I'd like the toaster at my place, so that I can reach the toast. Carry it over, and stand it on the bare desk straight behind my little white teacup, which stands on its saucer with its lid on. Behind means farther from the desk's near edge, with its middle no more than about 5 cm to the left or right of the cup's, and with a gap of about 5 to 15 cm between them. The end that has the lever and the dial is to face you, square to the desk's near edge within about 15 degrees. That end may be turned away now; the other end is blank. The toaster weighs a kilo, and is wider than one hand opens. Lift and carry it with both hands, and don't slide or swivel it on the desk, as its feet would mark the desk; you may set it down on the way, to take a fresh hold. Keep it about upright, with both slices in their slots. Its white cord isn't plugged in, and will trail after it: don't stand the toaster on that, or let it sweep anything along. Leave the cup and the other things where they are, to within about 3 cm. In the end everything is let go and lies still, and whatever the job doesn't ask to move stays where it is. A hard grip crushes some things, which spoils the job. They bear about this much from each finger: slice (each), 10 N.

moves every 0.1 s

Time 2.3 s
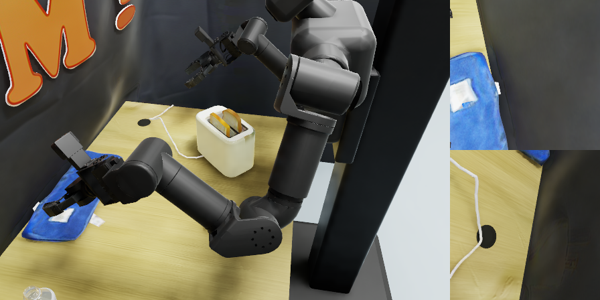C540 R453664552420560493492501600108e573651532 L393659395426556536544501590108e515643361

R503497498498498498460 L504500504498504501500
R506493496497497497460 L507501508496509501500
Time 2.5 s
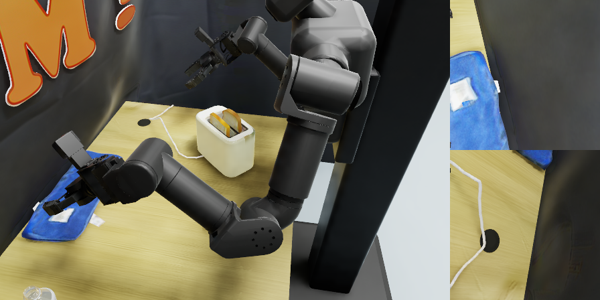C540 R454664551422562490491503599097e572650533 L393659396426556538548503588108e515643360

R509488496496495496460 L512502513494513502500
R511488493495494495460 L516503516492515502500
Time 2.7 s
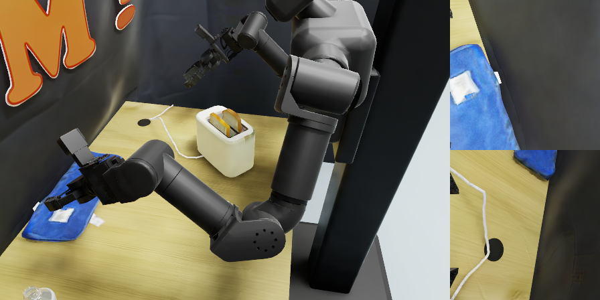C540 R456662549425564485487508599068e571649537 L396658399429557542556508583108e516641355

R514487494495494495460 L521505521491516502500
R517488491495494495460 L522504523491517502500
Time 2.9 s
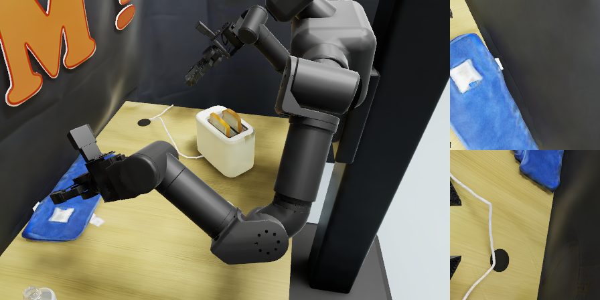C540 R459660546428566478482513598043e571646541 L400659403433558547565514575108e517638351

R520491490495494494460 L525504526492517502500
R522494490495494493463 L525504526492517503500
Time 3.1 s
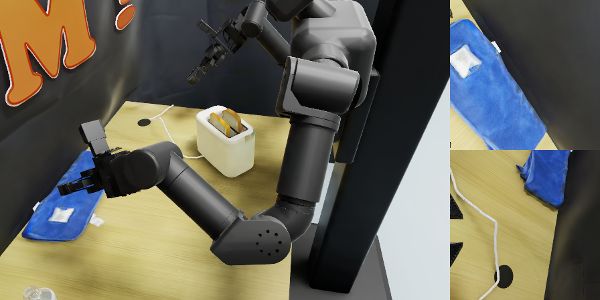C540 R462659543431566472478516596024e572644545 L403659407437559550571518568108e518636348

R525496494495496493475e520467539 L527505528492517502500
R528495491494495493489e519470531 L527506528492516502500
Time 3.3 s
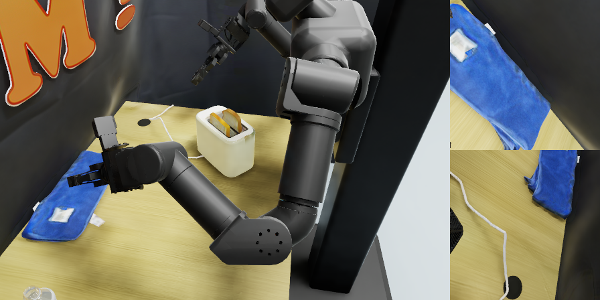C540 R467658540436569466474522594000e576637553 L410660414443562554580524556108e519633344

R521497496496497495500e514478520 L519504520494510502500
R518500497498497495500 L519504520495510501500
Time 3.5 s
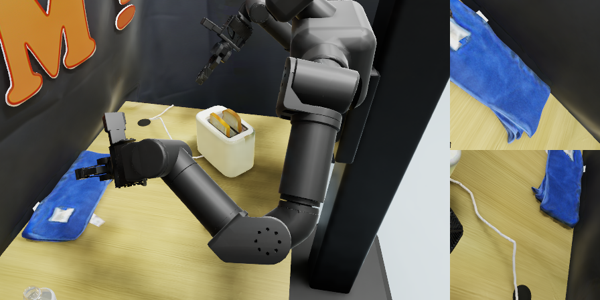C540 R471658539439570463473526593000e579633556 L413660418446563556583527549108e518632343

R521501490496495495500 L523504524494513501500
R517500491496496496500 L520502522495511502500
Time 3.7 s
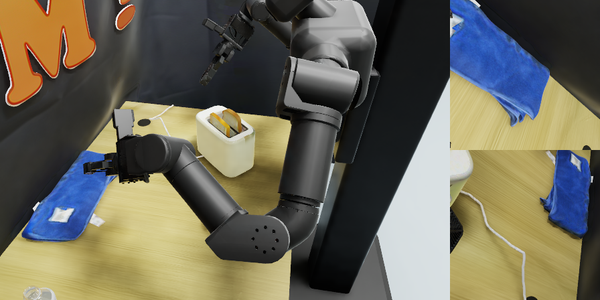C540 R474658537442571459471529591000e580632557 L417661421450565557586529542108e518631342

R518501491497497496500e513485510 L520502522495510502500
R521502490496496495500e516482511 L523503525494512502500
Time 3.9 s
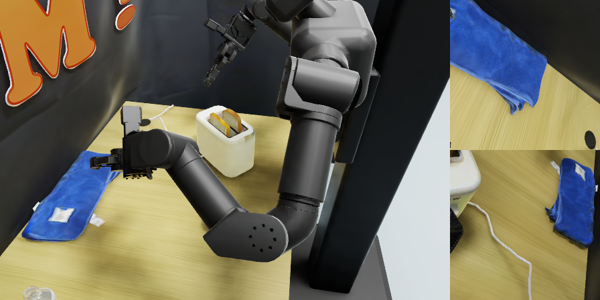C540 R479657534446571455469533589000e583629559 L422662427454567559589532533108e517629341

R520503493497496495500 L521502524495512502500
R520503491496496495500 L522502524495512502500
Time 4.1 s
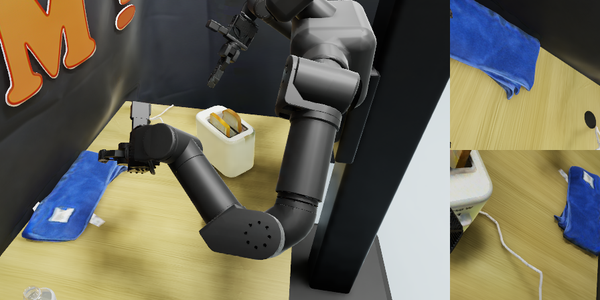C540 R482658533449571452468536588000e585627560 L425662430457568560590534526108e516628341

R521503488496495495500 L524502526494512502500
R519503489496496496500e517480509 L522502524495511502500
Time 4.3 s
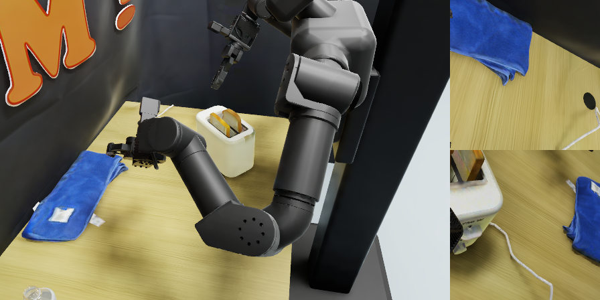C540 R486658530453571448466540585000e586626561 L430663435461570560592536517108e514627341

R520503489496496496500e519476510 L522502524495511502500
R524507491497496494500 L525503526494513502500
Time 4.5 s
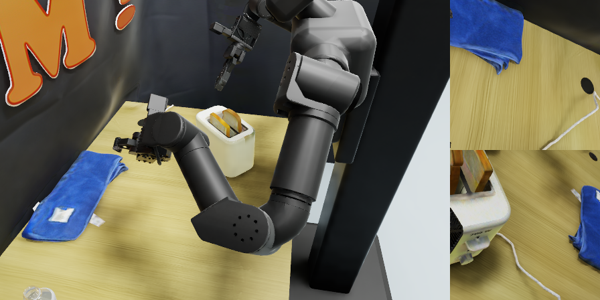C540 R489658528456571445464543583000e590621563 L433663439464571560592538510108e513626341

R521506490497496495500 L523502524495512502500
R519504488496495496500e512482506 L522503523495511502500
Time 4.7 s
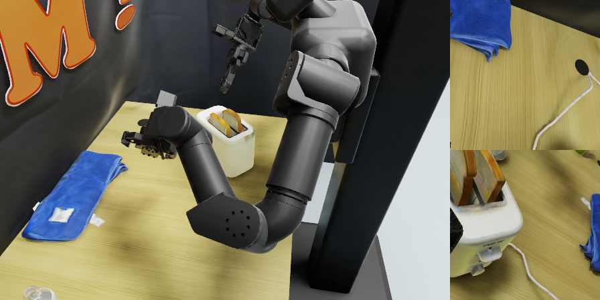C540 R494660525461570440463547580000e593618563 L439664445469574560592540498108e510626343

R520504488495495495500e513477508 L525503526494513502500
R521506490496496495500 L523502525495512501500
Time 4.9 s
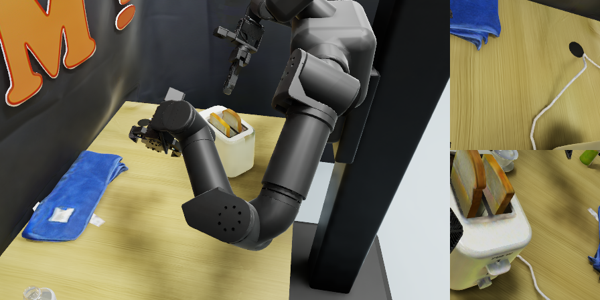C540 R498660522465569437462551577000e595614565 L444665450474576559591540488108e507625344

R520506490496496495500 L522502524495512502500
R520505488496495495500e507482506 L524503525494513503500
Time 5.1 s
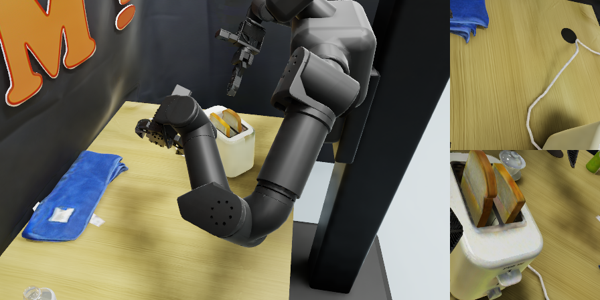C540 R502661520469568434461555574000e597612565 L448665454477578558589541479108e504625346

R516505491497496496500e506479507 L522503522495511502500
R518507491496495495500 L522502522495511502500
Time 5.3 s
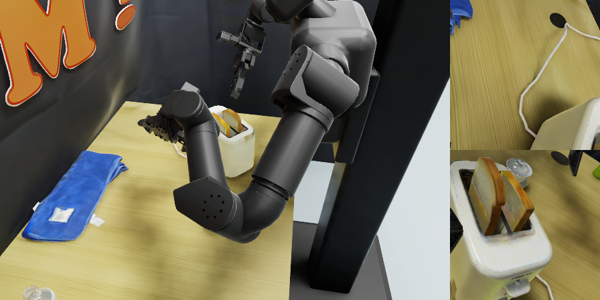C540 R505662518473567431460558571000e598608566 L453666459481580557586541471108e501625349

R520507489495494494500 L525503524493513502500
R515505492497496495500 L521502520495511501500
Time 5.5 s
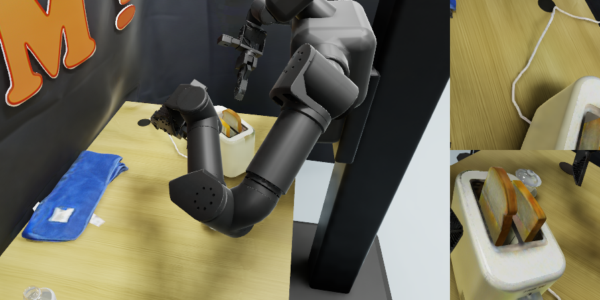C540 R509663516479566428460561568000e598607567 L458667463485582555583541462108e498625352

R514505492496496495500 L519503520495512502500
R517506489494494494500e497485507 L522505522493515503500
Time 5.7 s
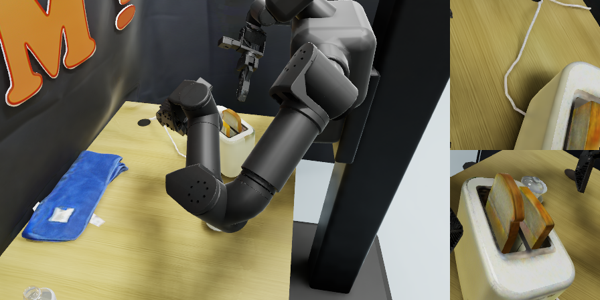C540 R511663515482565426460564566000e598606567 L460667466487584553580540456108e496624355

R512506493496496496500e498486506 L517503517495511501500
R513507495497496495500 L515503514495510502500
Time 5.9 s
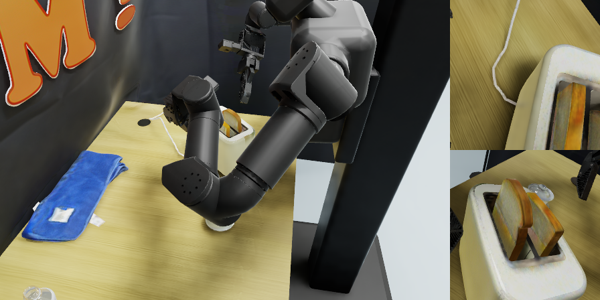C540 R514665513487562423460568561000e596603569 L465668470491586550574539446108e492624359

R512506494496495495500 L516504515494512502500
R509505495496496496500 L516504514495511501500
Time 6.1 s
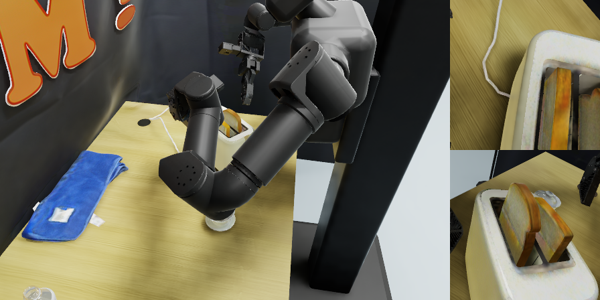C540 R516666511492560421460571558000e595601570 L469669473495588547569537438108e489623362

R508504496497497496500 L510503510496509502500
R507504497497496496500 L511503509496509502500
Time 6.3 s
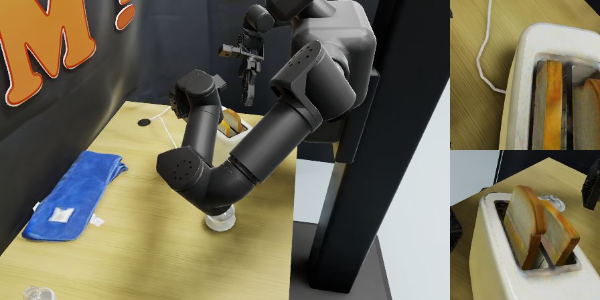C540 R517666511494559420460573556000e594601571 L470669475496589546566537434108e488622364

R505504497497496497500 L511503509496508502500
R503503498498498498500 L506502505497505501500
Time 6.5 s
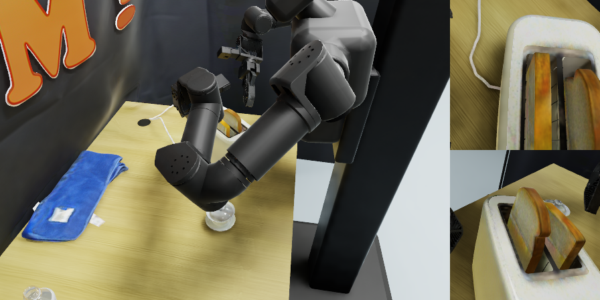C540 R518667510498557418460575553000e592599572 L472669477497590544561536430108e486622367

R503502499 L506502504498503500500
R502502499499499499500 L505502504
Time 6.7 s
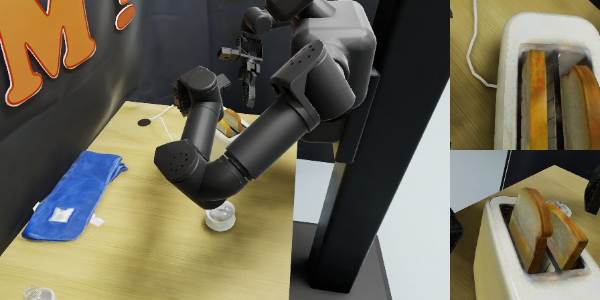C540 R519667510499556417461576552000e592599572 L474670478498591542560535428108e486621368

R502502499 L507503505499502501500
R501502499 L506503504
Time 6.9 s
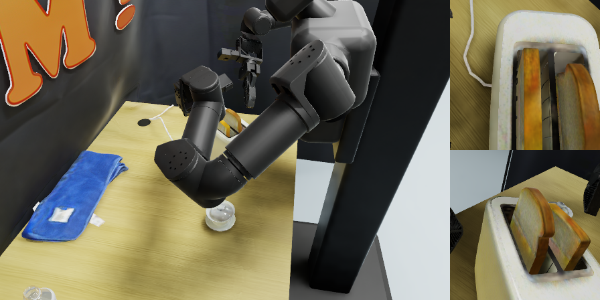C540 R519668510500556417461576552000e591599572 L474670478498591542559535427108e485622369

R501502499 L507502504499502500500
R501502499499499499500 L506501503
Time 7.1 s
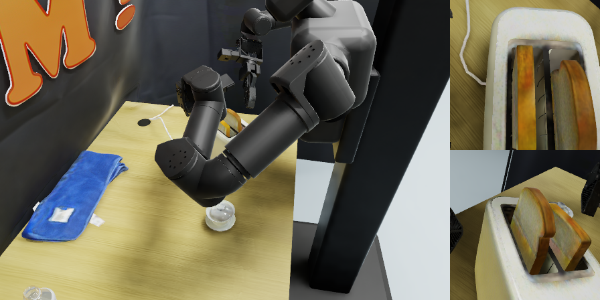C540 R519668509500556417461576551000e591599572 L476671479499591541558534426108e485622370

L503501502
L502501501
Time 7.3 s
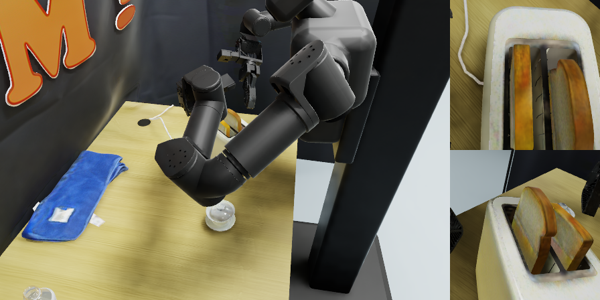C540 R520668509501555417461577551000e591599573 L476671479499591541558534426108e485622370

hold
hold
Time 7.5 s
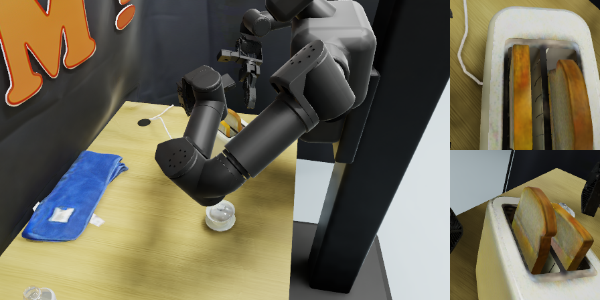C540 R520668509501555417461577551000e590599573 L477671480499591541558534426108e485622371

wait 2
R496510502500501500500 L495510503
R491519504500502501500 L490520505501501499500
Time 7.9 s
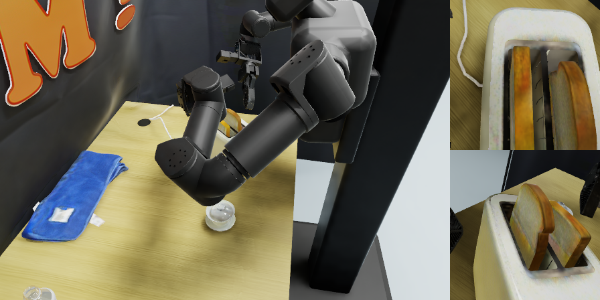C540 R518670510499555416461577551000e589598573 L475673481499591542557535426108e485623371

R492528503500503501500 L493532504501501497500
R495531501499503501500 L497537502501501497500
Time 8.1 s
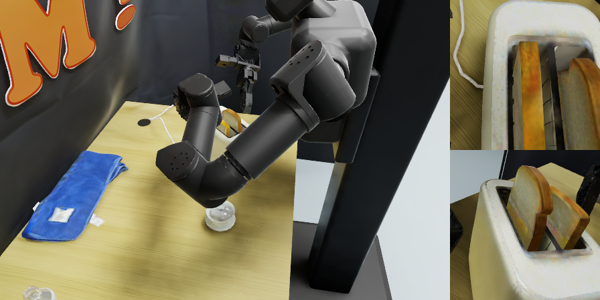C540 R516674510497555416461576551000e588598573 L474677482500590543557535425108e486624371

R498526500 L499531501
R496523498499503500500 L505530502500501497500
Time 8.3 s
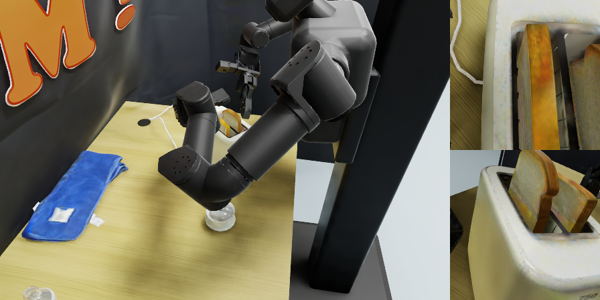C540 R515681510495554416461577551000e586599574 L474685482502590543556535425108e488626371

R493521495499503501500e494509499 L508528505501501497500
R497516496 L508522503
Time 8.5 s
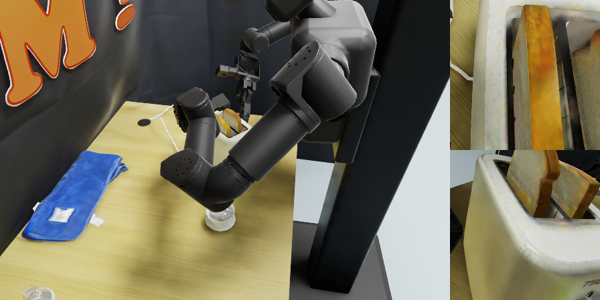C540 R514685509494553416462577551000e585600574 L475690483503590544557535425108e489628372

R492509495 L509513504500501498500
R489507494500501501500 L511509507
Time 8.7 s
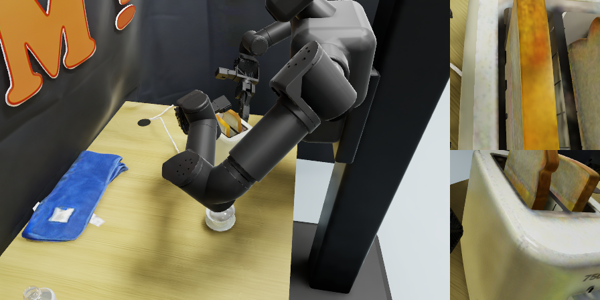C540 R513687508493553416462577551000e584602574 L477692484504590544556534425108e489629372

R489503493 L512507507
R490500493 L512503507501501499500
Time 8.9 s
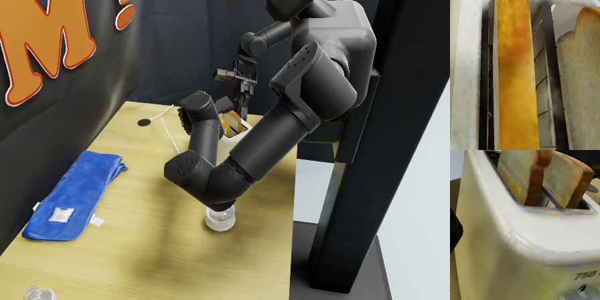C540 R511687507493553416462577552000e582603574 L479693486505590544556534425108e490630374

R494499496 L507500504
R496498498 L507499503
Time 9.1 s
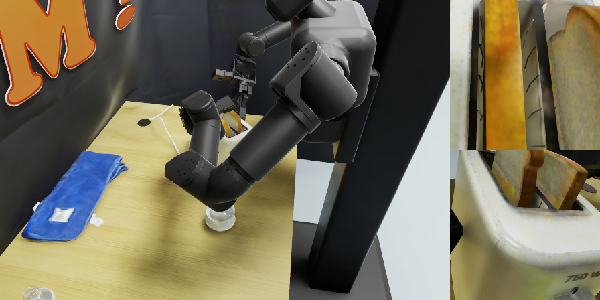C540 R510687506493553415462577551000e582604573 L480693486505589545556535425108e490630374

R498498498500500501500 L508499503501501499500
R497497498 L511498505
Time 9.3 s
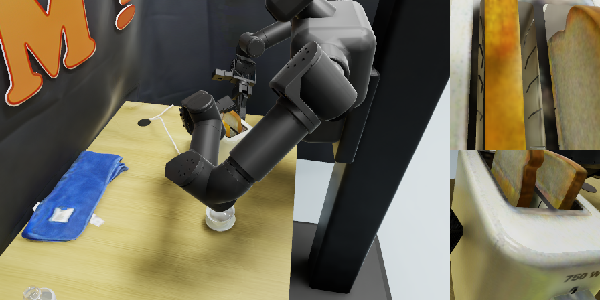C540 R510687506493553416462577552000e582604573 L479693486505589545556535425108e490630374

R497498498 L511498505501502498500
R496497497499500502500 L513498506501503498500
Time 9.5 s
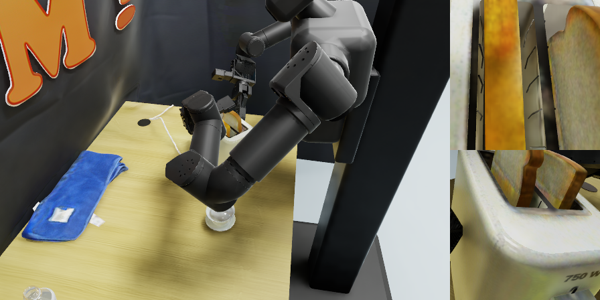C540 R510687506493553416462577552000e582604573 L480693486505589545556534425108e490630374

R495496497498500503500 L515497507502504498500
R495495496498501503500 L517496508502504498500
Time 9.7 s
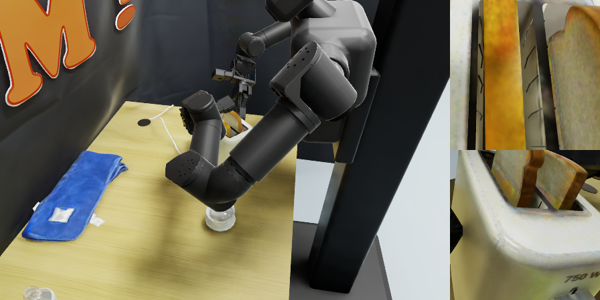C540 R510687506493553415461577551000e582604573 L480693486505589545556534425109e490630374

R495495496 L517496508502504498500
R495495496 L517497508502504498500
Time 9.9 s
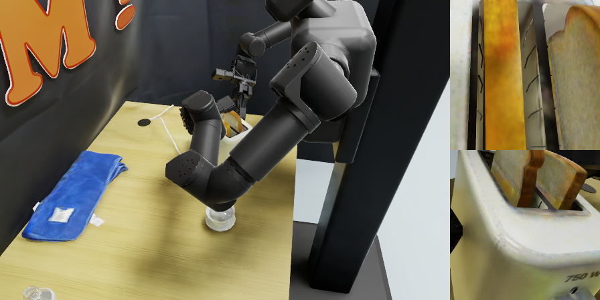C540 R510687506492553415461577551000e582604573 L480693486505589545556534425109e490630374

R495495496 L517497508502504498500
R495495496 L517497508502504498500
R495495496 L516496508502504498500
R495495496 L516497508502504498500
R495495496 L517497508502504498500
R495495496 L517497508502504498500
R493491495 L519494509502504497500
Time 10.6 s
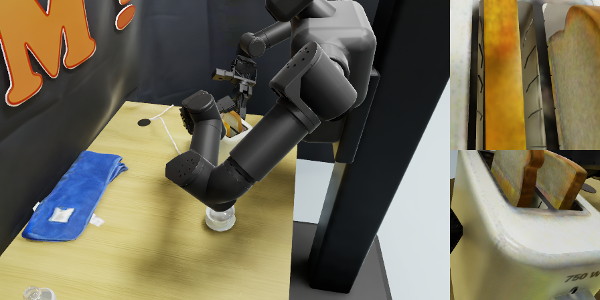C540 R510687506492553415461577552000e582604573 L480693486505589545556534425109e490630374

R491488493498500503500 L521491510503505497500
R490479492497500504500 L522483511503506497500
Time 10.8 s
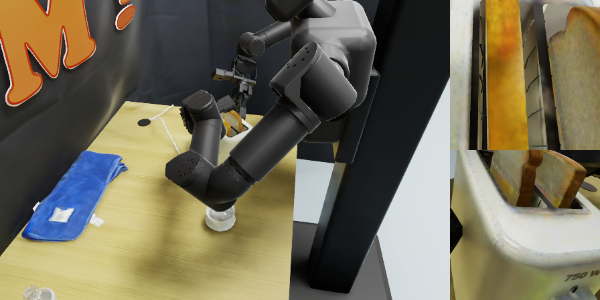C540 R510686506492553416462576552000e582604574 L480692486505589544556534424109e490630374

R488471490497500504500 L523476511503506497500
R485467486497504504500 L517472511504510498500
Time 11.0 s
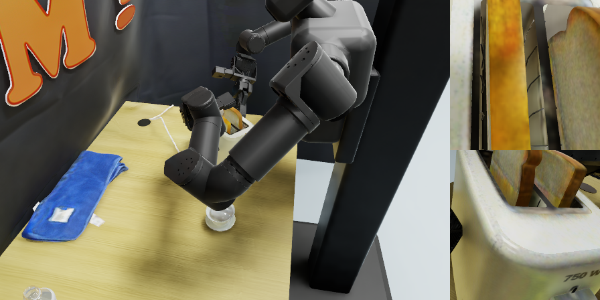C540 R510683506492554416463576553000e583602574 L480689486506590544555534424109e489629374

R485467481498508504500 L514473510504515498500
R482470476498511503500 L512477508503518499500
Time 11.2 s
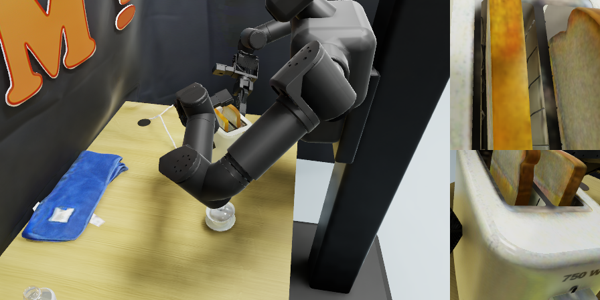C540 R509680503488555418467576556000e585603573 L478685485508590544549534420109e487626373

R480474474498513503500 L511481506503519499500
R477477472498513503500e513519489 L510485504503520498500
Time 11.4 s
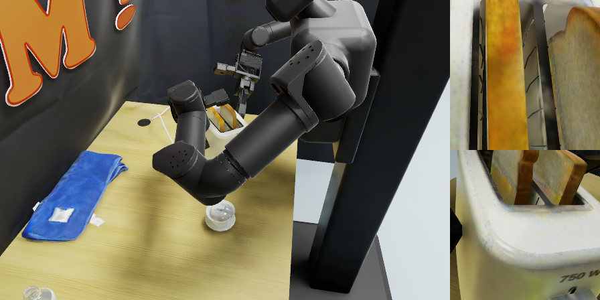C540 R509678498482557420474576560000e588605571 L475683484512590542540535415109e485623373

R475479472498514502500 L510487503503520497500
R472480472498514502500 L508489501503520497500
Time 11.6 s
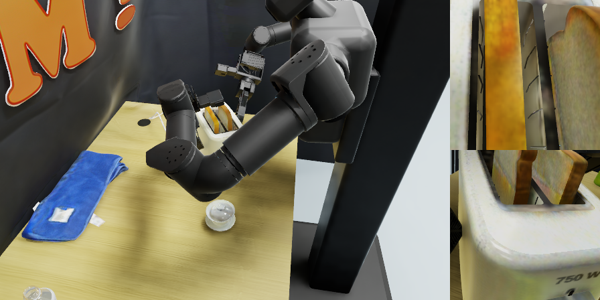C540 R508677494479558421479576562000e590608570 L473682483515590541532534412109e484621373

R471482472498515502500 L508489500503520498500
R470483473498515502500 L506490500503519498500
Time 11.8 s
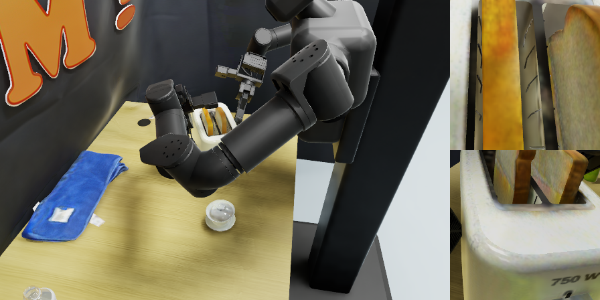C540 R506676486473559424488576564000e591611568 L470681480519590538519535408109e481618374

R470485474498515501500 L507492500503519498500
R470486474498515501500 L507493499502519498500
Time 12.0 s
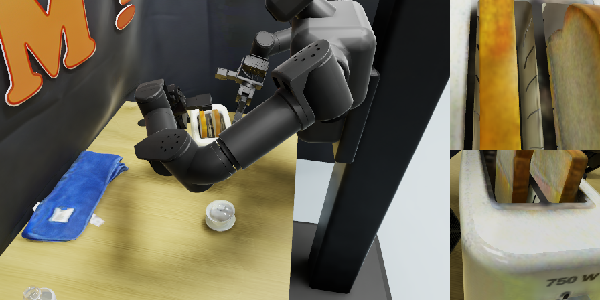C540 R503675480468560426495576564000e591614566 L467681478522591536509535407109e480616376

R471487475499515501500 L507494499502518497500
R475487487499511502500 L511495503502512497500
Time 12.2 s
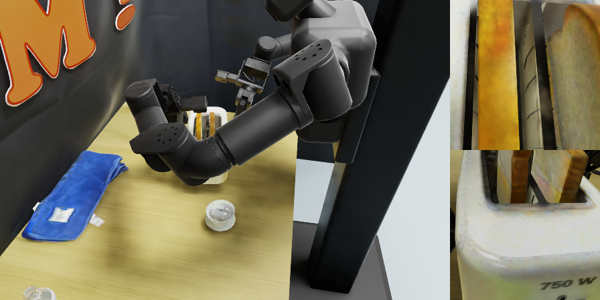C540 R502675476465561429500576565000e591617565 L465680477524591533501534406109e478614378

R476488490498510502500 L512495504503511497500
R477490489499510501500 L512495504503513497500
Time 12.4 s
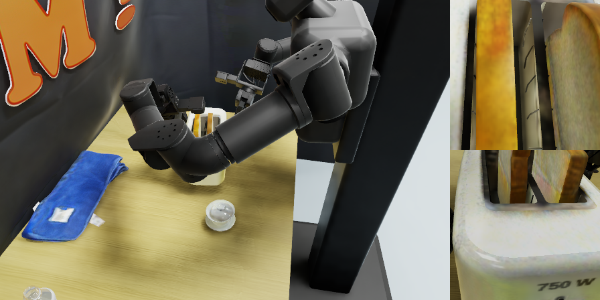C540 R501675472463562431505576565000e591620563 L464680476526591532494534406109e477613380

R477489489498510502500 L511496504502511497500
R478490493499509503500e502518485 L512498505502510497500
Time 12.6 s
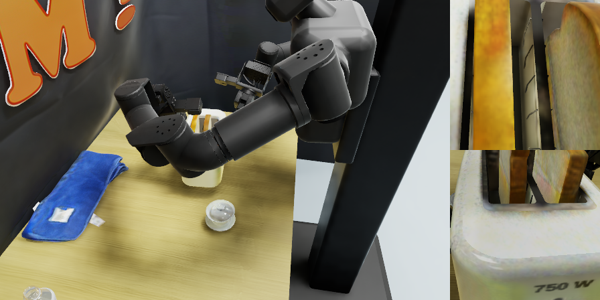C540 R500675470461562432508576564000e591623561 L463680475527591530490534406109e477612382

R480492495499509503500 L513499506503509497500
R480491496498508503500 L512499506503508497500
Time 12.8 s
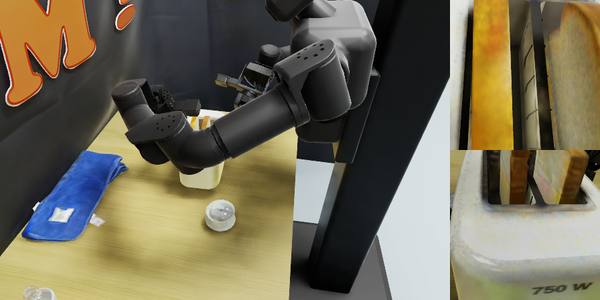C540 R499675468459562433510576564000e592626558 L463681475529591529486534407109e476612384

R481491499499507503500 L513498507503506497500
R481494502500505503500 L514500507502505497500
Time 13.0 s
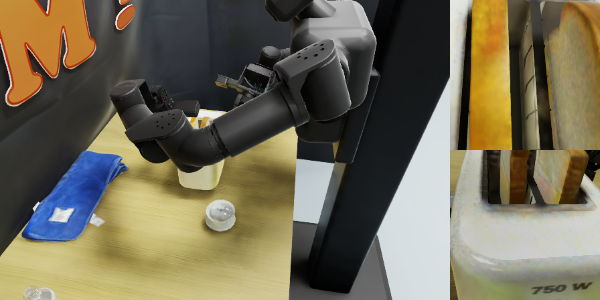C540 R499675467458562434513576563000e593628556 L463681475530591528483534407109e476612386

R482496503499505503500 L514502507502505497500
R482498504499505504500 L514503507503505497500
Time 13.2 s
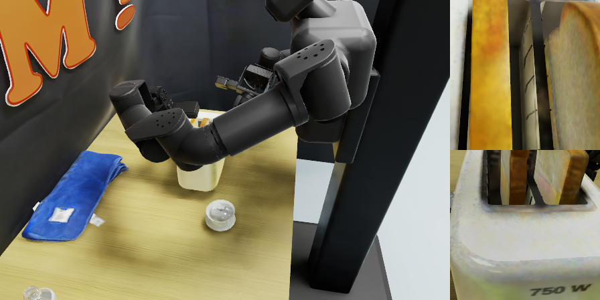C540 R498676466458562434513576564000e593629555 L462682475530591527482534408109e476612387

R482497504499504504500 L515502507503504497500
R483494504499504503500 L515500507502503497500
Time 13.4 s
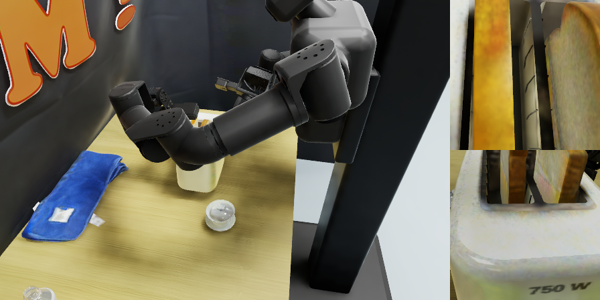C540 R498678466458562434514576563000e593629555 L462683474530591527481534408109e476612387

R483492505499504503500 L516499507502503497500
R483490505499504504500 L516498507503503497500
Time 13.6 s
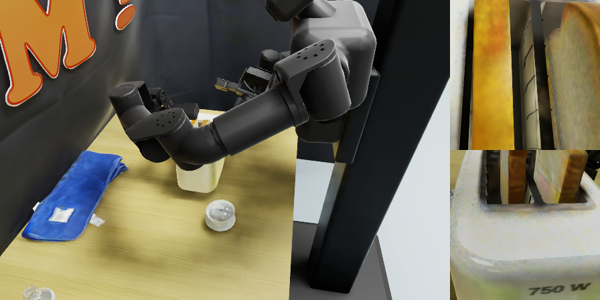C540 R498678466458562434514576563000e593630555 L462683474530591527481534408109e476612387

R483490506500504504500 L515498508503503497500
R483491506500504504500 L516497508503503497500
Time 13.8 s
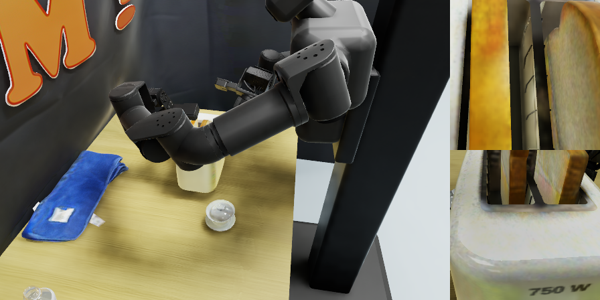C540 R498678466458562434514576563000e593630555 L462684474530591527481534408109e476612387

R483491506499504504500 L516497507503503497500
R483491506499504504500 L516497507503503497500
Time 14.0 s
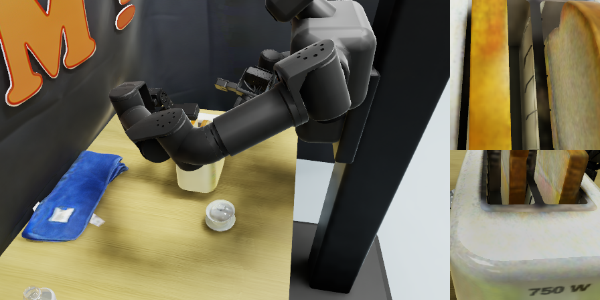C540 R498678465458562434514576563000e593630555 L462684474530591527481534408109e476612387

R483491506499504504500 L516497507502503497500
R483491506500504504500 L515497508502503497500
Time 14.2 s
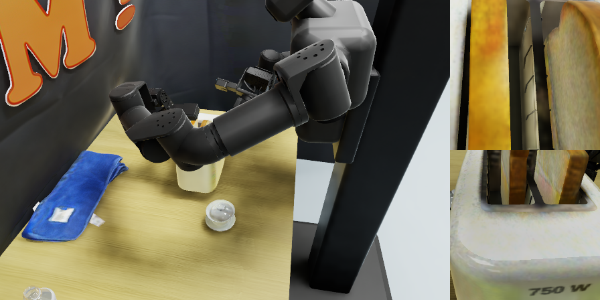C540 R498678465458562434514576563000e593630555 L462684474530592527481533408109e476612387

R483491506500504504500 L516497508503503496500
R483491506500504504500 L516497508503503496500
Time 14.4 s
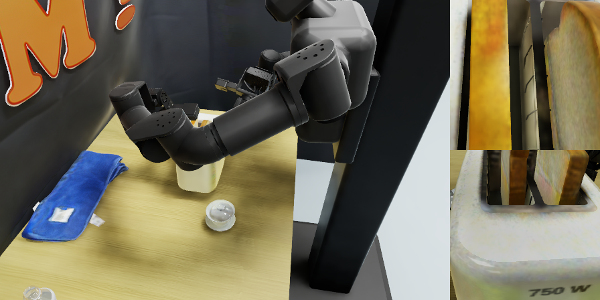C540 R498678465457562434514576563000e593630555 L462684474530592527481534408109e476612387

R483490506499504504500 L516497507503503497500
R483490506499504504500 L516496507503503497500
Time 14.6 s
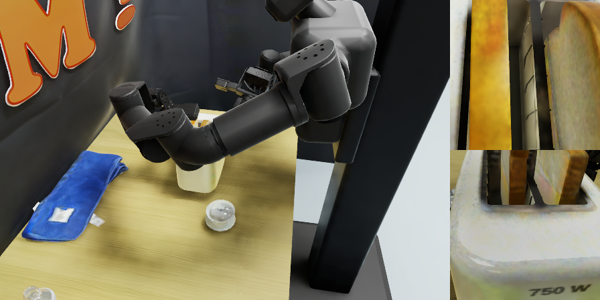C540 R498678465457562434514576563000e593630555 L462684474530592527481534408109e476612387

R483490506499504504500 L516497507503503497500
R483490506499504504500 L515497508503503496500
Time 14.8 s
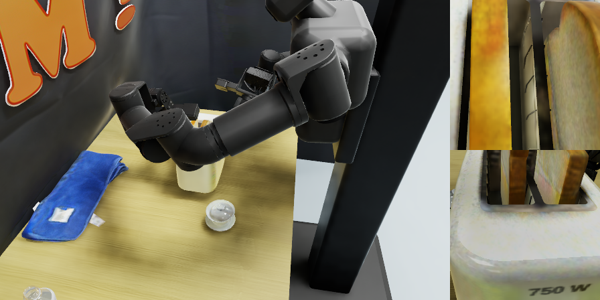C540 R498678465457562434514576563000e593630555 L462684474530591527481534408109e476612387

R483490506499504504500 L515497508502503496500
R483490507500504504500 L515497507502502497500
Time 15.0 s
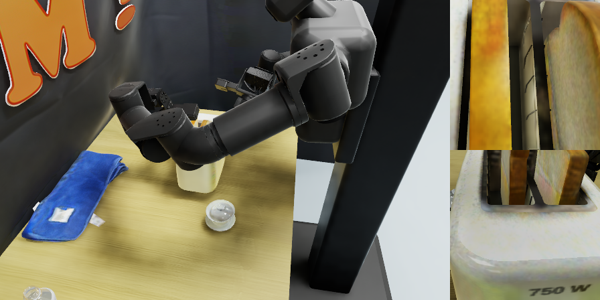C540 R498678465457562434514576563000e593630555 L462684474530592527481533408109e476612388

R483490507500503504500 L515496507503502497500
R483491506499503504500 L516496508503503497500
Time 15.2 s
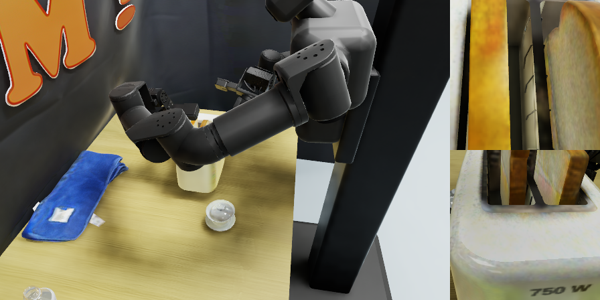C540 R498678465457562434514576563000e593630555 L462684474530592527481533408109e476612387

R483491506499504504500 L516497508503503497500
R484491506500504504500 L516497508503503497500
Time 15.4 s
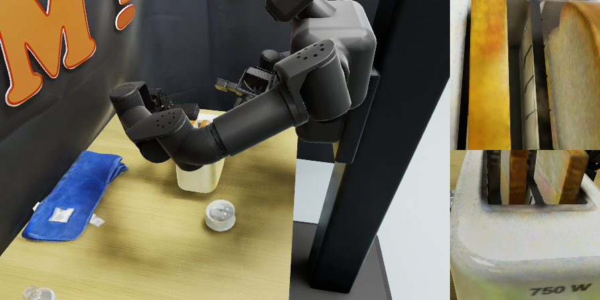C540 R498678465457562434514576563000e593630555 L462684474530592527481533408109e476612387

R484490506500504504500 L516496508503503496500
R483490506500504504500 L516496508503503496500
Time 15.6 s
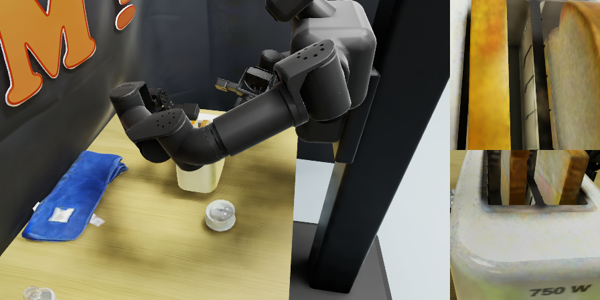C540 R498678465457562434514576563000e593630555 L462684474530592527481534408109e476612387

R483490506499504503500 L515496508503503497500
R483491506499504504500 L515496508503503497500
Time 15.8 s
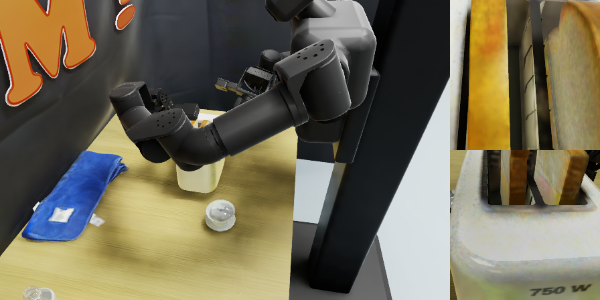C540 R498678465457562434514576563000e593630555 L462684474530592527481534408109e476612387

R483491507500503504500 L515496508503503497500
R483491507500503504500 L516496508503503497500
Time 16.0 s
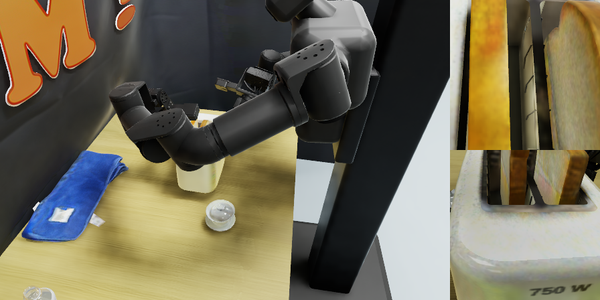C540 R498678465457562434514576563000e593630555 L462684474530592527481534408109e476612387

R482497507500503504500 L516504508503503497500
R482504507500504504500 L516511508503503496500
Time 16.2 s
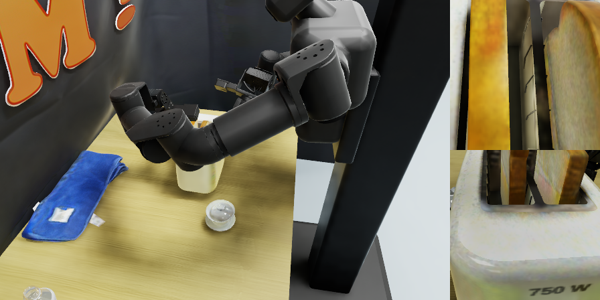C540 R498679466457562434514576563000e593630554 L462685475529592528481534408109e476613388

R482507506499504504500 L516515506502503496500
R482508505499503504500 L516515506502503497500
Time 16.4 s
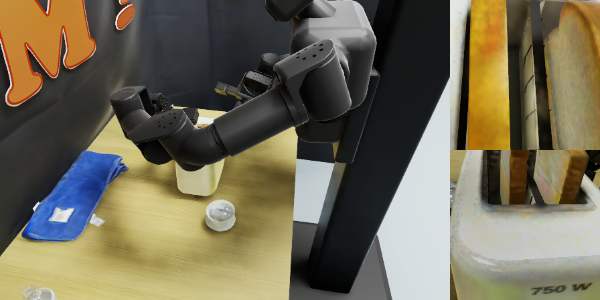C540 R497682466457562434514576563000e593631554 L462688474529591528481534408109e476614389

R483506505500503504500 L517513506502503497500
R482502506500503505500 L516510506502503496500
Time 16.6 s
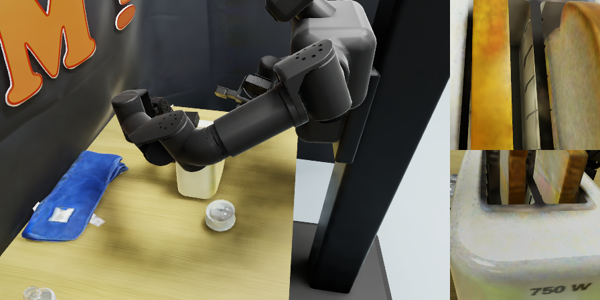C540 R497686466457562434513576563000e593631553 L462691474529592527481534408109e477615390

R483498506499503504500 L515506506502503496500
R484497506500503504500 L514504506502502497500
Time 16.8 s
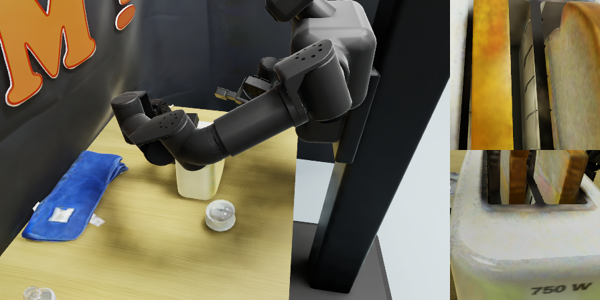C540 R497686466457561434513577563000e593632553 L461692474529592527482534408109e477615390

R486497505500503503500 L514503505502502497500
R488498505500503502500 L513502505502502497500
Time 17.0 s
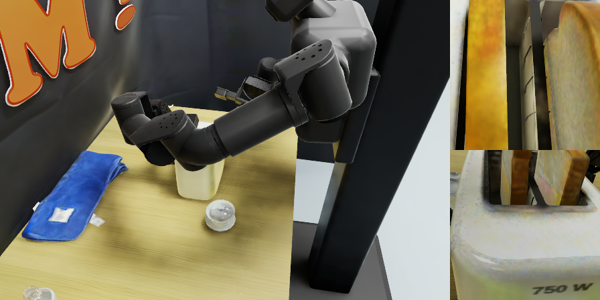C540 R497686466456561434512577563000e593632552 L461693474529592528482534408109e477615391

R491499505 L512502504502502497500
R494500504501502501500 L510502503501501498500
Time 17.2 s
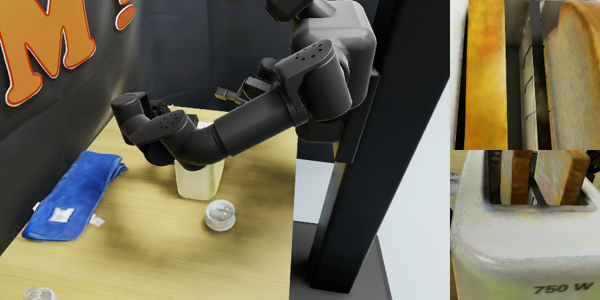C540 R497687466456561434513577563000e593632552 L461693474529591528482534408109e477615391

R497501503501501500500 L507502502
R499502502 L505502502500500499500
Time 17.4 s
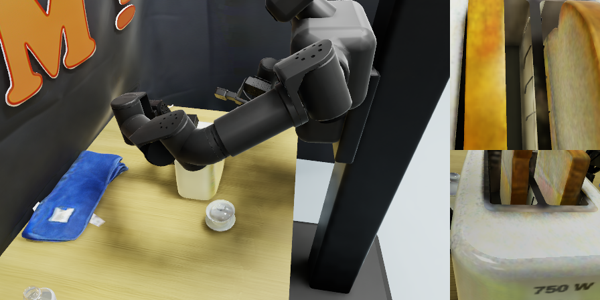C540 R497687465456561434513577563000e593632552 L461693474529591528482534408109e477615391

R503502500500500500500 L501501501
R506502499500499499500 L498501501
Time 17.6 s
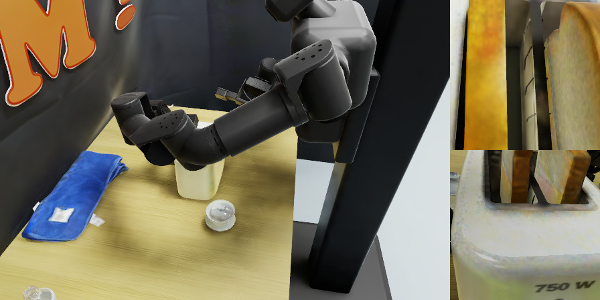C540 R497687466456561434513577563000e593632552 L461693475530591528482534408109e477615391

R507501498 L496501501500499500500
R508500498 L494500501
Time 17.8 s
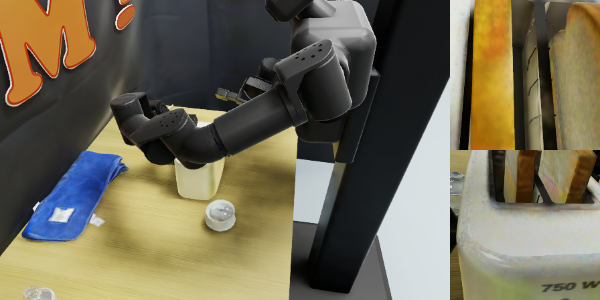C540 R498687465457561434513577563000e594631553 L460694475529591528483534407109e477615392

R509501498 L493499501
R508501499 L492499501
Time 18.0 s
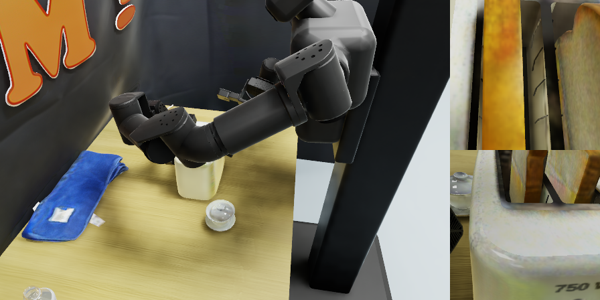C540 R500687465457562434513577563000e595631553 L459693475529591528483534407109e477615393

R507500499 L492500501
R505500500 L495500500
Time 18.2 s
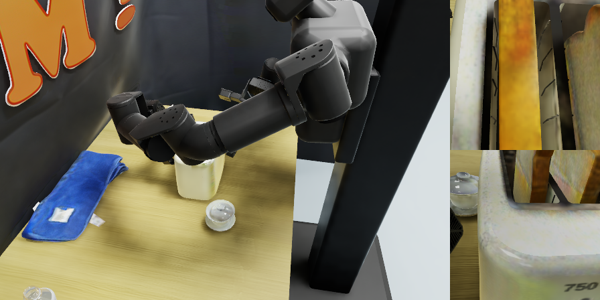C540 R501687464457562434513577563000e596630553 L458693475529591528483534407109e477614394

R502500501 L498500500
hold
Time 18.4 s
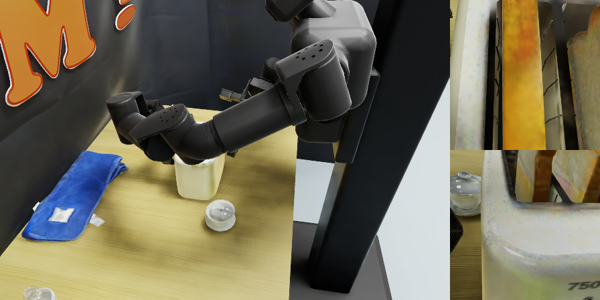C540 R501687465457562434513577563000e596630553 L457693475529591528483534407109e477614394

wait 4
R503493503500498500500 L493488494502499499500
R506485507500497499500 L487475488504498499500
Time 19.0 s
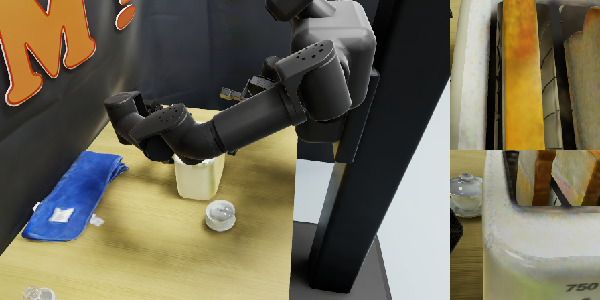C540 R502685465458561433512577563000e596628554 L456691474530591530484535408109e476613393

R506486508 L485475488504497500500
R508482511502494501500 L485467484505493499500
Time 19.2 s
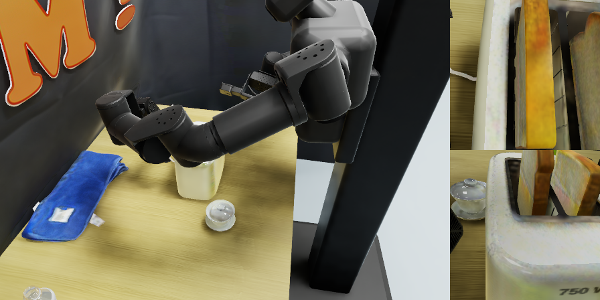C540 R504682467460562432511577563000e595625558 L453685471529590533487538408109e476612388

R511474513502491501500 L484458478506489498500
R506471516504488504500 L484458472505484496500
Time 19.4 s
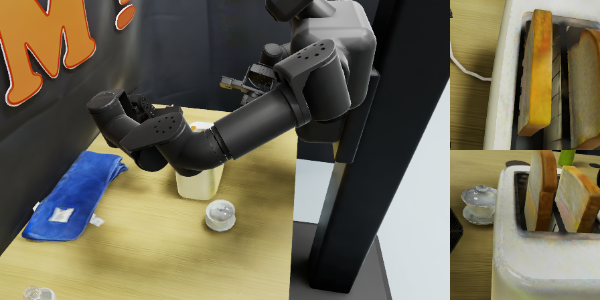C540 R505677469463562431507576564000e594621561 L451679467528588538494541409109e476610381

R504474515505487507500 L491462474503482494500
R500478514505487508500 L499472477501482493500
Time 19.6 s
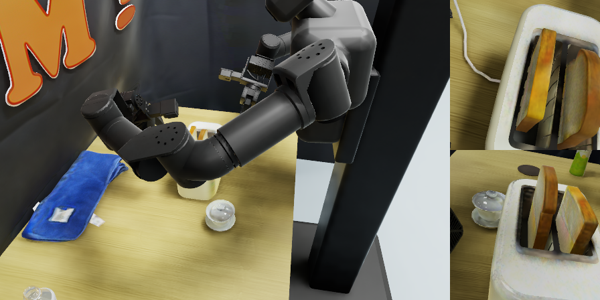C540 R506671472468563429495574567000e590614567 L448670461526586544512543410109e479609369

R499482513505487508500 L503478480500483492500
R495485513506488509500 L507484483500483492500
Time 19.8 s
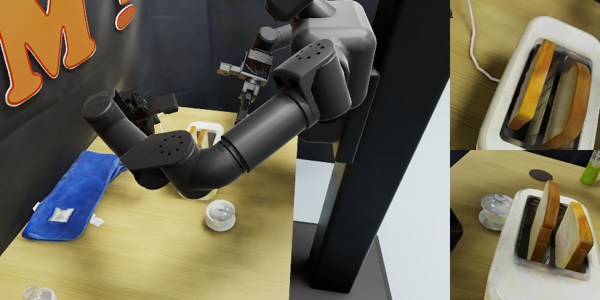C540 R506667474471563428485571568000e588610570 L448666457525584547526542413109e481608361

R493487512506488510500 L507486484499482492500
R492488511505487511500 L510488486499483491500
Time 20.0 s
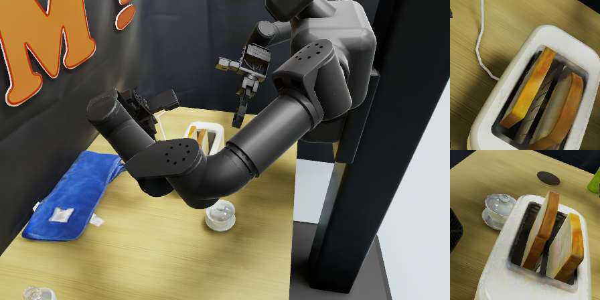C540 R506665476474564428473567569000e585608571 L450663454524583550539539417109e485607355

R490490511505487512500 L511489487498483491500
R487491512506486512500 L512492487498483491500
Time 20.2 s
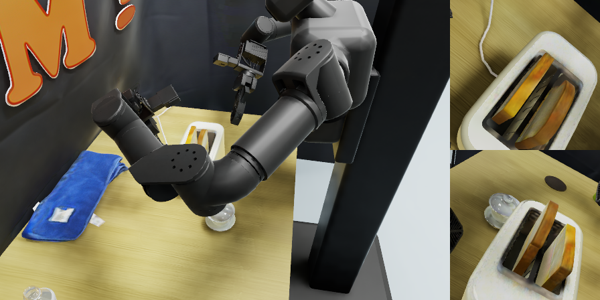C540 R504663478475564427461562568000e583606573 L451661451523582552552534422109e488606350

R487491512506486512500 L514492488498483491500
R486493512506486513500e486496504 L514494488498484491500
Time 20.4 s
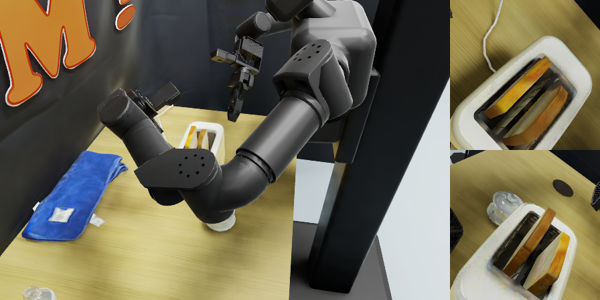C540 R501661481477565427449556565000e579604574 L454660449522582553564529429109e491604345

R487493510506485513500 L515494490498484491500
R485494510506485513500 L516496490497484491500
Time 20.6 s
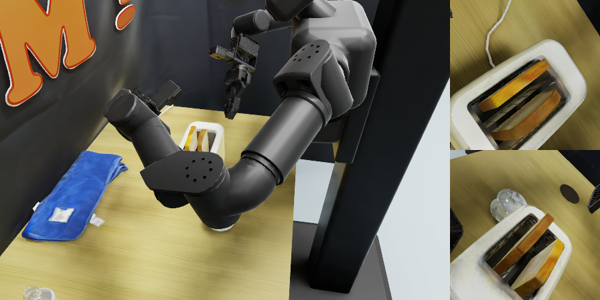C540 R499660483479566427437548561000e577603575 L456659447520581554574524437109e494603342

R484495510506485513500 L518496491497484491500
R484495509505486513500 L518497492497485491500
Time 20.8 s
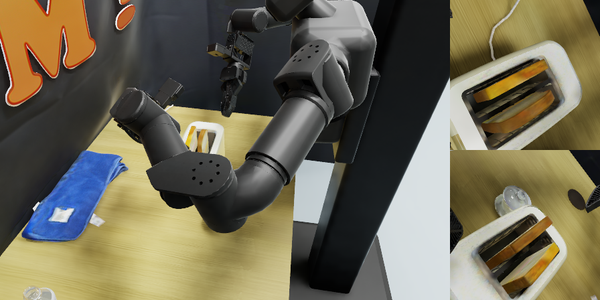C540 R496659485481567428426539555000e574601575 L460658445519581555582517446109e496602339

R484496509505486512500 L518498492497485491500
R484498508505485512500 L519499493497484492500
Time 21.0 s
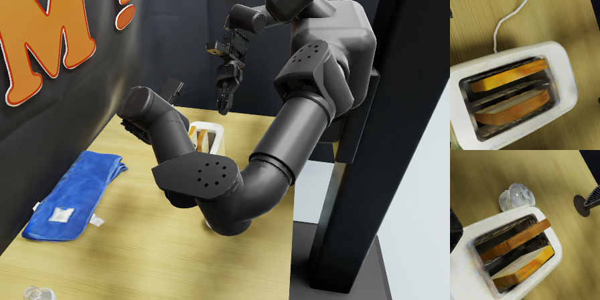C540 R493659486483568428417530548000e572600576 L463658443518581555589510456109e498601337

R482498508505485512500 L520499494497484492500
R482498507505485512500 L521499495497485492500
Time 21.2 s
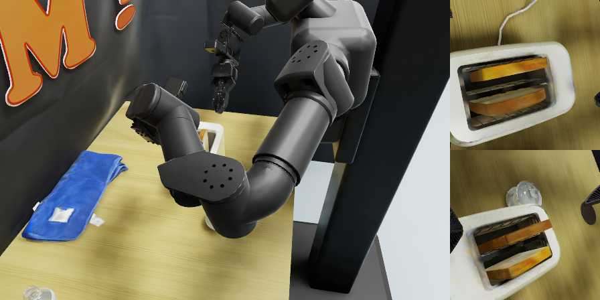C540 R489658488485569429410521539000e570601576 L467658442516581556594504467109e500600335

R480498506504485512500 L520500496497485492500
R481499504504485512500 L520501497496485492500
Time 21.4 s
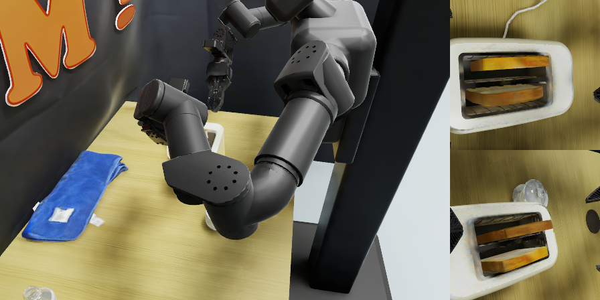C540 R486658489487570430406514531000e568602576 L470658442515582556597499475109e501600335

R480500504504485512500 L520502497496484492500
R481501503504485512500 L521501499496484492500
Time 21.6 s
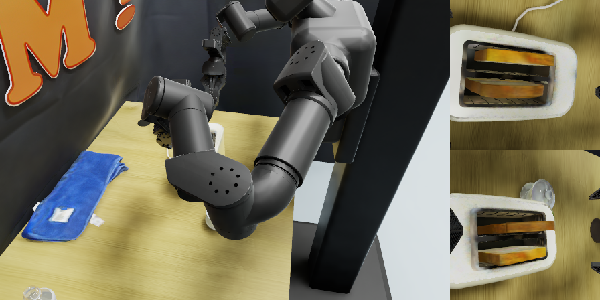C540 R482658490489571431402502518000e565605575 L475659441513583555599491491109e500601335

R480501502504486511500 L520501500496485492500
R481502501504485511500 L519501502497485493500
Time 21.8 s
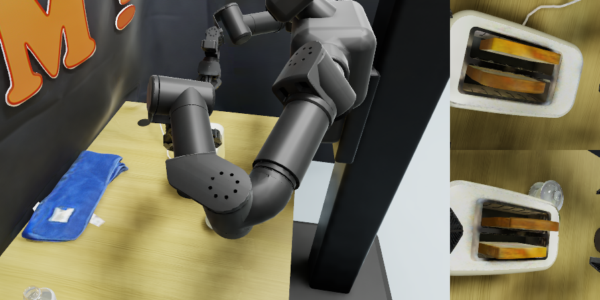C540 R478659491491573432400493507000e562608573 L479660441511584554599485502109e500604337

R480501500504484511500 L519502503497484493500
R481503499504484511500 L518503503496483493500e495504506
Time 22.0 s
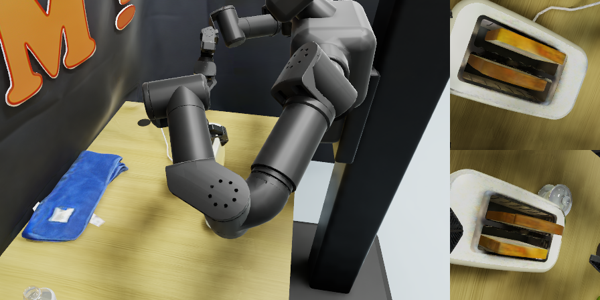C540 R476659491493574433401487497000e560611572 L482660441509584553598482511109e499608339

R480502498503484511500 L517504504496483493500e495492501
R481503497504484510500 L516506503495482493500
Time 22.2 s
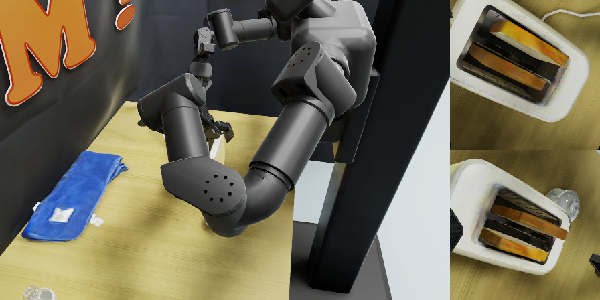C540 R471660491495576435404478482000e555614570 L486661443506585552593477527109e498606339

R481503496504485510500 L517507504495483493500
R482503493503484511500 L517507506495484493500
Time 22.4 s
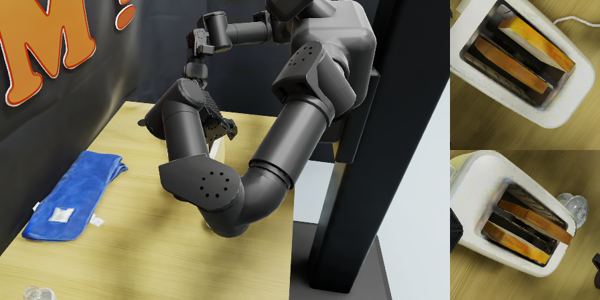C540 R468661490497578437409472470000e550617567 L489662444503587549588474540109e498606339

R483504493504483510500 L518507507495484494500
R484504492504483509500 L518507509496483494500
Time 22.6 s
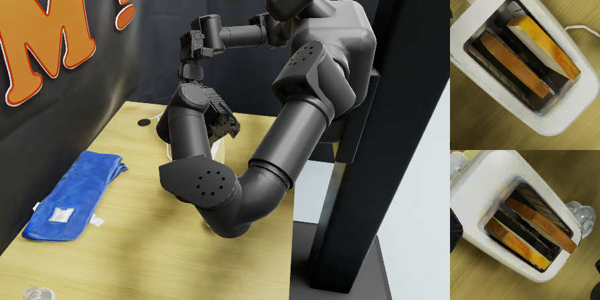C540 R465662489499579439416467458000e545619565 L491663446500589546581473552109e498607340

R483502491504483510500 L520507510496484494500
R484503490504483509500 L520508512496484494500
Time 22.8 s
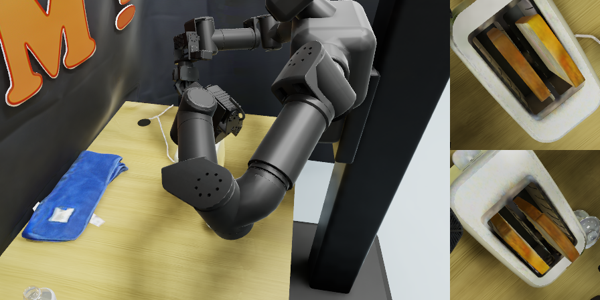C540 R462663487501581442424463446000e539620561 L494664448497590544573472563109e498609341

R485504489503483509500 L520507514496483495500
R486504487503483509500 L519507515496483495500
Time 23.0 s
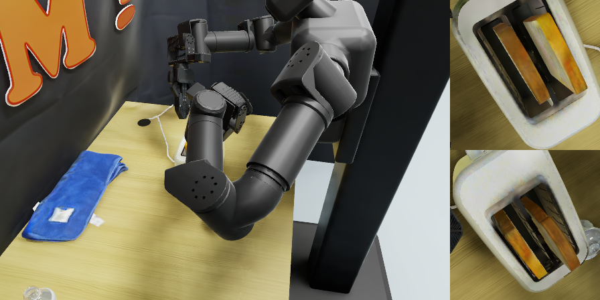C540 R460663486503582443432460439000e535621559 L495665450494591541565472571109e498612343

R487505487504482508500 L519507516497484495500
R487504485504482508500 L516508518497483496500
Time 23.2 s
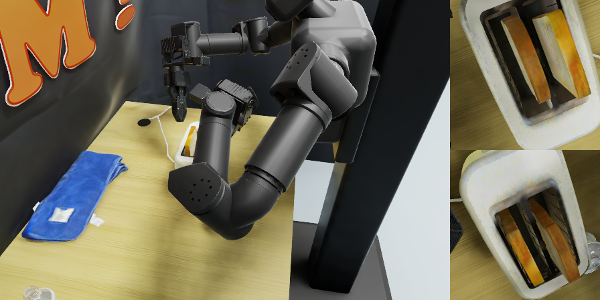C540 R458665483505585447446458427000e528621554 L498667454490593536552473581109e497619348

R487504485503482508500 L516508519497483497500e492522528
R489504486503484506500 L515507519497485497500e489516529
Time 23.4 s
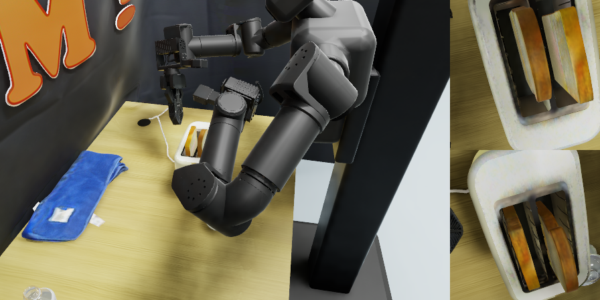C540 R456666480508586450458457420000e522621549 L501669458488594533540474588109e496623353

R491503489503487505500e474486485 L511505515497489498500
R493502491502489504500e479484490 L508504513498491499500
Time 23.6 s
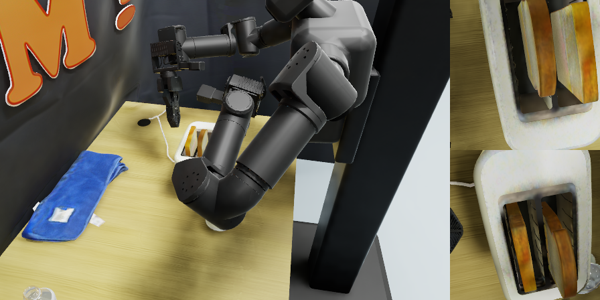C540 R454667478509587452467457416000e517618546 L502670461486594530532475592109e493624359

R494501496502493503500 L504503508499494500500
R496501494501495502500 L503502506499496500500
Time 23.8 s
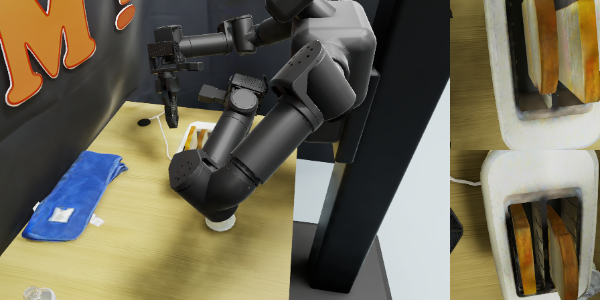C540 R453667477510588453471457414000e514617545 L503670462485595529528476593109e489622362

R497502495501495502500 L502502506499495500500
R497502494501494502500 L502502507499495500500
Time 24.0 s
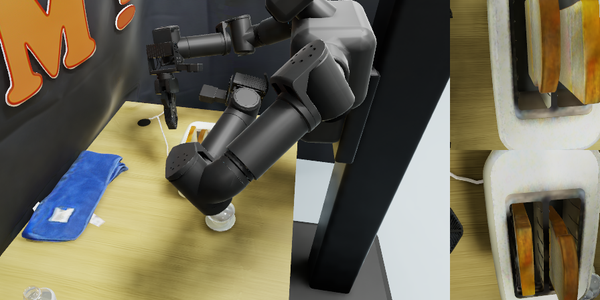C540 R453667476510588454475457413000e513616543 L503671464484595528523476594109e486621366

R496501495501494501500e488489493 L502502506499496500500
R496501495501495501500e488488493 L501502506499496500500e483485520
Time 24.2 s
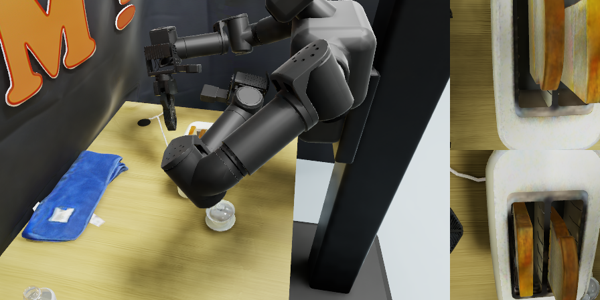C540 R452668475512588455479457412000e511614541 L504671465484595527520477595109e483619369

R496500497501496502500 L501502505499496500500e485486518
R498501498 L500501502
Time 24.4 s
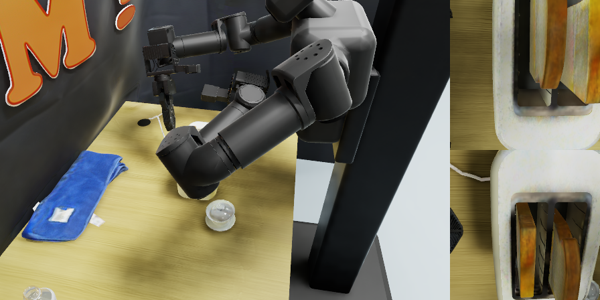C540 R452668475511589455482458411000e509613540 L504671466483595526518477596109e481616372

hold
hold
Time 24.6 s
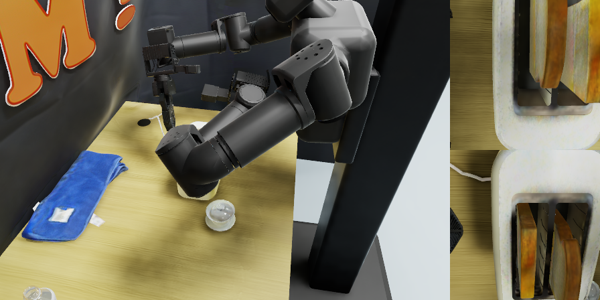C540 R452668475511589455482458411000e509613540 L504672466483595526518477596109e481616372

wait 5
R499509497 L498510498500500501500
R498519495500499499500 L496520497
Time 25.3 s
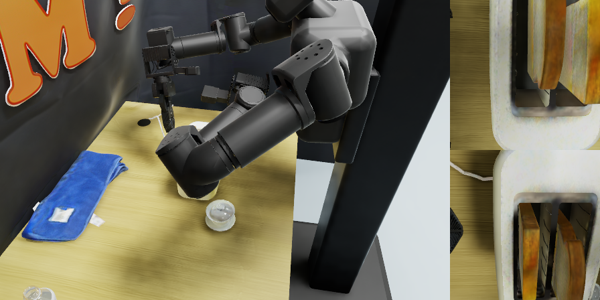C540 R451670474511589456483458411000e508613539 L503674466482595526518477596109e481616372

R500527494499498497500 L496531496500499502500
R502531496499498496500 L496535497500499503500e501502502
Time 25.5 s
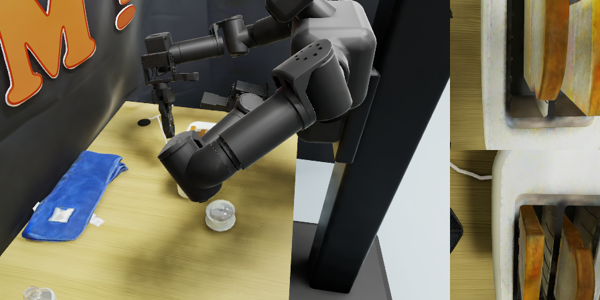C540 R451676473514588455484457411000e506614535 L502680466480594527518477596109e482617371

R502521498500499497500 L500526496e496496506
R505516498500500497500 L494520498499500503500
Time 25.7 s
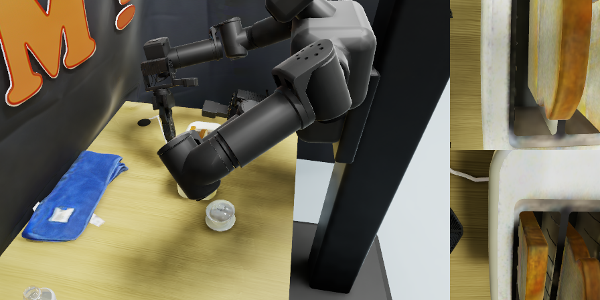C540 R452680473516588455483458411000e505615531 L501685465479594526518477596109e481617372

R508516498499499497500 L491521501500499503500
R507513499 L495518500
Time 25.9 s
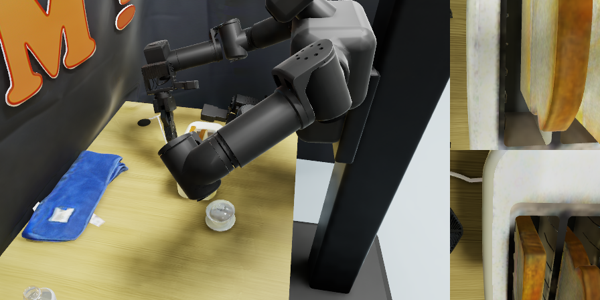C540 R453683472518587455483458411000e505616530 L499689465477594526517478596109e482617372

R509508498 L494510501500500501500
R512506497 L490507503e494492504
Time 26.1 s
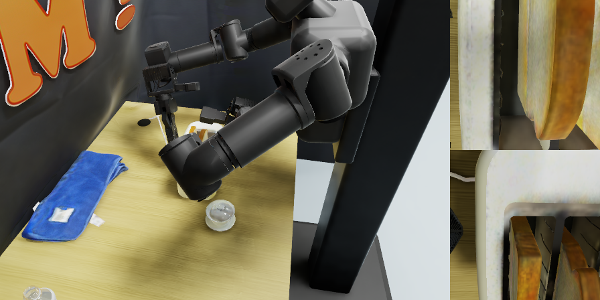C540 R455684471518587455483457411000e506617531 L498691466477594526517478596109e481617372

R514505498e509504514 L488505502e492489504
R512503499e507502512 L486501502
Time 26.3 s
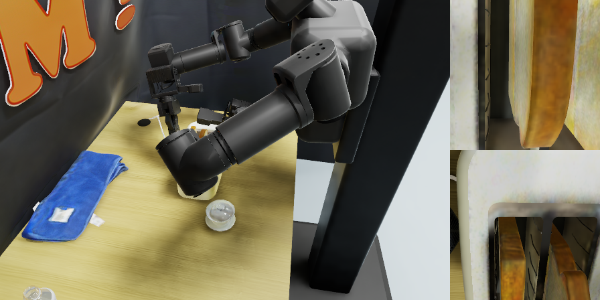C540 R457684471518587455483457411000e508618534 L496692466477594526517478596109e480615373

R507501501 L492500501
R505501499500499499500 L493499501501499502500
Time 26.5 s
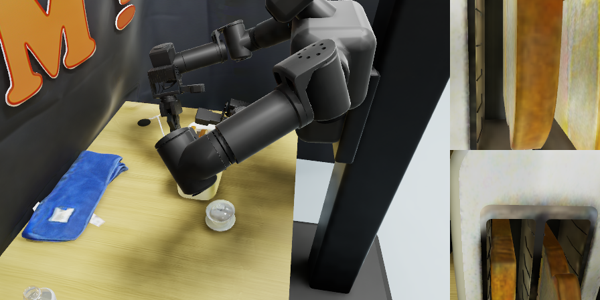C540 R458685471518587455483457411000e509618535 L495692466477594526518478596109e480615373

R504501498 L491498501501498502500
R504501498 L489498501500498502500e495493504
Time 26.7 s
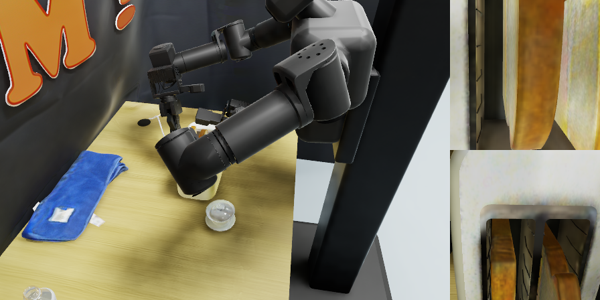C540 R458685471518587455483458411000e509618535 L495692466476594526518478596109e480615373

R506502497499498499500 L487498501500497502500e494491505
R507502496 L484498501501498504500
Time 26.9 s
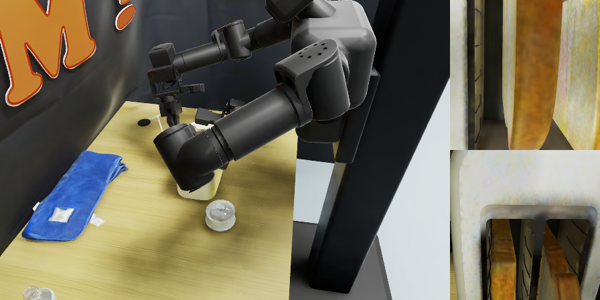C540 R458685471519587455483458411000e509618535 L494692466476594525517478596109e479613374

R507502495 L483498501501497504500
R507502495 L483498501501497503500
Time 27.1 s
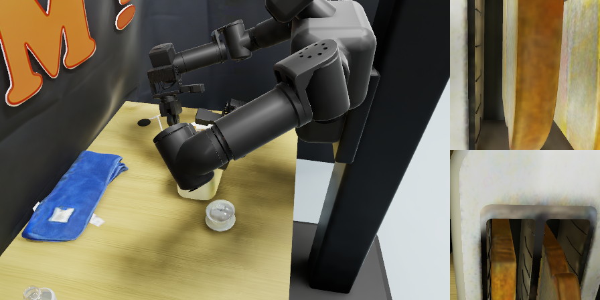C540 R458685471519587455483458411000e509618535 L494692466476594526517478596109e479613374

R507502496 L483498501501497503500
R507502496 L484498501501497503500
R507502496 L484497501501497503500
R507502496 L483497501501497503500
R507502496 L483497501501497503500
R507502496 L483497501501497503500
R507502496 L484497501501497504500
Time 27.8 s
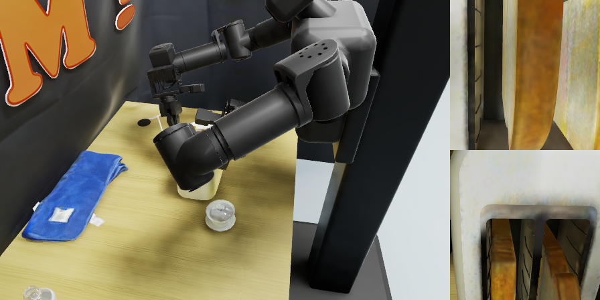C540 R458685471519587455483458411000e509618535 L494692466476594526517478596109e479613374

R507495493498497499500 L481492501501497504500
R507489491498497499500 L479486502501497504500
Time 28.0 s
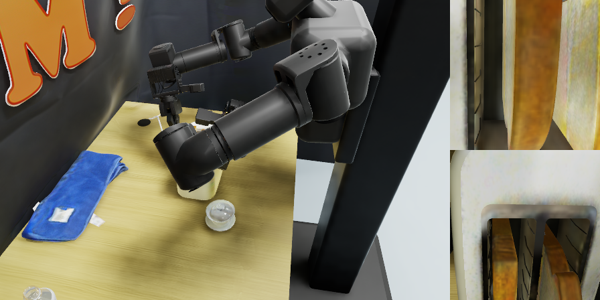C540 R458683470519587455483457411000e509618535 L494692466476594525517479596109e478612374

R507483491497500499500 L475479499502500505500
R508483494498503499500 L472473499503503506500
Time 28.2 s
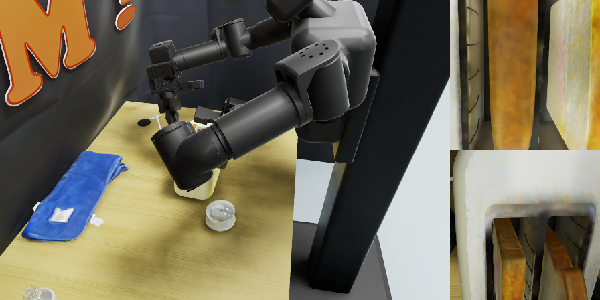C540 R458680470518587454481457412000e510617537 L494690464477594526520479596109e478610372

R508484494497506498500 L470473496503506506500
R508486492497507497500 L468475494503508506500
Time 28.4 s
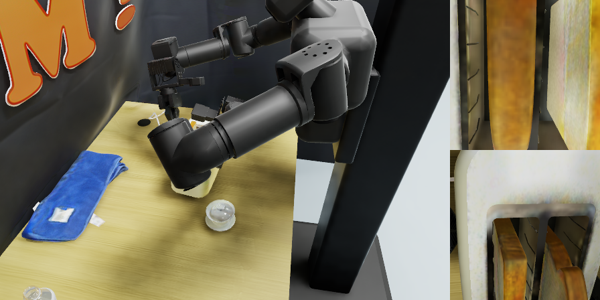C540 R457677470516587453476457413000e511617540 L493687463478594527526479594109e478606369

R507488491497509497500 L466477491503509506500
R507489488496509497500 L464479490503510507500
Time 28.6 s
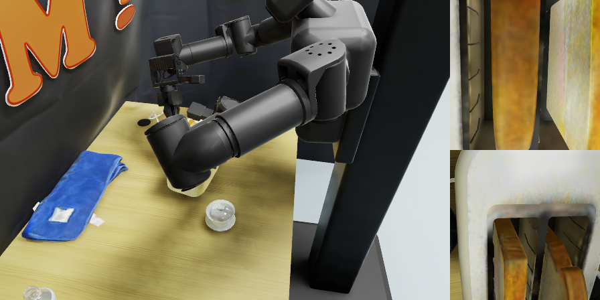C540 R456675471512587451466457416000e515617544 L490684459481593530536478591109e478599362

R507490486496509497500 L464481489503510507500
R506491484496509497500 L464482488503511506500
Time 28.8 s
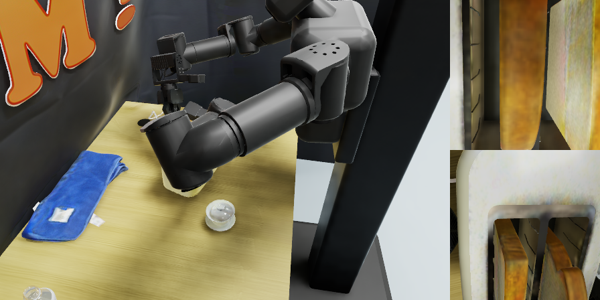C540 R455673470508586450458458420000e517618547 L488683455483593532545478586109e480594356

R505491483495509498500 L463483488503511506500
R505491482495509498500 L462483489503511507500
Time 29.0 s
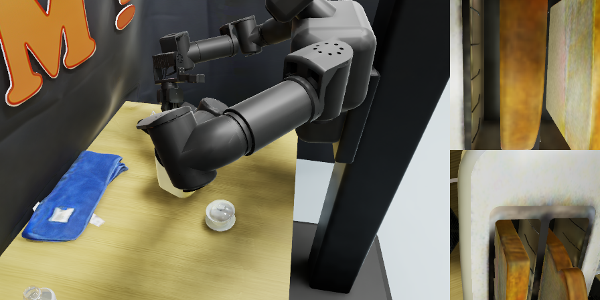C540 R453672470504586448450457425000e520619549 L485682451487593535553477582109e482589352

R505492481495509498500 L463484490503511507500
R504492480495509498500 L463485491504512506500
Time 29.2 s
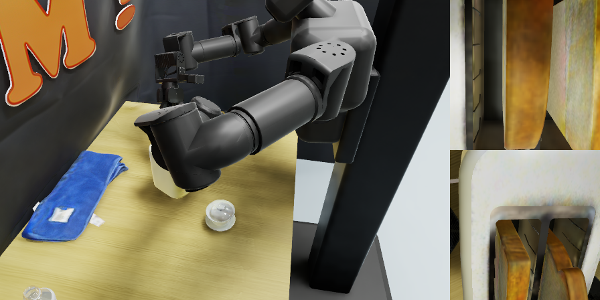C540 R452672469500585447443457430000e522620550 L481681448489592536561477576109e484585348

R504492478495509498500 L463485492504512506500
R504491476495508498500 L463485493504512506500
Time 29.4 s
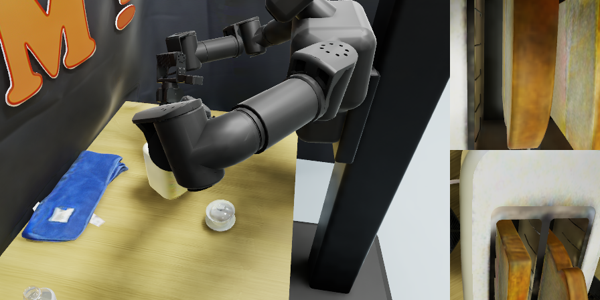C540 R450671468496585447436457436000e524621551 L477680444492592538569477569109e486582346

R504491475495508499500 L464485494504512506500
R504491474495508499500 L464484495505512506500
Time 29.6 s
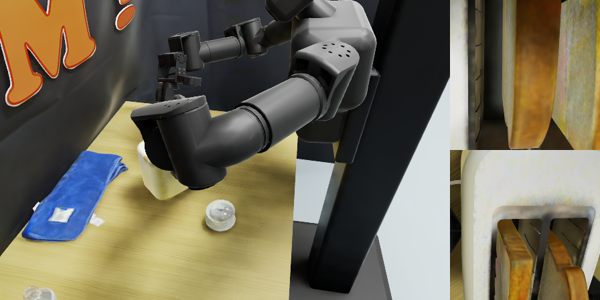C540 R448671467492585447430458443000e525622551 L473680441495592540575477562109e487580345

R505491473494508499500 L466484497505513505500
R505491472494508499500 L467484498505513505500
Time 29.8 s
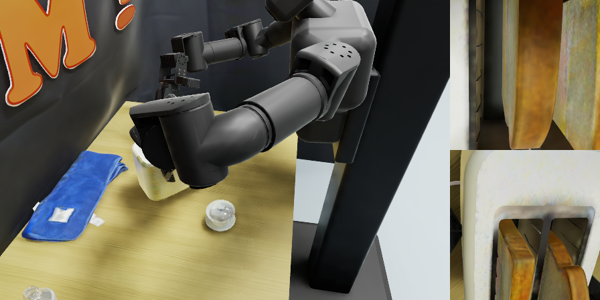C540 R447670466487584447424457450000e526623551 L468680437499591541581477554109e488579344

R505491472494507499500 L468483500506513505500e502497498
R505490471494507499500 L470483501506513505500e502498498
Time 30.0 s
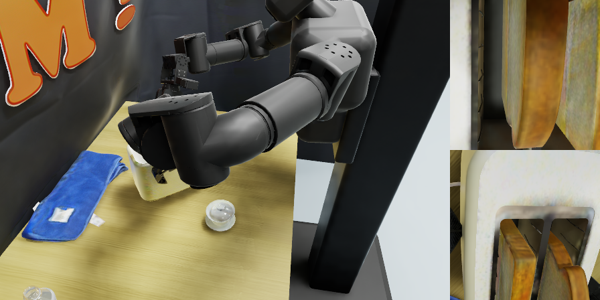C540 R446670465484584447421457456000e527624551 L465679435501591542585477547109e488578343

R504490470495507500500 L471484503506513504500
R505490469495507500500 L474484503506514503500
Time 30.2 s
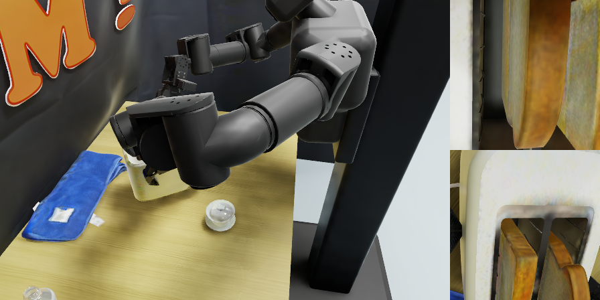C540 R444670463479583449416457465000e527626549 L459679431505590543590477537109e488578343

R504490468494507500500e501516484 L475484504505514503500
R505490467494507500500e500516483 L478486504505515503500
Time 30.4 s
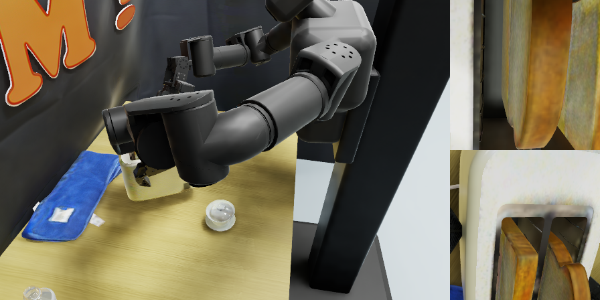C540 R443670462475583450414457471000e528628548 L456678429508590543593478531109e488577343

R505490467494507500500 L480487505506515502500
R504489467494507501500 L481487507506515502500
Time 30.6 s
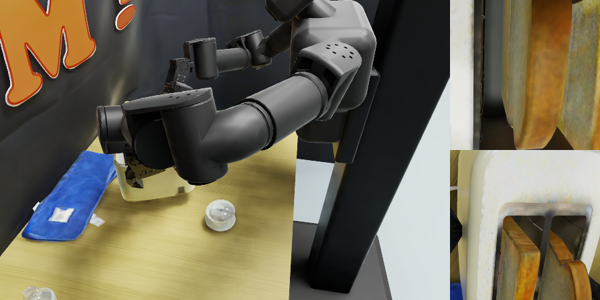C540 R442669459470582451411457482000e528631545 L451678425512590542596478519109e487577344

R504490467495507501500 L482488507506516501500
R504491466495507501500 L483488508506517501500
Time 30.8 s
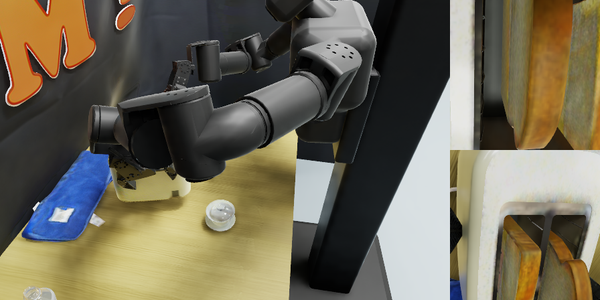C540 R441669457466582453410457490000e527633542 L446678422516589542597478510109e486577345

R504490465494507501500 L484489509506517500500
R504491465494508501500 L486491510506517500500e491507512
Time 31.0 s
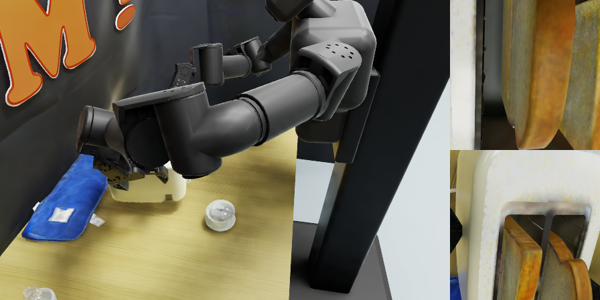C540 R440669455462581455410457499000e527635538 L442678419520589540598478500109e485577347

R505491465495507501500 L488492512506517500500e490509512
R505491466495505502500 L491491516507515499500
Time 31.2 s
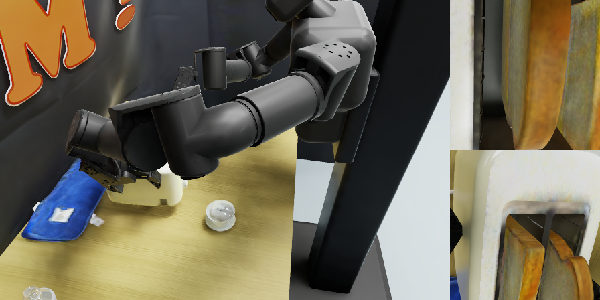C540 R439670452459580457410458508000e526636535 L439679417524589539597478492109e484579349

R505490471495501502500 L496490520507511499500
R507491471495500502500 L499490522506510500500
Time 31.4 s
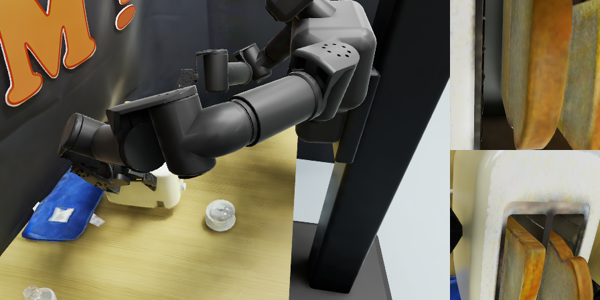C540 R439670451457580458410458512000e526638532 L437679416526589538596477487109e482580351

R507491471495501502500 L498491523506511500500
R507490471496500502500 L500490523506510499500
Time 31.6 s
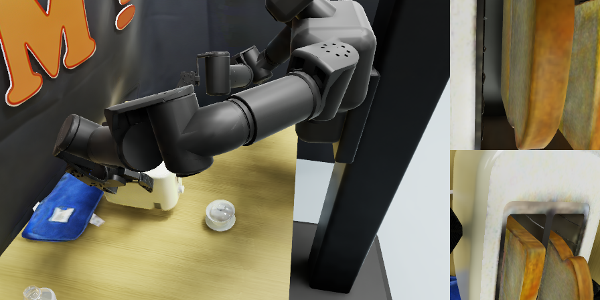C540 R439671451455580459411458516000e526639531 L435679416527589537596477484109e481581352

R506491471496497502500 L504493524506507499500
R505492472496495502500 L505494525507505500500
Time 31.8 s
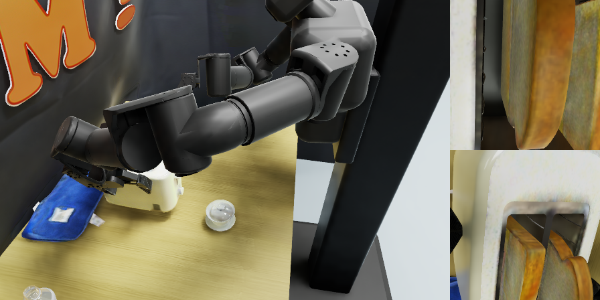C540 R439672450454580461411458518000e526639529 L434681415529588537596477482109e481582353

R505494472496494502500 L505495526507504500500
R505493471495493503500 L505495526506504500500
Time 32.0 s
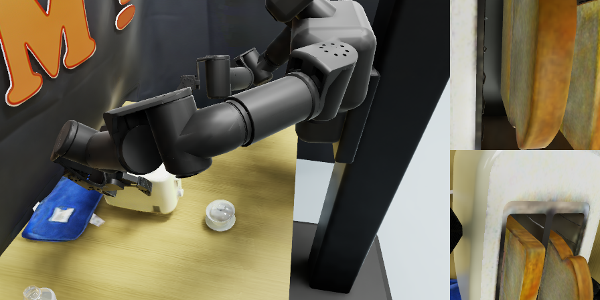C540 R439674450454579460411458518000e526640529 L434682415528588537596477482109e481583353

R505490472495494502500 L505492526506505500500
R506488473496494502500 L506489527506505500500
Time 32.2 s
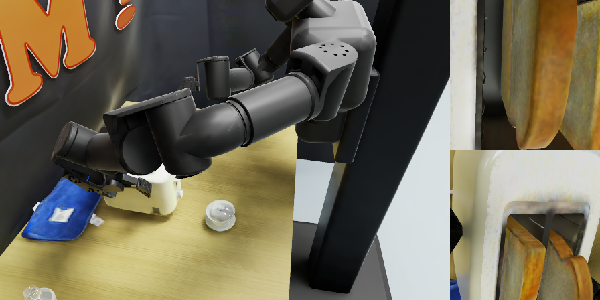C540 R438674449454579460411458518000e527640529 L434683414528588537596477482109e480583353

R507486473496494502500 L507488528506505499500
R507485474496494502500 L507488528506505499500
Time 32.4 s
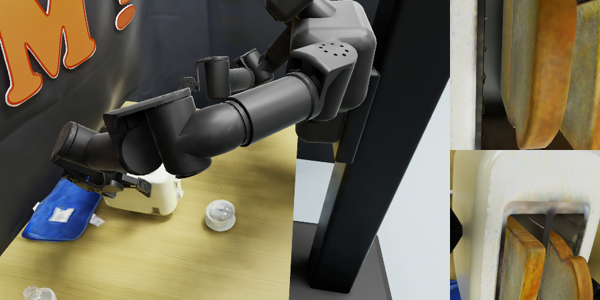C540 R438674449454579460411458518000e527640529 L434683414528588537596477482109e480583354

R507485474496494502500 L507488528507505500500
R507486474496494502500 L507487528507504500500
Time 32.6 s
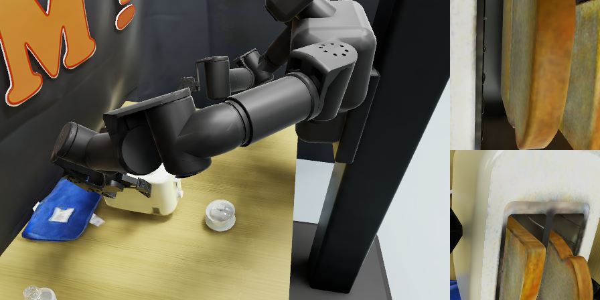C540 R438674449454579460411458518000e527640529 L434683414528588537596477481109e480583354

R507485474496494502500 L507487528507504500500
R507485474496494502500 L507487528506504499500
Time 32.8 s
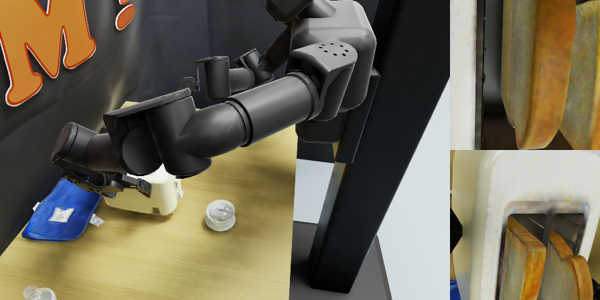C540 R438674449454579460411458518000e527640529 L434683414528588537596477481109e480583354

R506485474496494502500 L507487528506504499500
R506485474496494502500 L507487528506504500500
R506485474496494502500 L507487528507504500500
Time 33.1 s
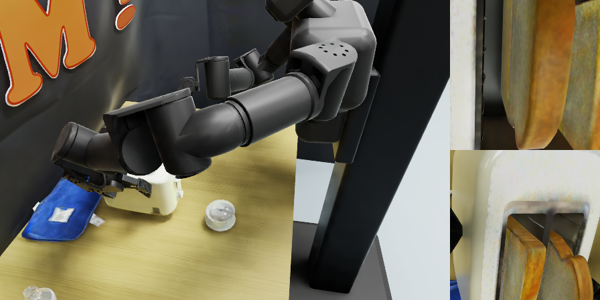C540 R438675449454579460411458518000e527640529 L434683414528588537596477482109e480583354

R507485474496494502500 L507487528507505499500
R507485473496494502500 L507486527506505499500
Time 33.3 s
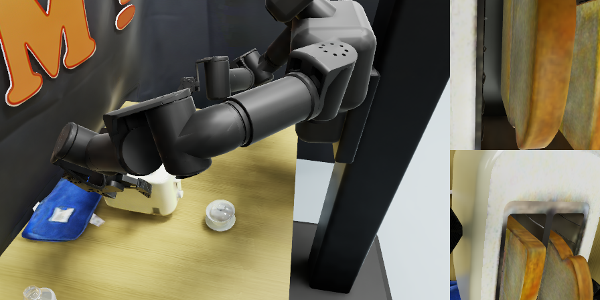C540 R438675449454579460411458518000e527640529 L434683414529588537596477481109e480583354

R506485473496494503500 L507486528506504500500
R506485474496494503500 L507487528506504500500
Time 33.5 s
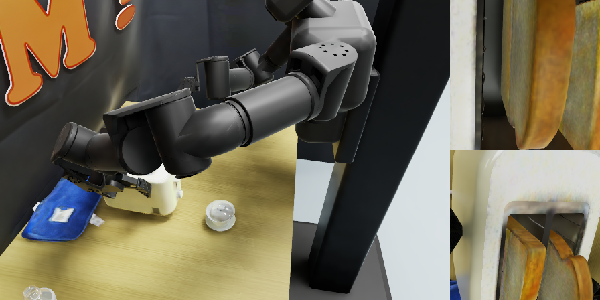C540 R438674449454579460411457518000e527640529 L434683414528588537596477482109e480583354

R507485474496494502500e495498496 L507487528506504499500
R507486473496494502500 L508487528506505499500
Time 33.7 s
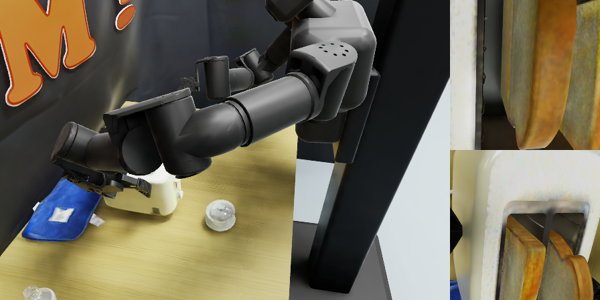C540 R438675449454579460411458519000e527640529 L434683414528588537596477482109e480583354

R507485474496494502500 L507487528507505500500
R507485474496493502500 L507487528507505500500
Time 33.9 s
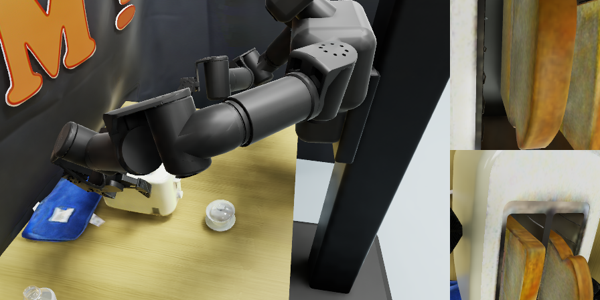C540 R438675449454579460411458519000e527640529 L434683414528588537596477482109e480583354

R507484474496493502500 L508487528507505500500
R507484474496494503500 L508487528506504499500
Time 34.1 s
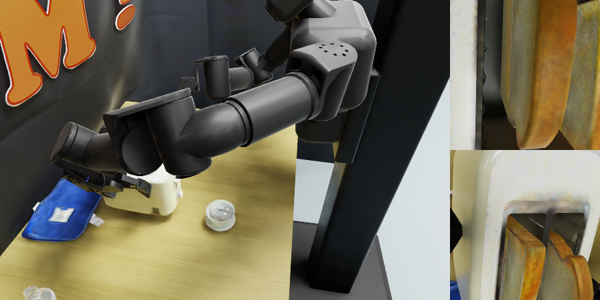C540 R438675449454579460411458518000e526640529 L434683414528588537596477481109e480583354

R507485474497494503500 L508487528506504499500
R507485474497494503500 L508487528506505499500
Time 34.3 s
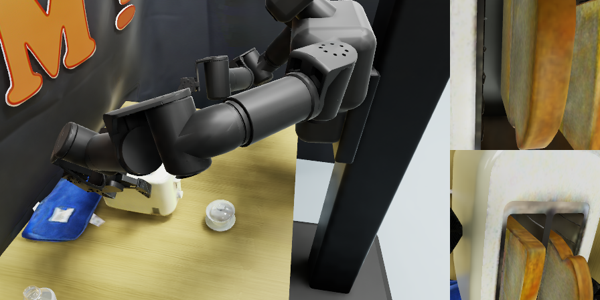C540 R438675449454579460411458518000e526640529 L434683414528588537596477482109e480583354

R507485474496494502500 L507487529507505500500
R507485474496494502500 L507487529507504500500
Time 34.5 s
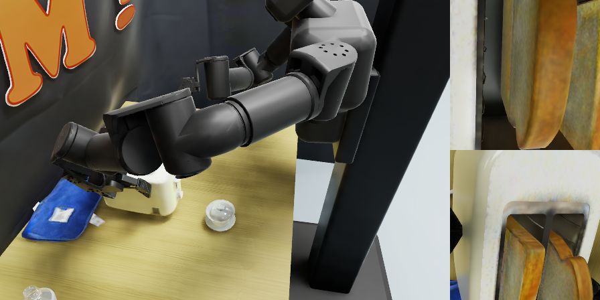C540 R438675449454579460411457518000e526640529 L434683414528588537596477482109e480583354

R507485474496494502500 L507487529507504500500
R507485474496493502500 L508487528506505499500
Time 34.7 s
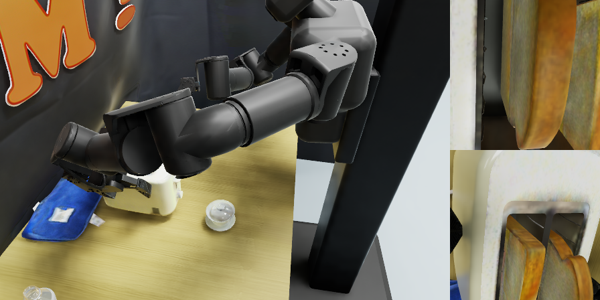C540 R438675449454579460411458518000e526640529 L434683414528588537596477482109e480583354

R507485474496493502500 L508487528506505499500
R507485474496494502500 L507487528506504499500
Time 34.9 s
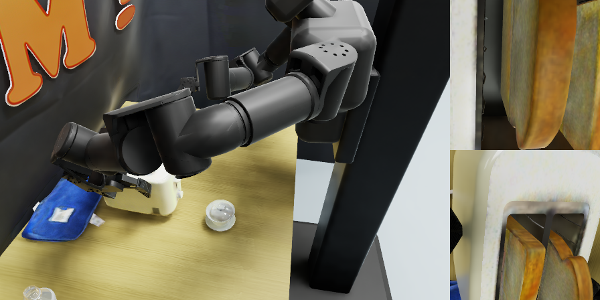C540 R438675449454579460411458518000e526640529 L434683414529588537596477481109e480583354

R507485474496494502500 L507487529507504500500
R507485474496494502500 L507487529507504500500
R507492475496494502500 L508494528507504500500
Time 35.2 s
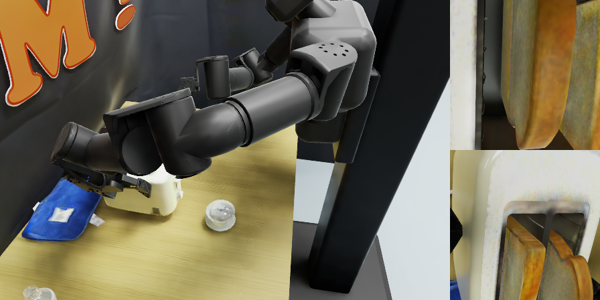C540 R438675449454579460411458518000e527640529 L434683414528588537596477482109e480584354

R507500475496494502500 L508501528507504499500
R508505477497494502500 L508504526506504499500
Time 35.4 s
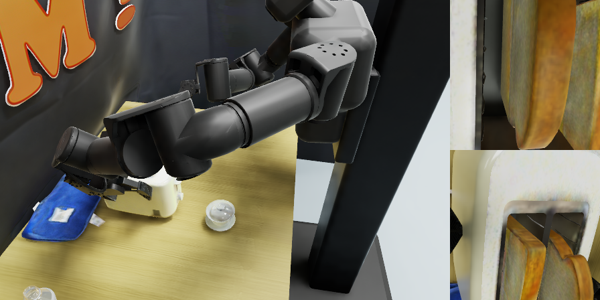C540 R438678449454579460411458518000e528641529 L434686414528588538596477482109e480585354

R506506480497495502500 L507503525506503499500
R505503482497496502500 L506501524506503500500
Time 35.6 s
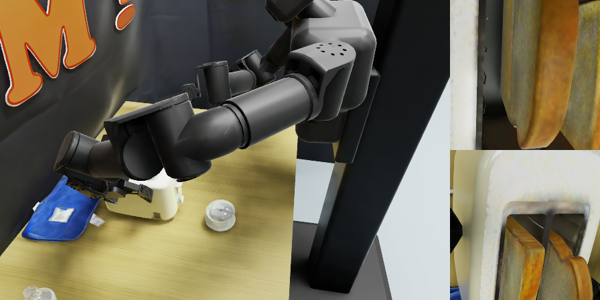C540 R438681449454579460411457518000e529642529 L434689414528588538596477482109e480586355

R505502483498496501500 L505500523505503499500
R504499484498496501500 L504498523505503499500
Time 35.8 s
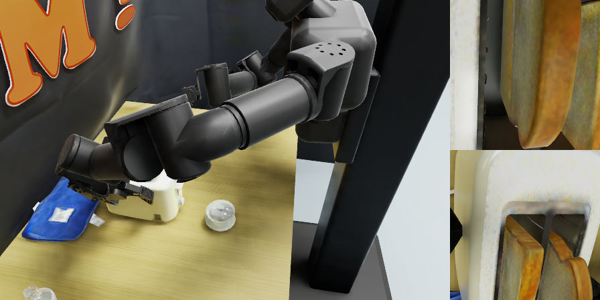C540 R438683450454579461411457518000e530642529 L434691415528588538596477482109e480587355

R503498484498496501500 L504497521505503500500
R504498484498496501500 L505496519505503500500
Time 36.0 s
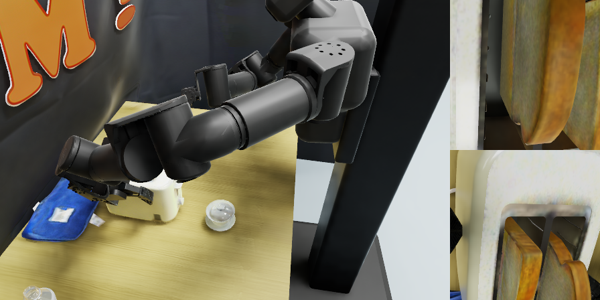C540 R438683450453580461412457518000e530642529 L434691415528588539596478482109e479588356

R505498485498497501500 L505495517504503499500
R505499487498497500500 L505495515503503499500
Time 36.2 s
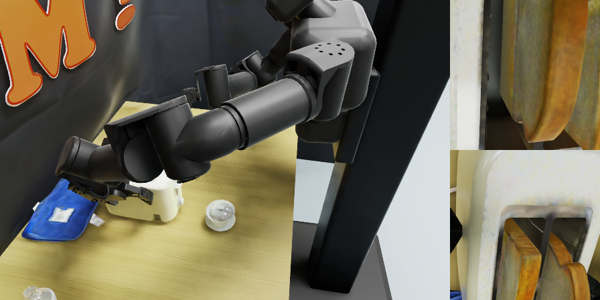C540 R438684450453579461412457518000e530642529 L433691415528588539596478482109e479588356

R505500488498497500500e498498501 L505496513503502499500
R505500490498497500500e498498502 L504497512503502499500
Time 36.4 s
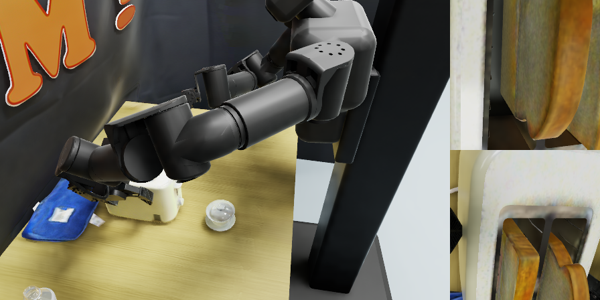C540 R438685450453579461412457519000e530642529 L433691415528588539596478482109e479588356

R505500491499497499500 L504497510
R505501494499498499500 L503498508502501500500
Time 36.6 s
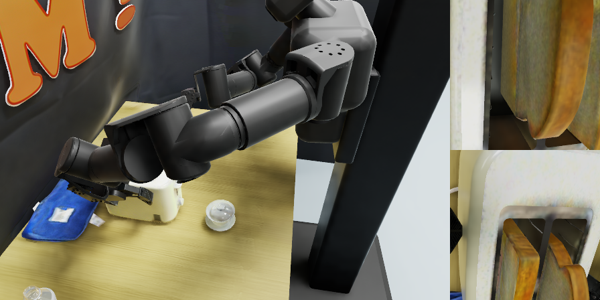C540 R438685450453579461412457518000e530641530 L433691415528588539596477482109e479588356

R505503496500499499500 L502499506501501500500
R505504500 L501499502500500500500
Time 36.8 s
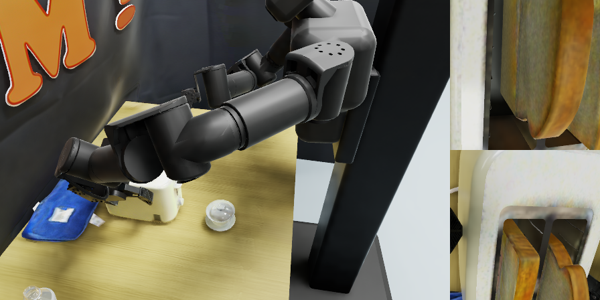C540 R438685450453579461412457518000e530641530 L433691415528588539596478482109e479588356

R504504503500500499500 L500499499
R504504504 L500500498
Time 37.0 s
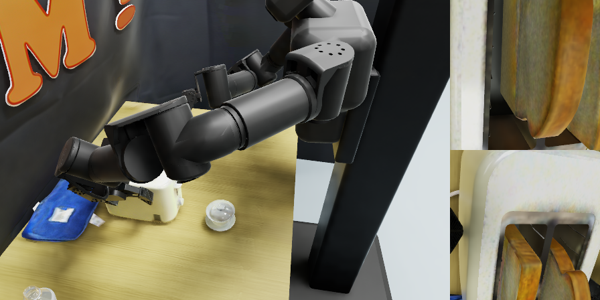C540 R439686451454580461411457517000e530642530 L433691415528588539596477482109e479588356

R502502506 L499500496
R502501508 L499500493
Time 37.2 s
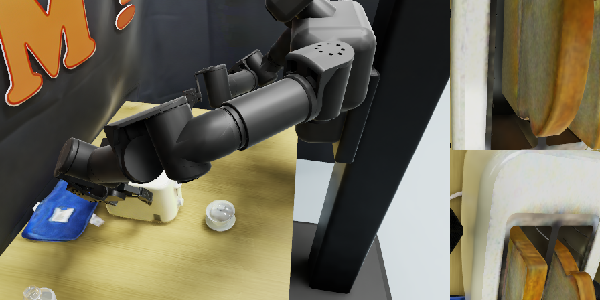C540 R439686452454580461411457518000e531642531 L433691414528587540596478481109e479588356

R502500509 L499501491
R502501508 L499501491
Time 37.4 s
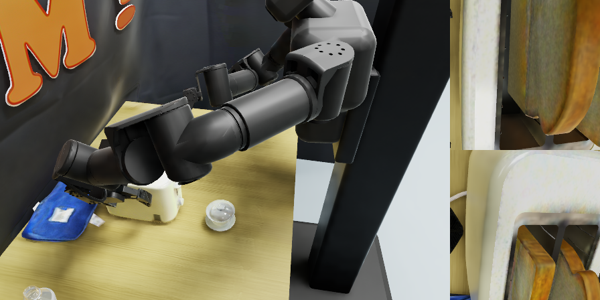C540 R439686453454580461411457518000e531641532 L433691413528587540596478482109e480588355

R502501505 L499501495
R501501503 L500502498
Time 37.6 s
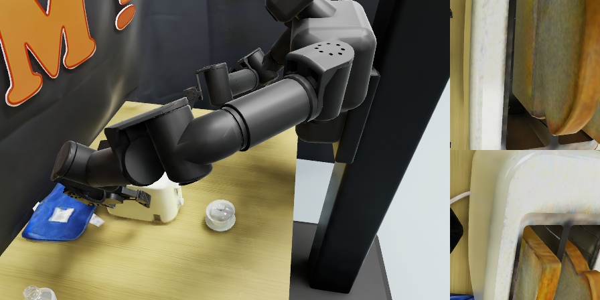C540 R439686454454580461411457518000e532641533 L432691412528588540596478482109e480588355

R501500501 L501502499
L502502499
L501501500
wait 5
R501496508500500499540 L499495491
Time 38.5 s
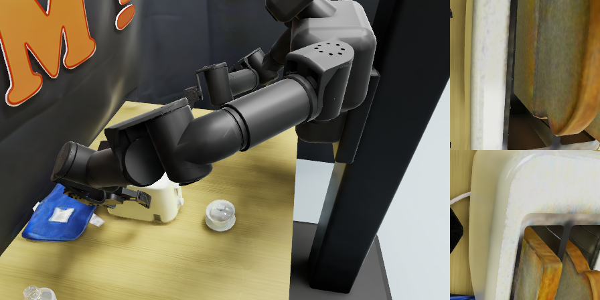C540 R440686455454580461411458518003e532641533 L433691411528587539596477481109e480588354

R502491516500500499540 L497491482
R498482521501501501540 L493480476
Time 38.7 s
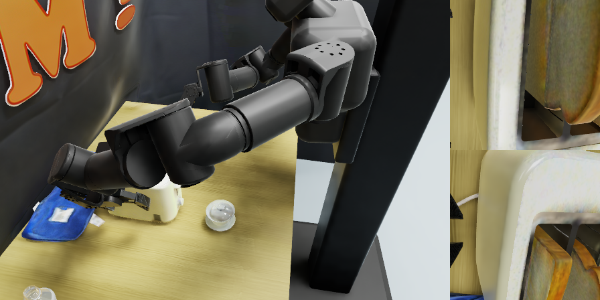C540 R440684458455580461411459518030e533640536 L433689407529587539595477481109e481587353

R496476521500500501540 L492472474
R495468515500500501540 L492465480
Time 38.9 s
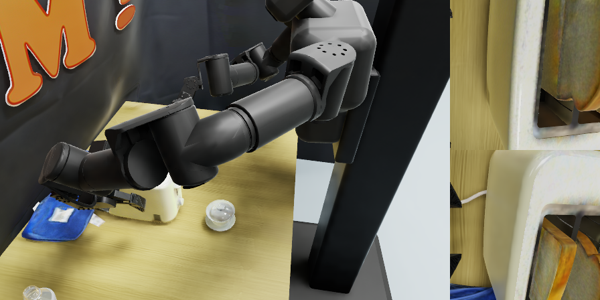C540 R440679462455581461411459518054e532638539 L432683402529587539595477482109e483585350

R494465511500501501540 L495463486
R495467503500500502540 L496467494
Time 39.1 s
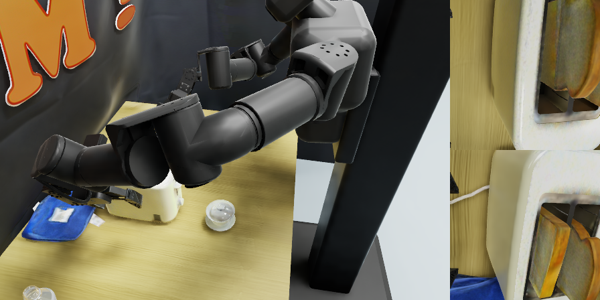C540 R440673463455580461411459518079e531636540 L431676400529587539596477482109e485582347

R496473503500500502533 L497473497
R497484501500500501522 L499485500
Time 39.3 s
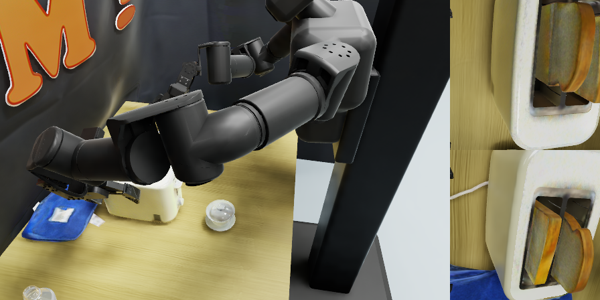C540 R439668464455580461411458518100e529635541 L431672400528587539596477481109e486580346

R497493500501500501510 L499494500
R498498500 L499499499e502504498
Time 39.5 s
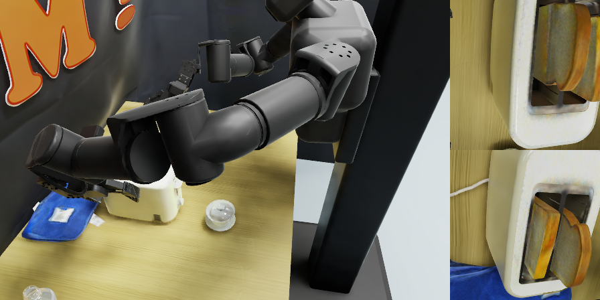C540 R439667464454580462411458518108e528634541 L431671400528588539596477481109e486580346

Le502504498
hold
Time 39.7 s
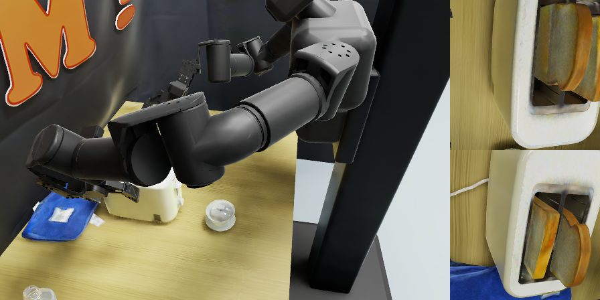C540 R439667464454580462411458518108e528634541 L431671400528588539596477481109e486580346

hold
hold
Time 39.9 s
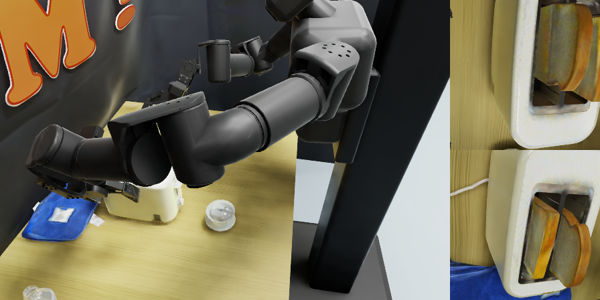C540 R439667464454580462411458518107e528634541 L431671399528588539596477481109e486580346

hold
hold
hold
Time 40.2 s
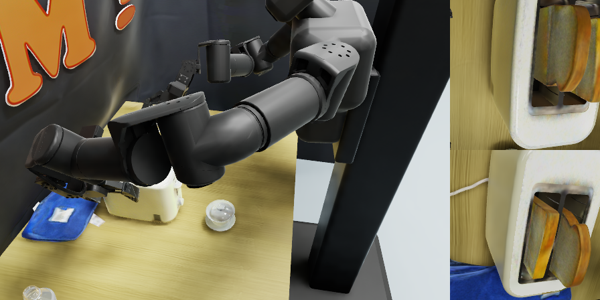C540 R439667464454580462411458518107e528634541 L430671400528588539596478482109e486580346

hold
hold
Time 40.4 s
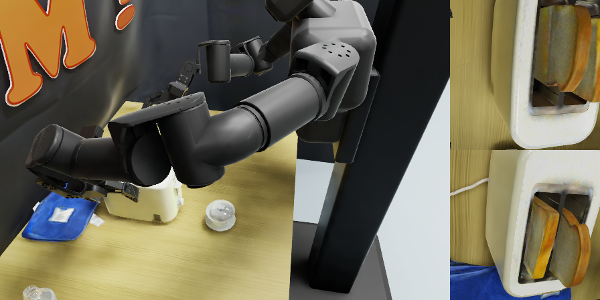C540 R439667464454580462411458518107e528634541 L430671400528588539596478482109e486580346

hold
hold
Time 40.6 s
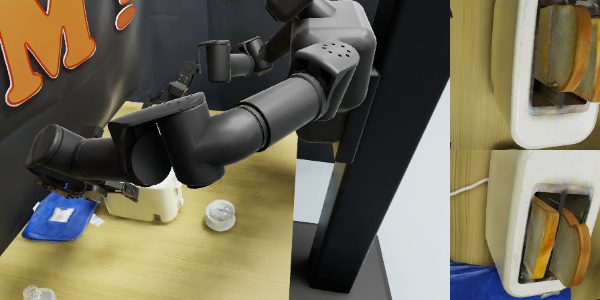C540 R439667464454580462411458518107e528634541 L430671400528588539596478481109e486580346

hold
hold
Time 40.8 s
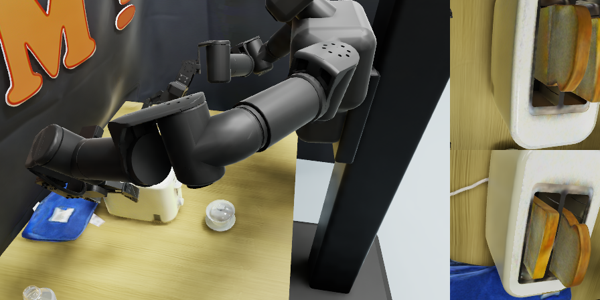C540 R439667464454580462411458518107e528634541 L430671400528588539596478482109e486580346

hold
hold
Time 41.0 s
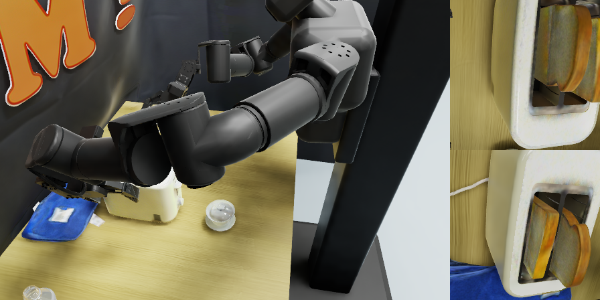C540 R439667464454580462411458518107e528634541 L430671400528588539596478482109e486580346

hold
hold
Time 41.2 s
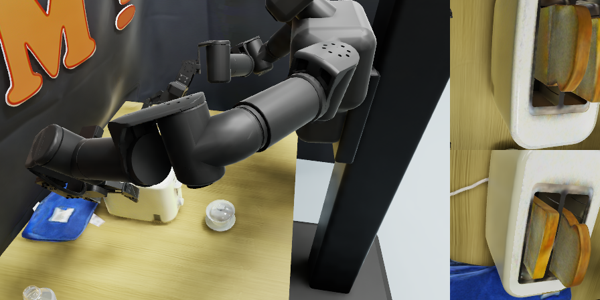C540 R439667464454580462411458518107e528634541 L430671400528588539596478482109e486580346

hold
hold
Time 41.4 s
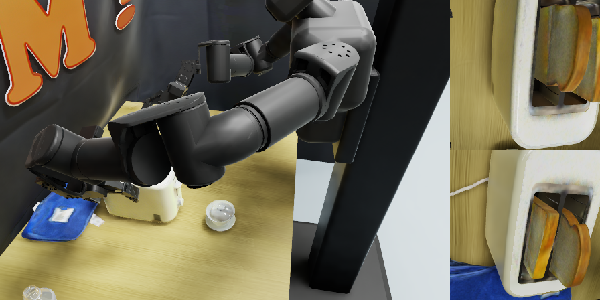C540 R439667464454580462411458518107e528634541 L430671400528588539596478482109e486580346

done
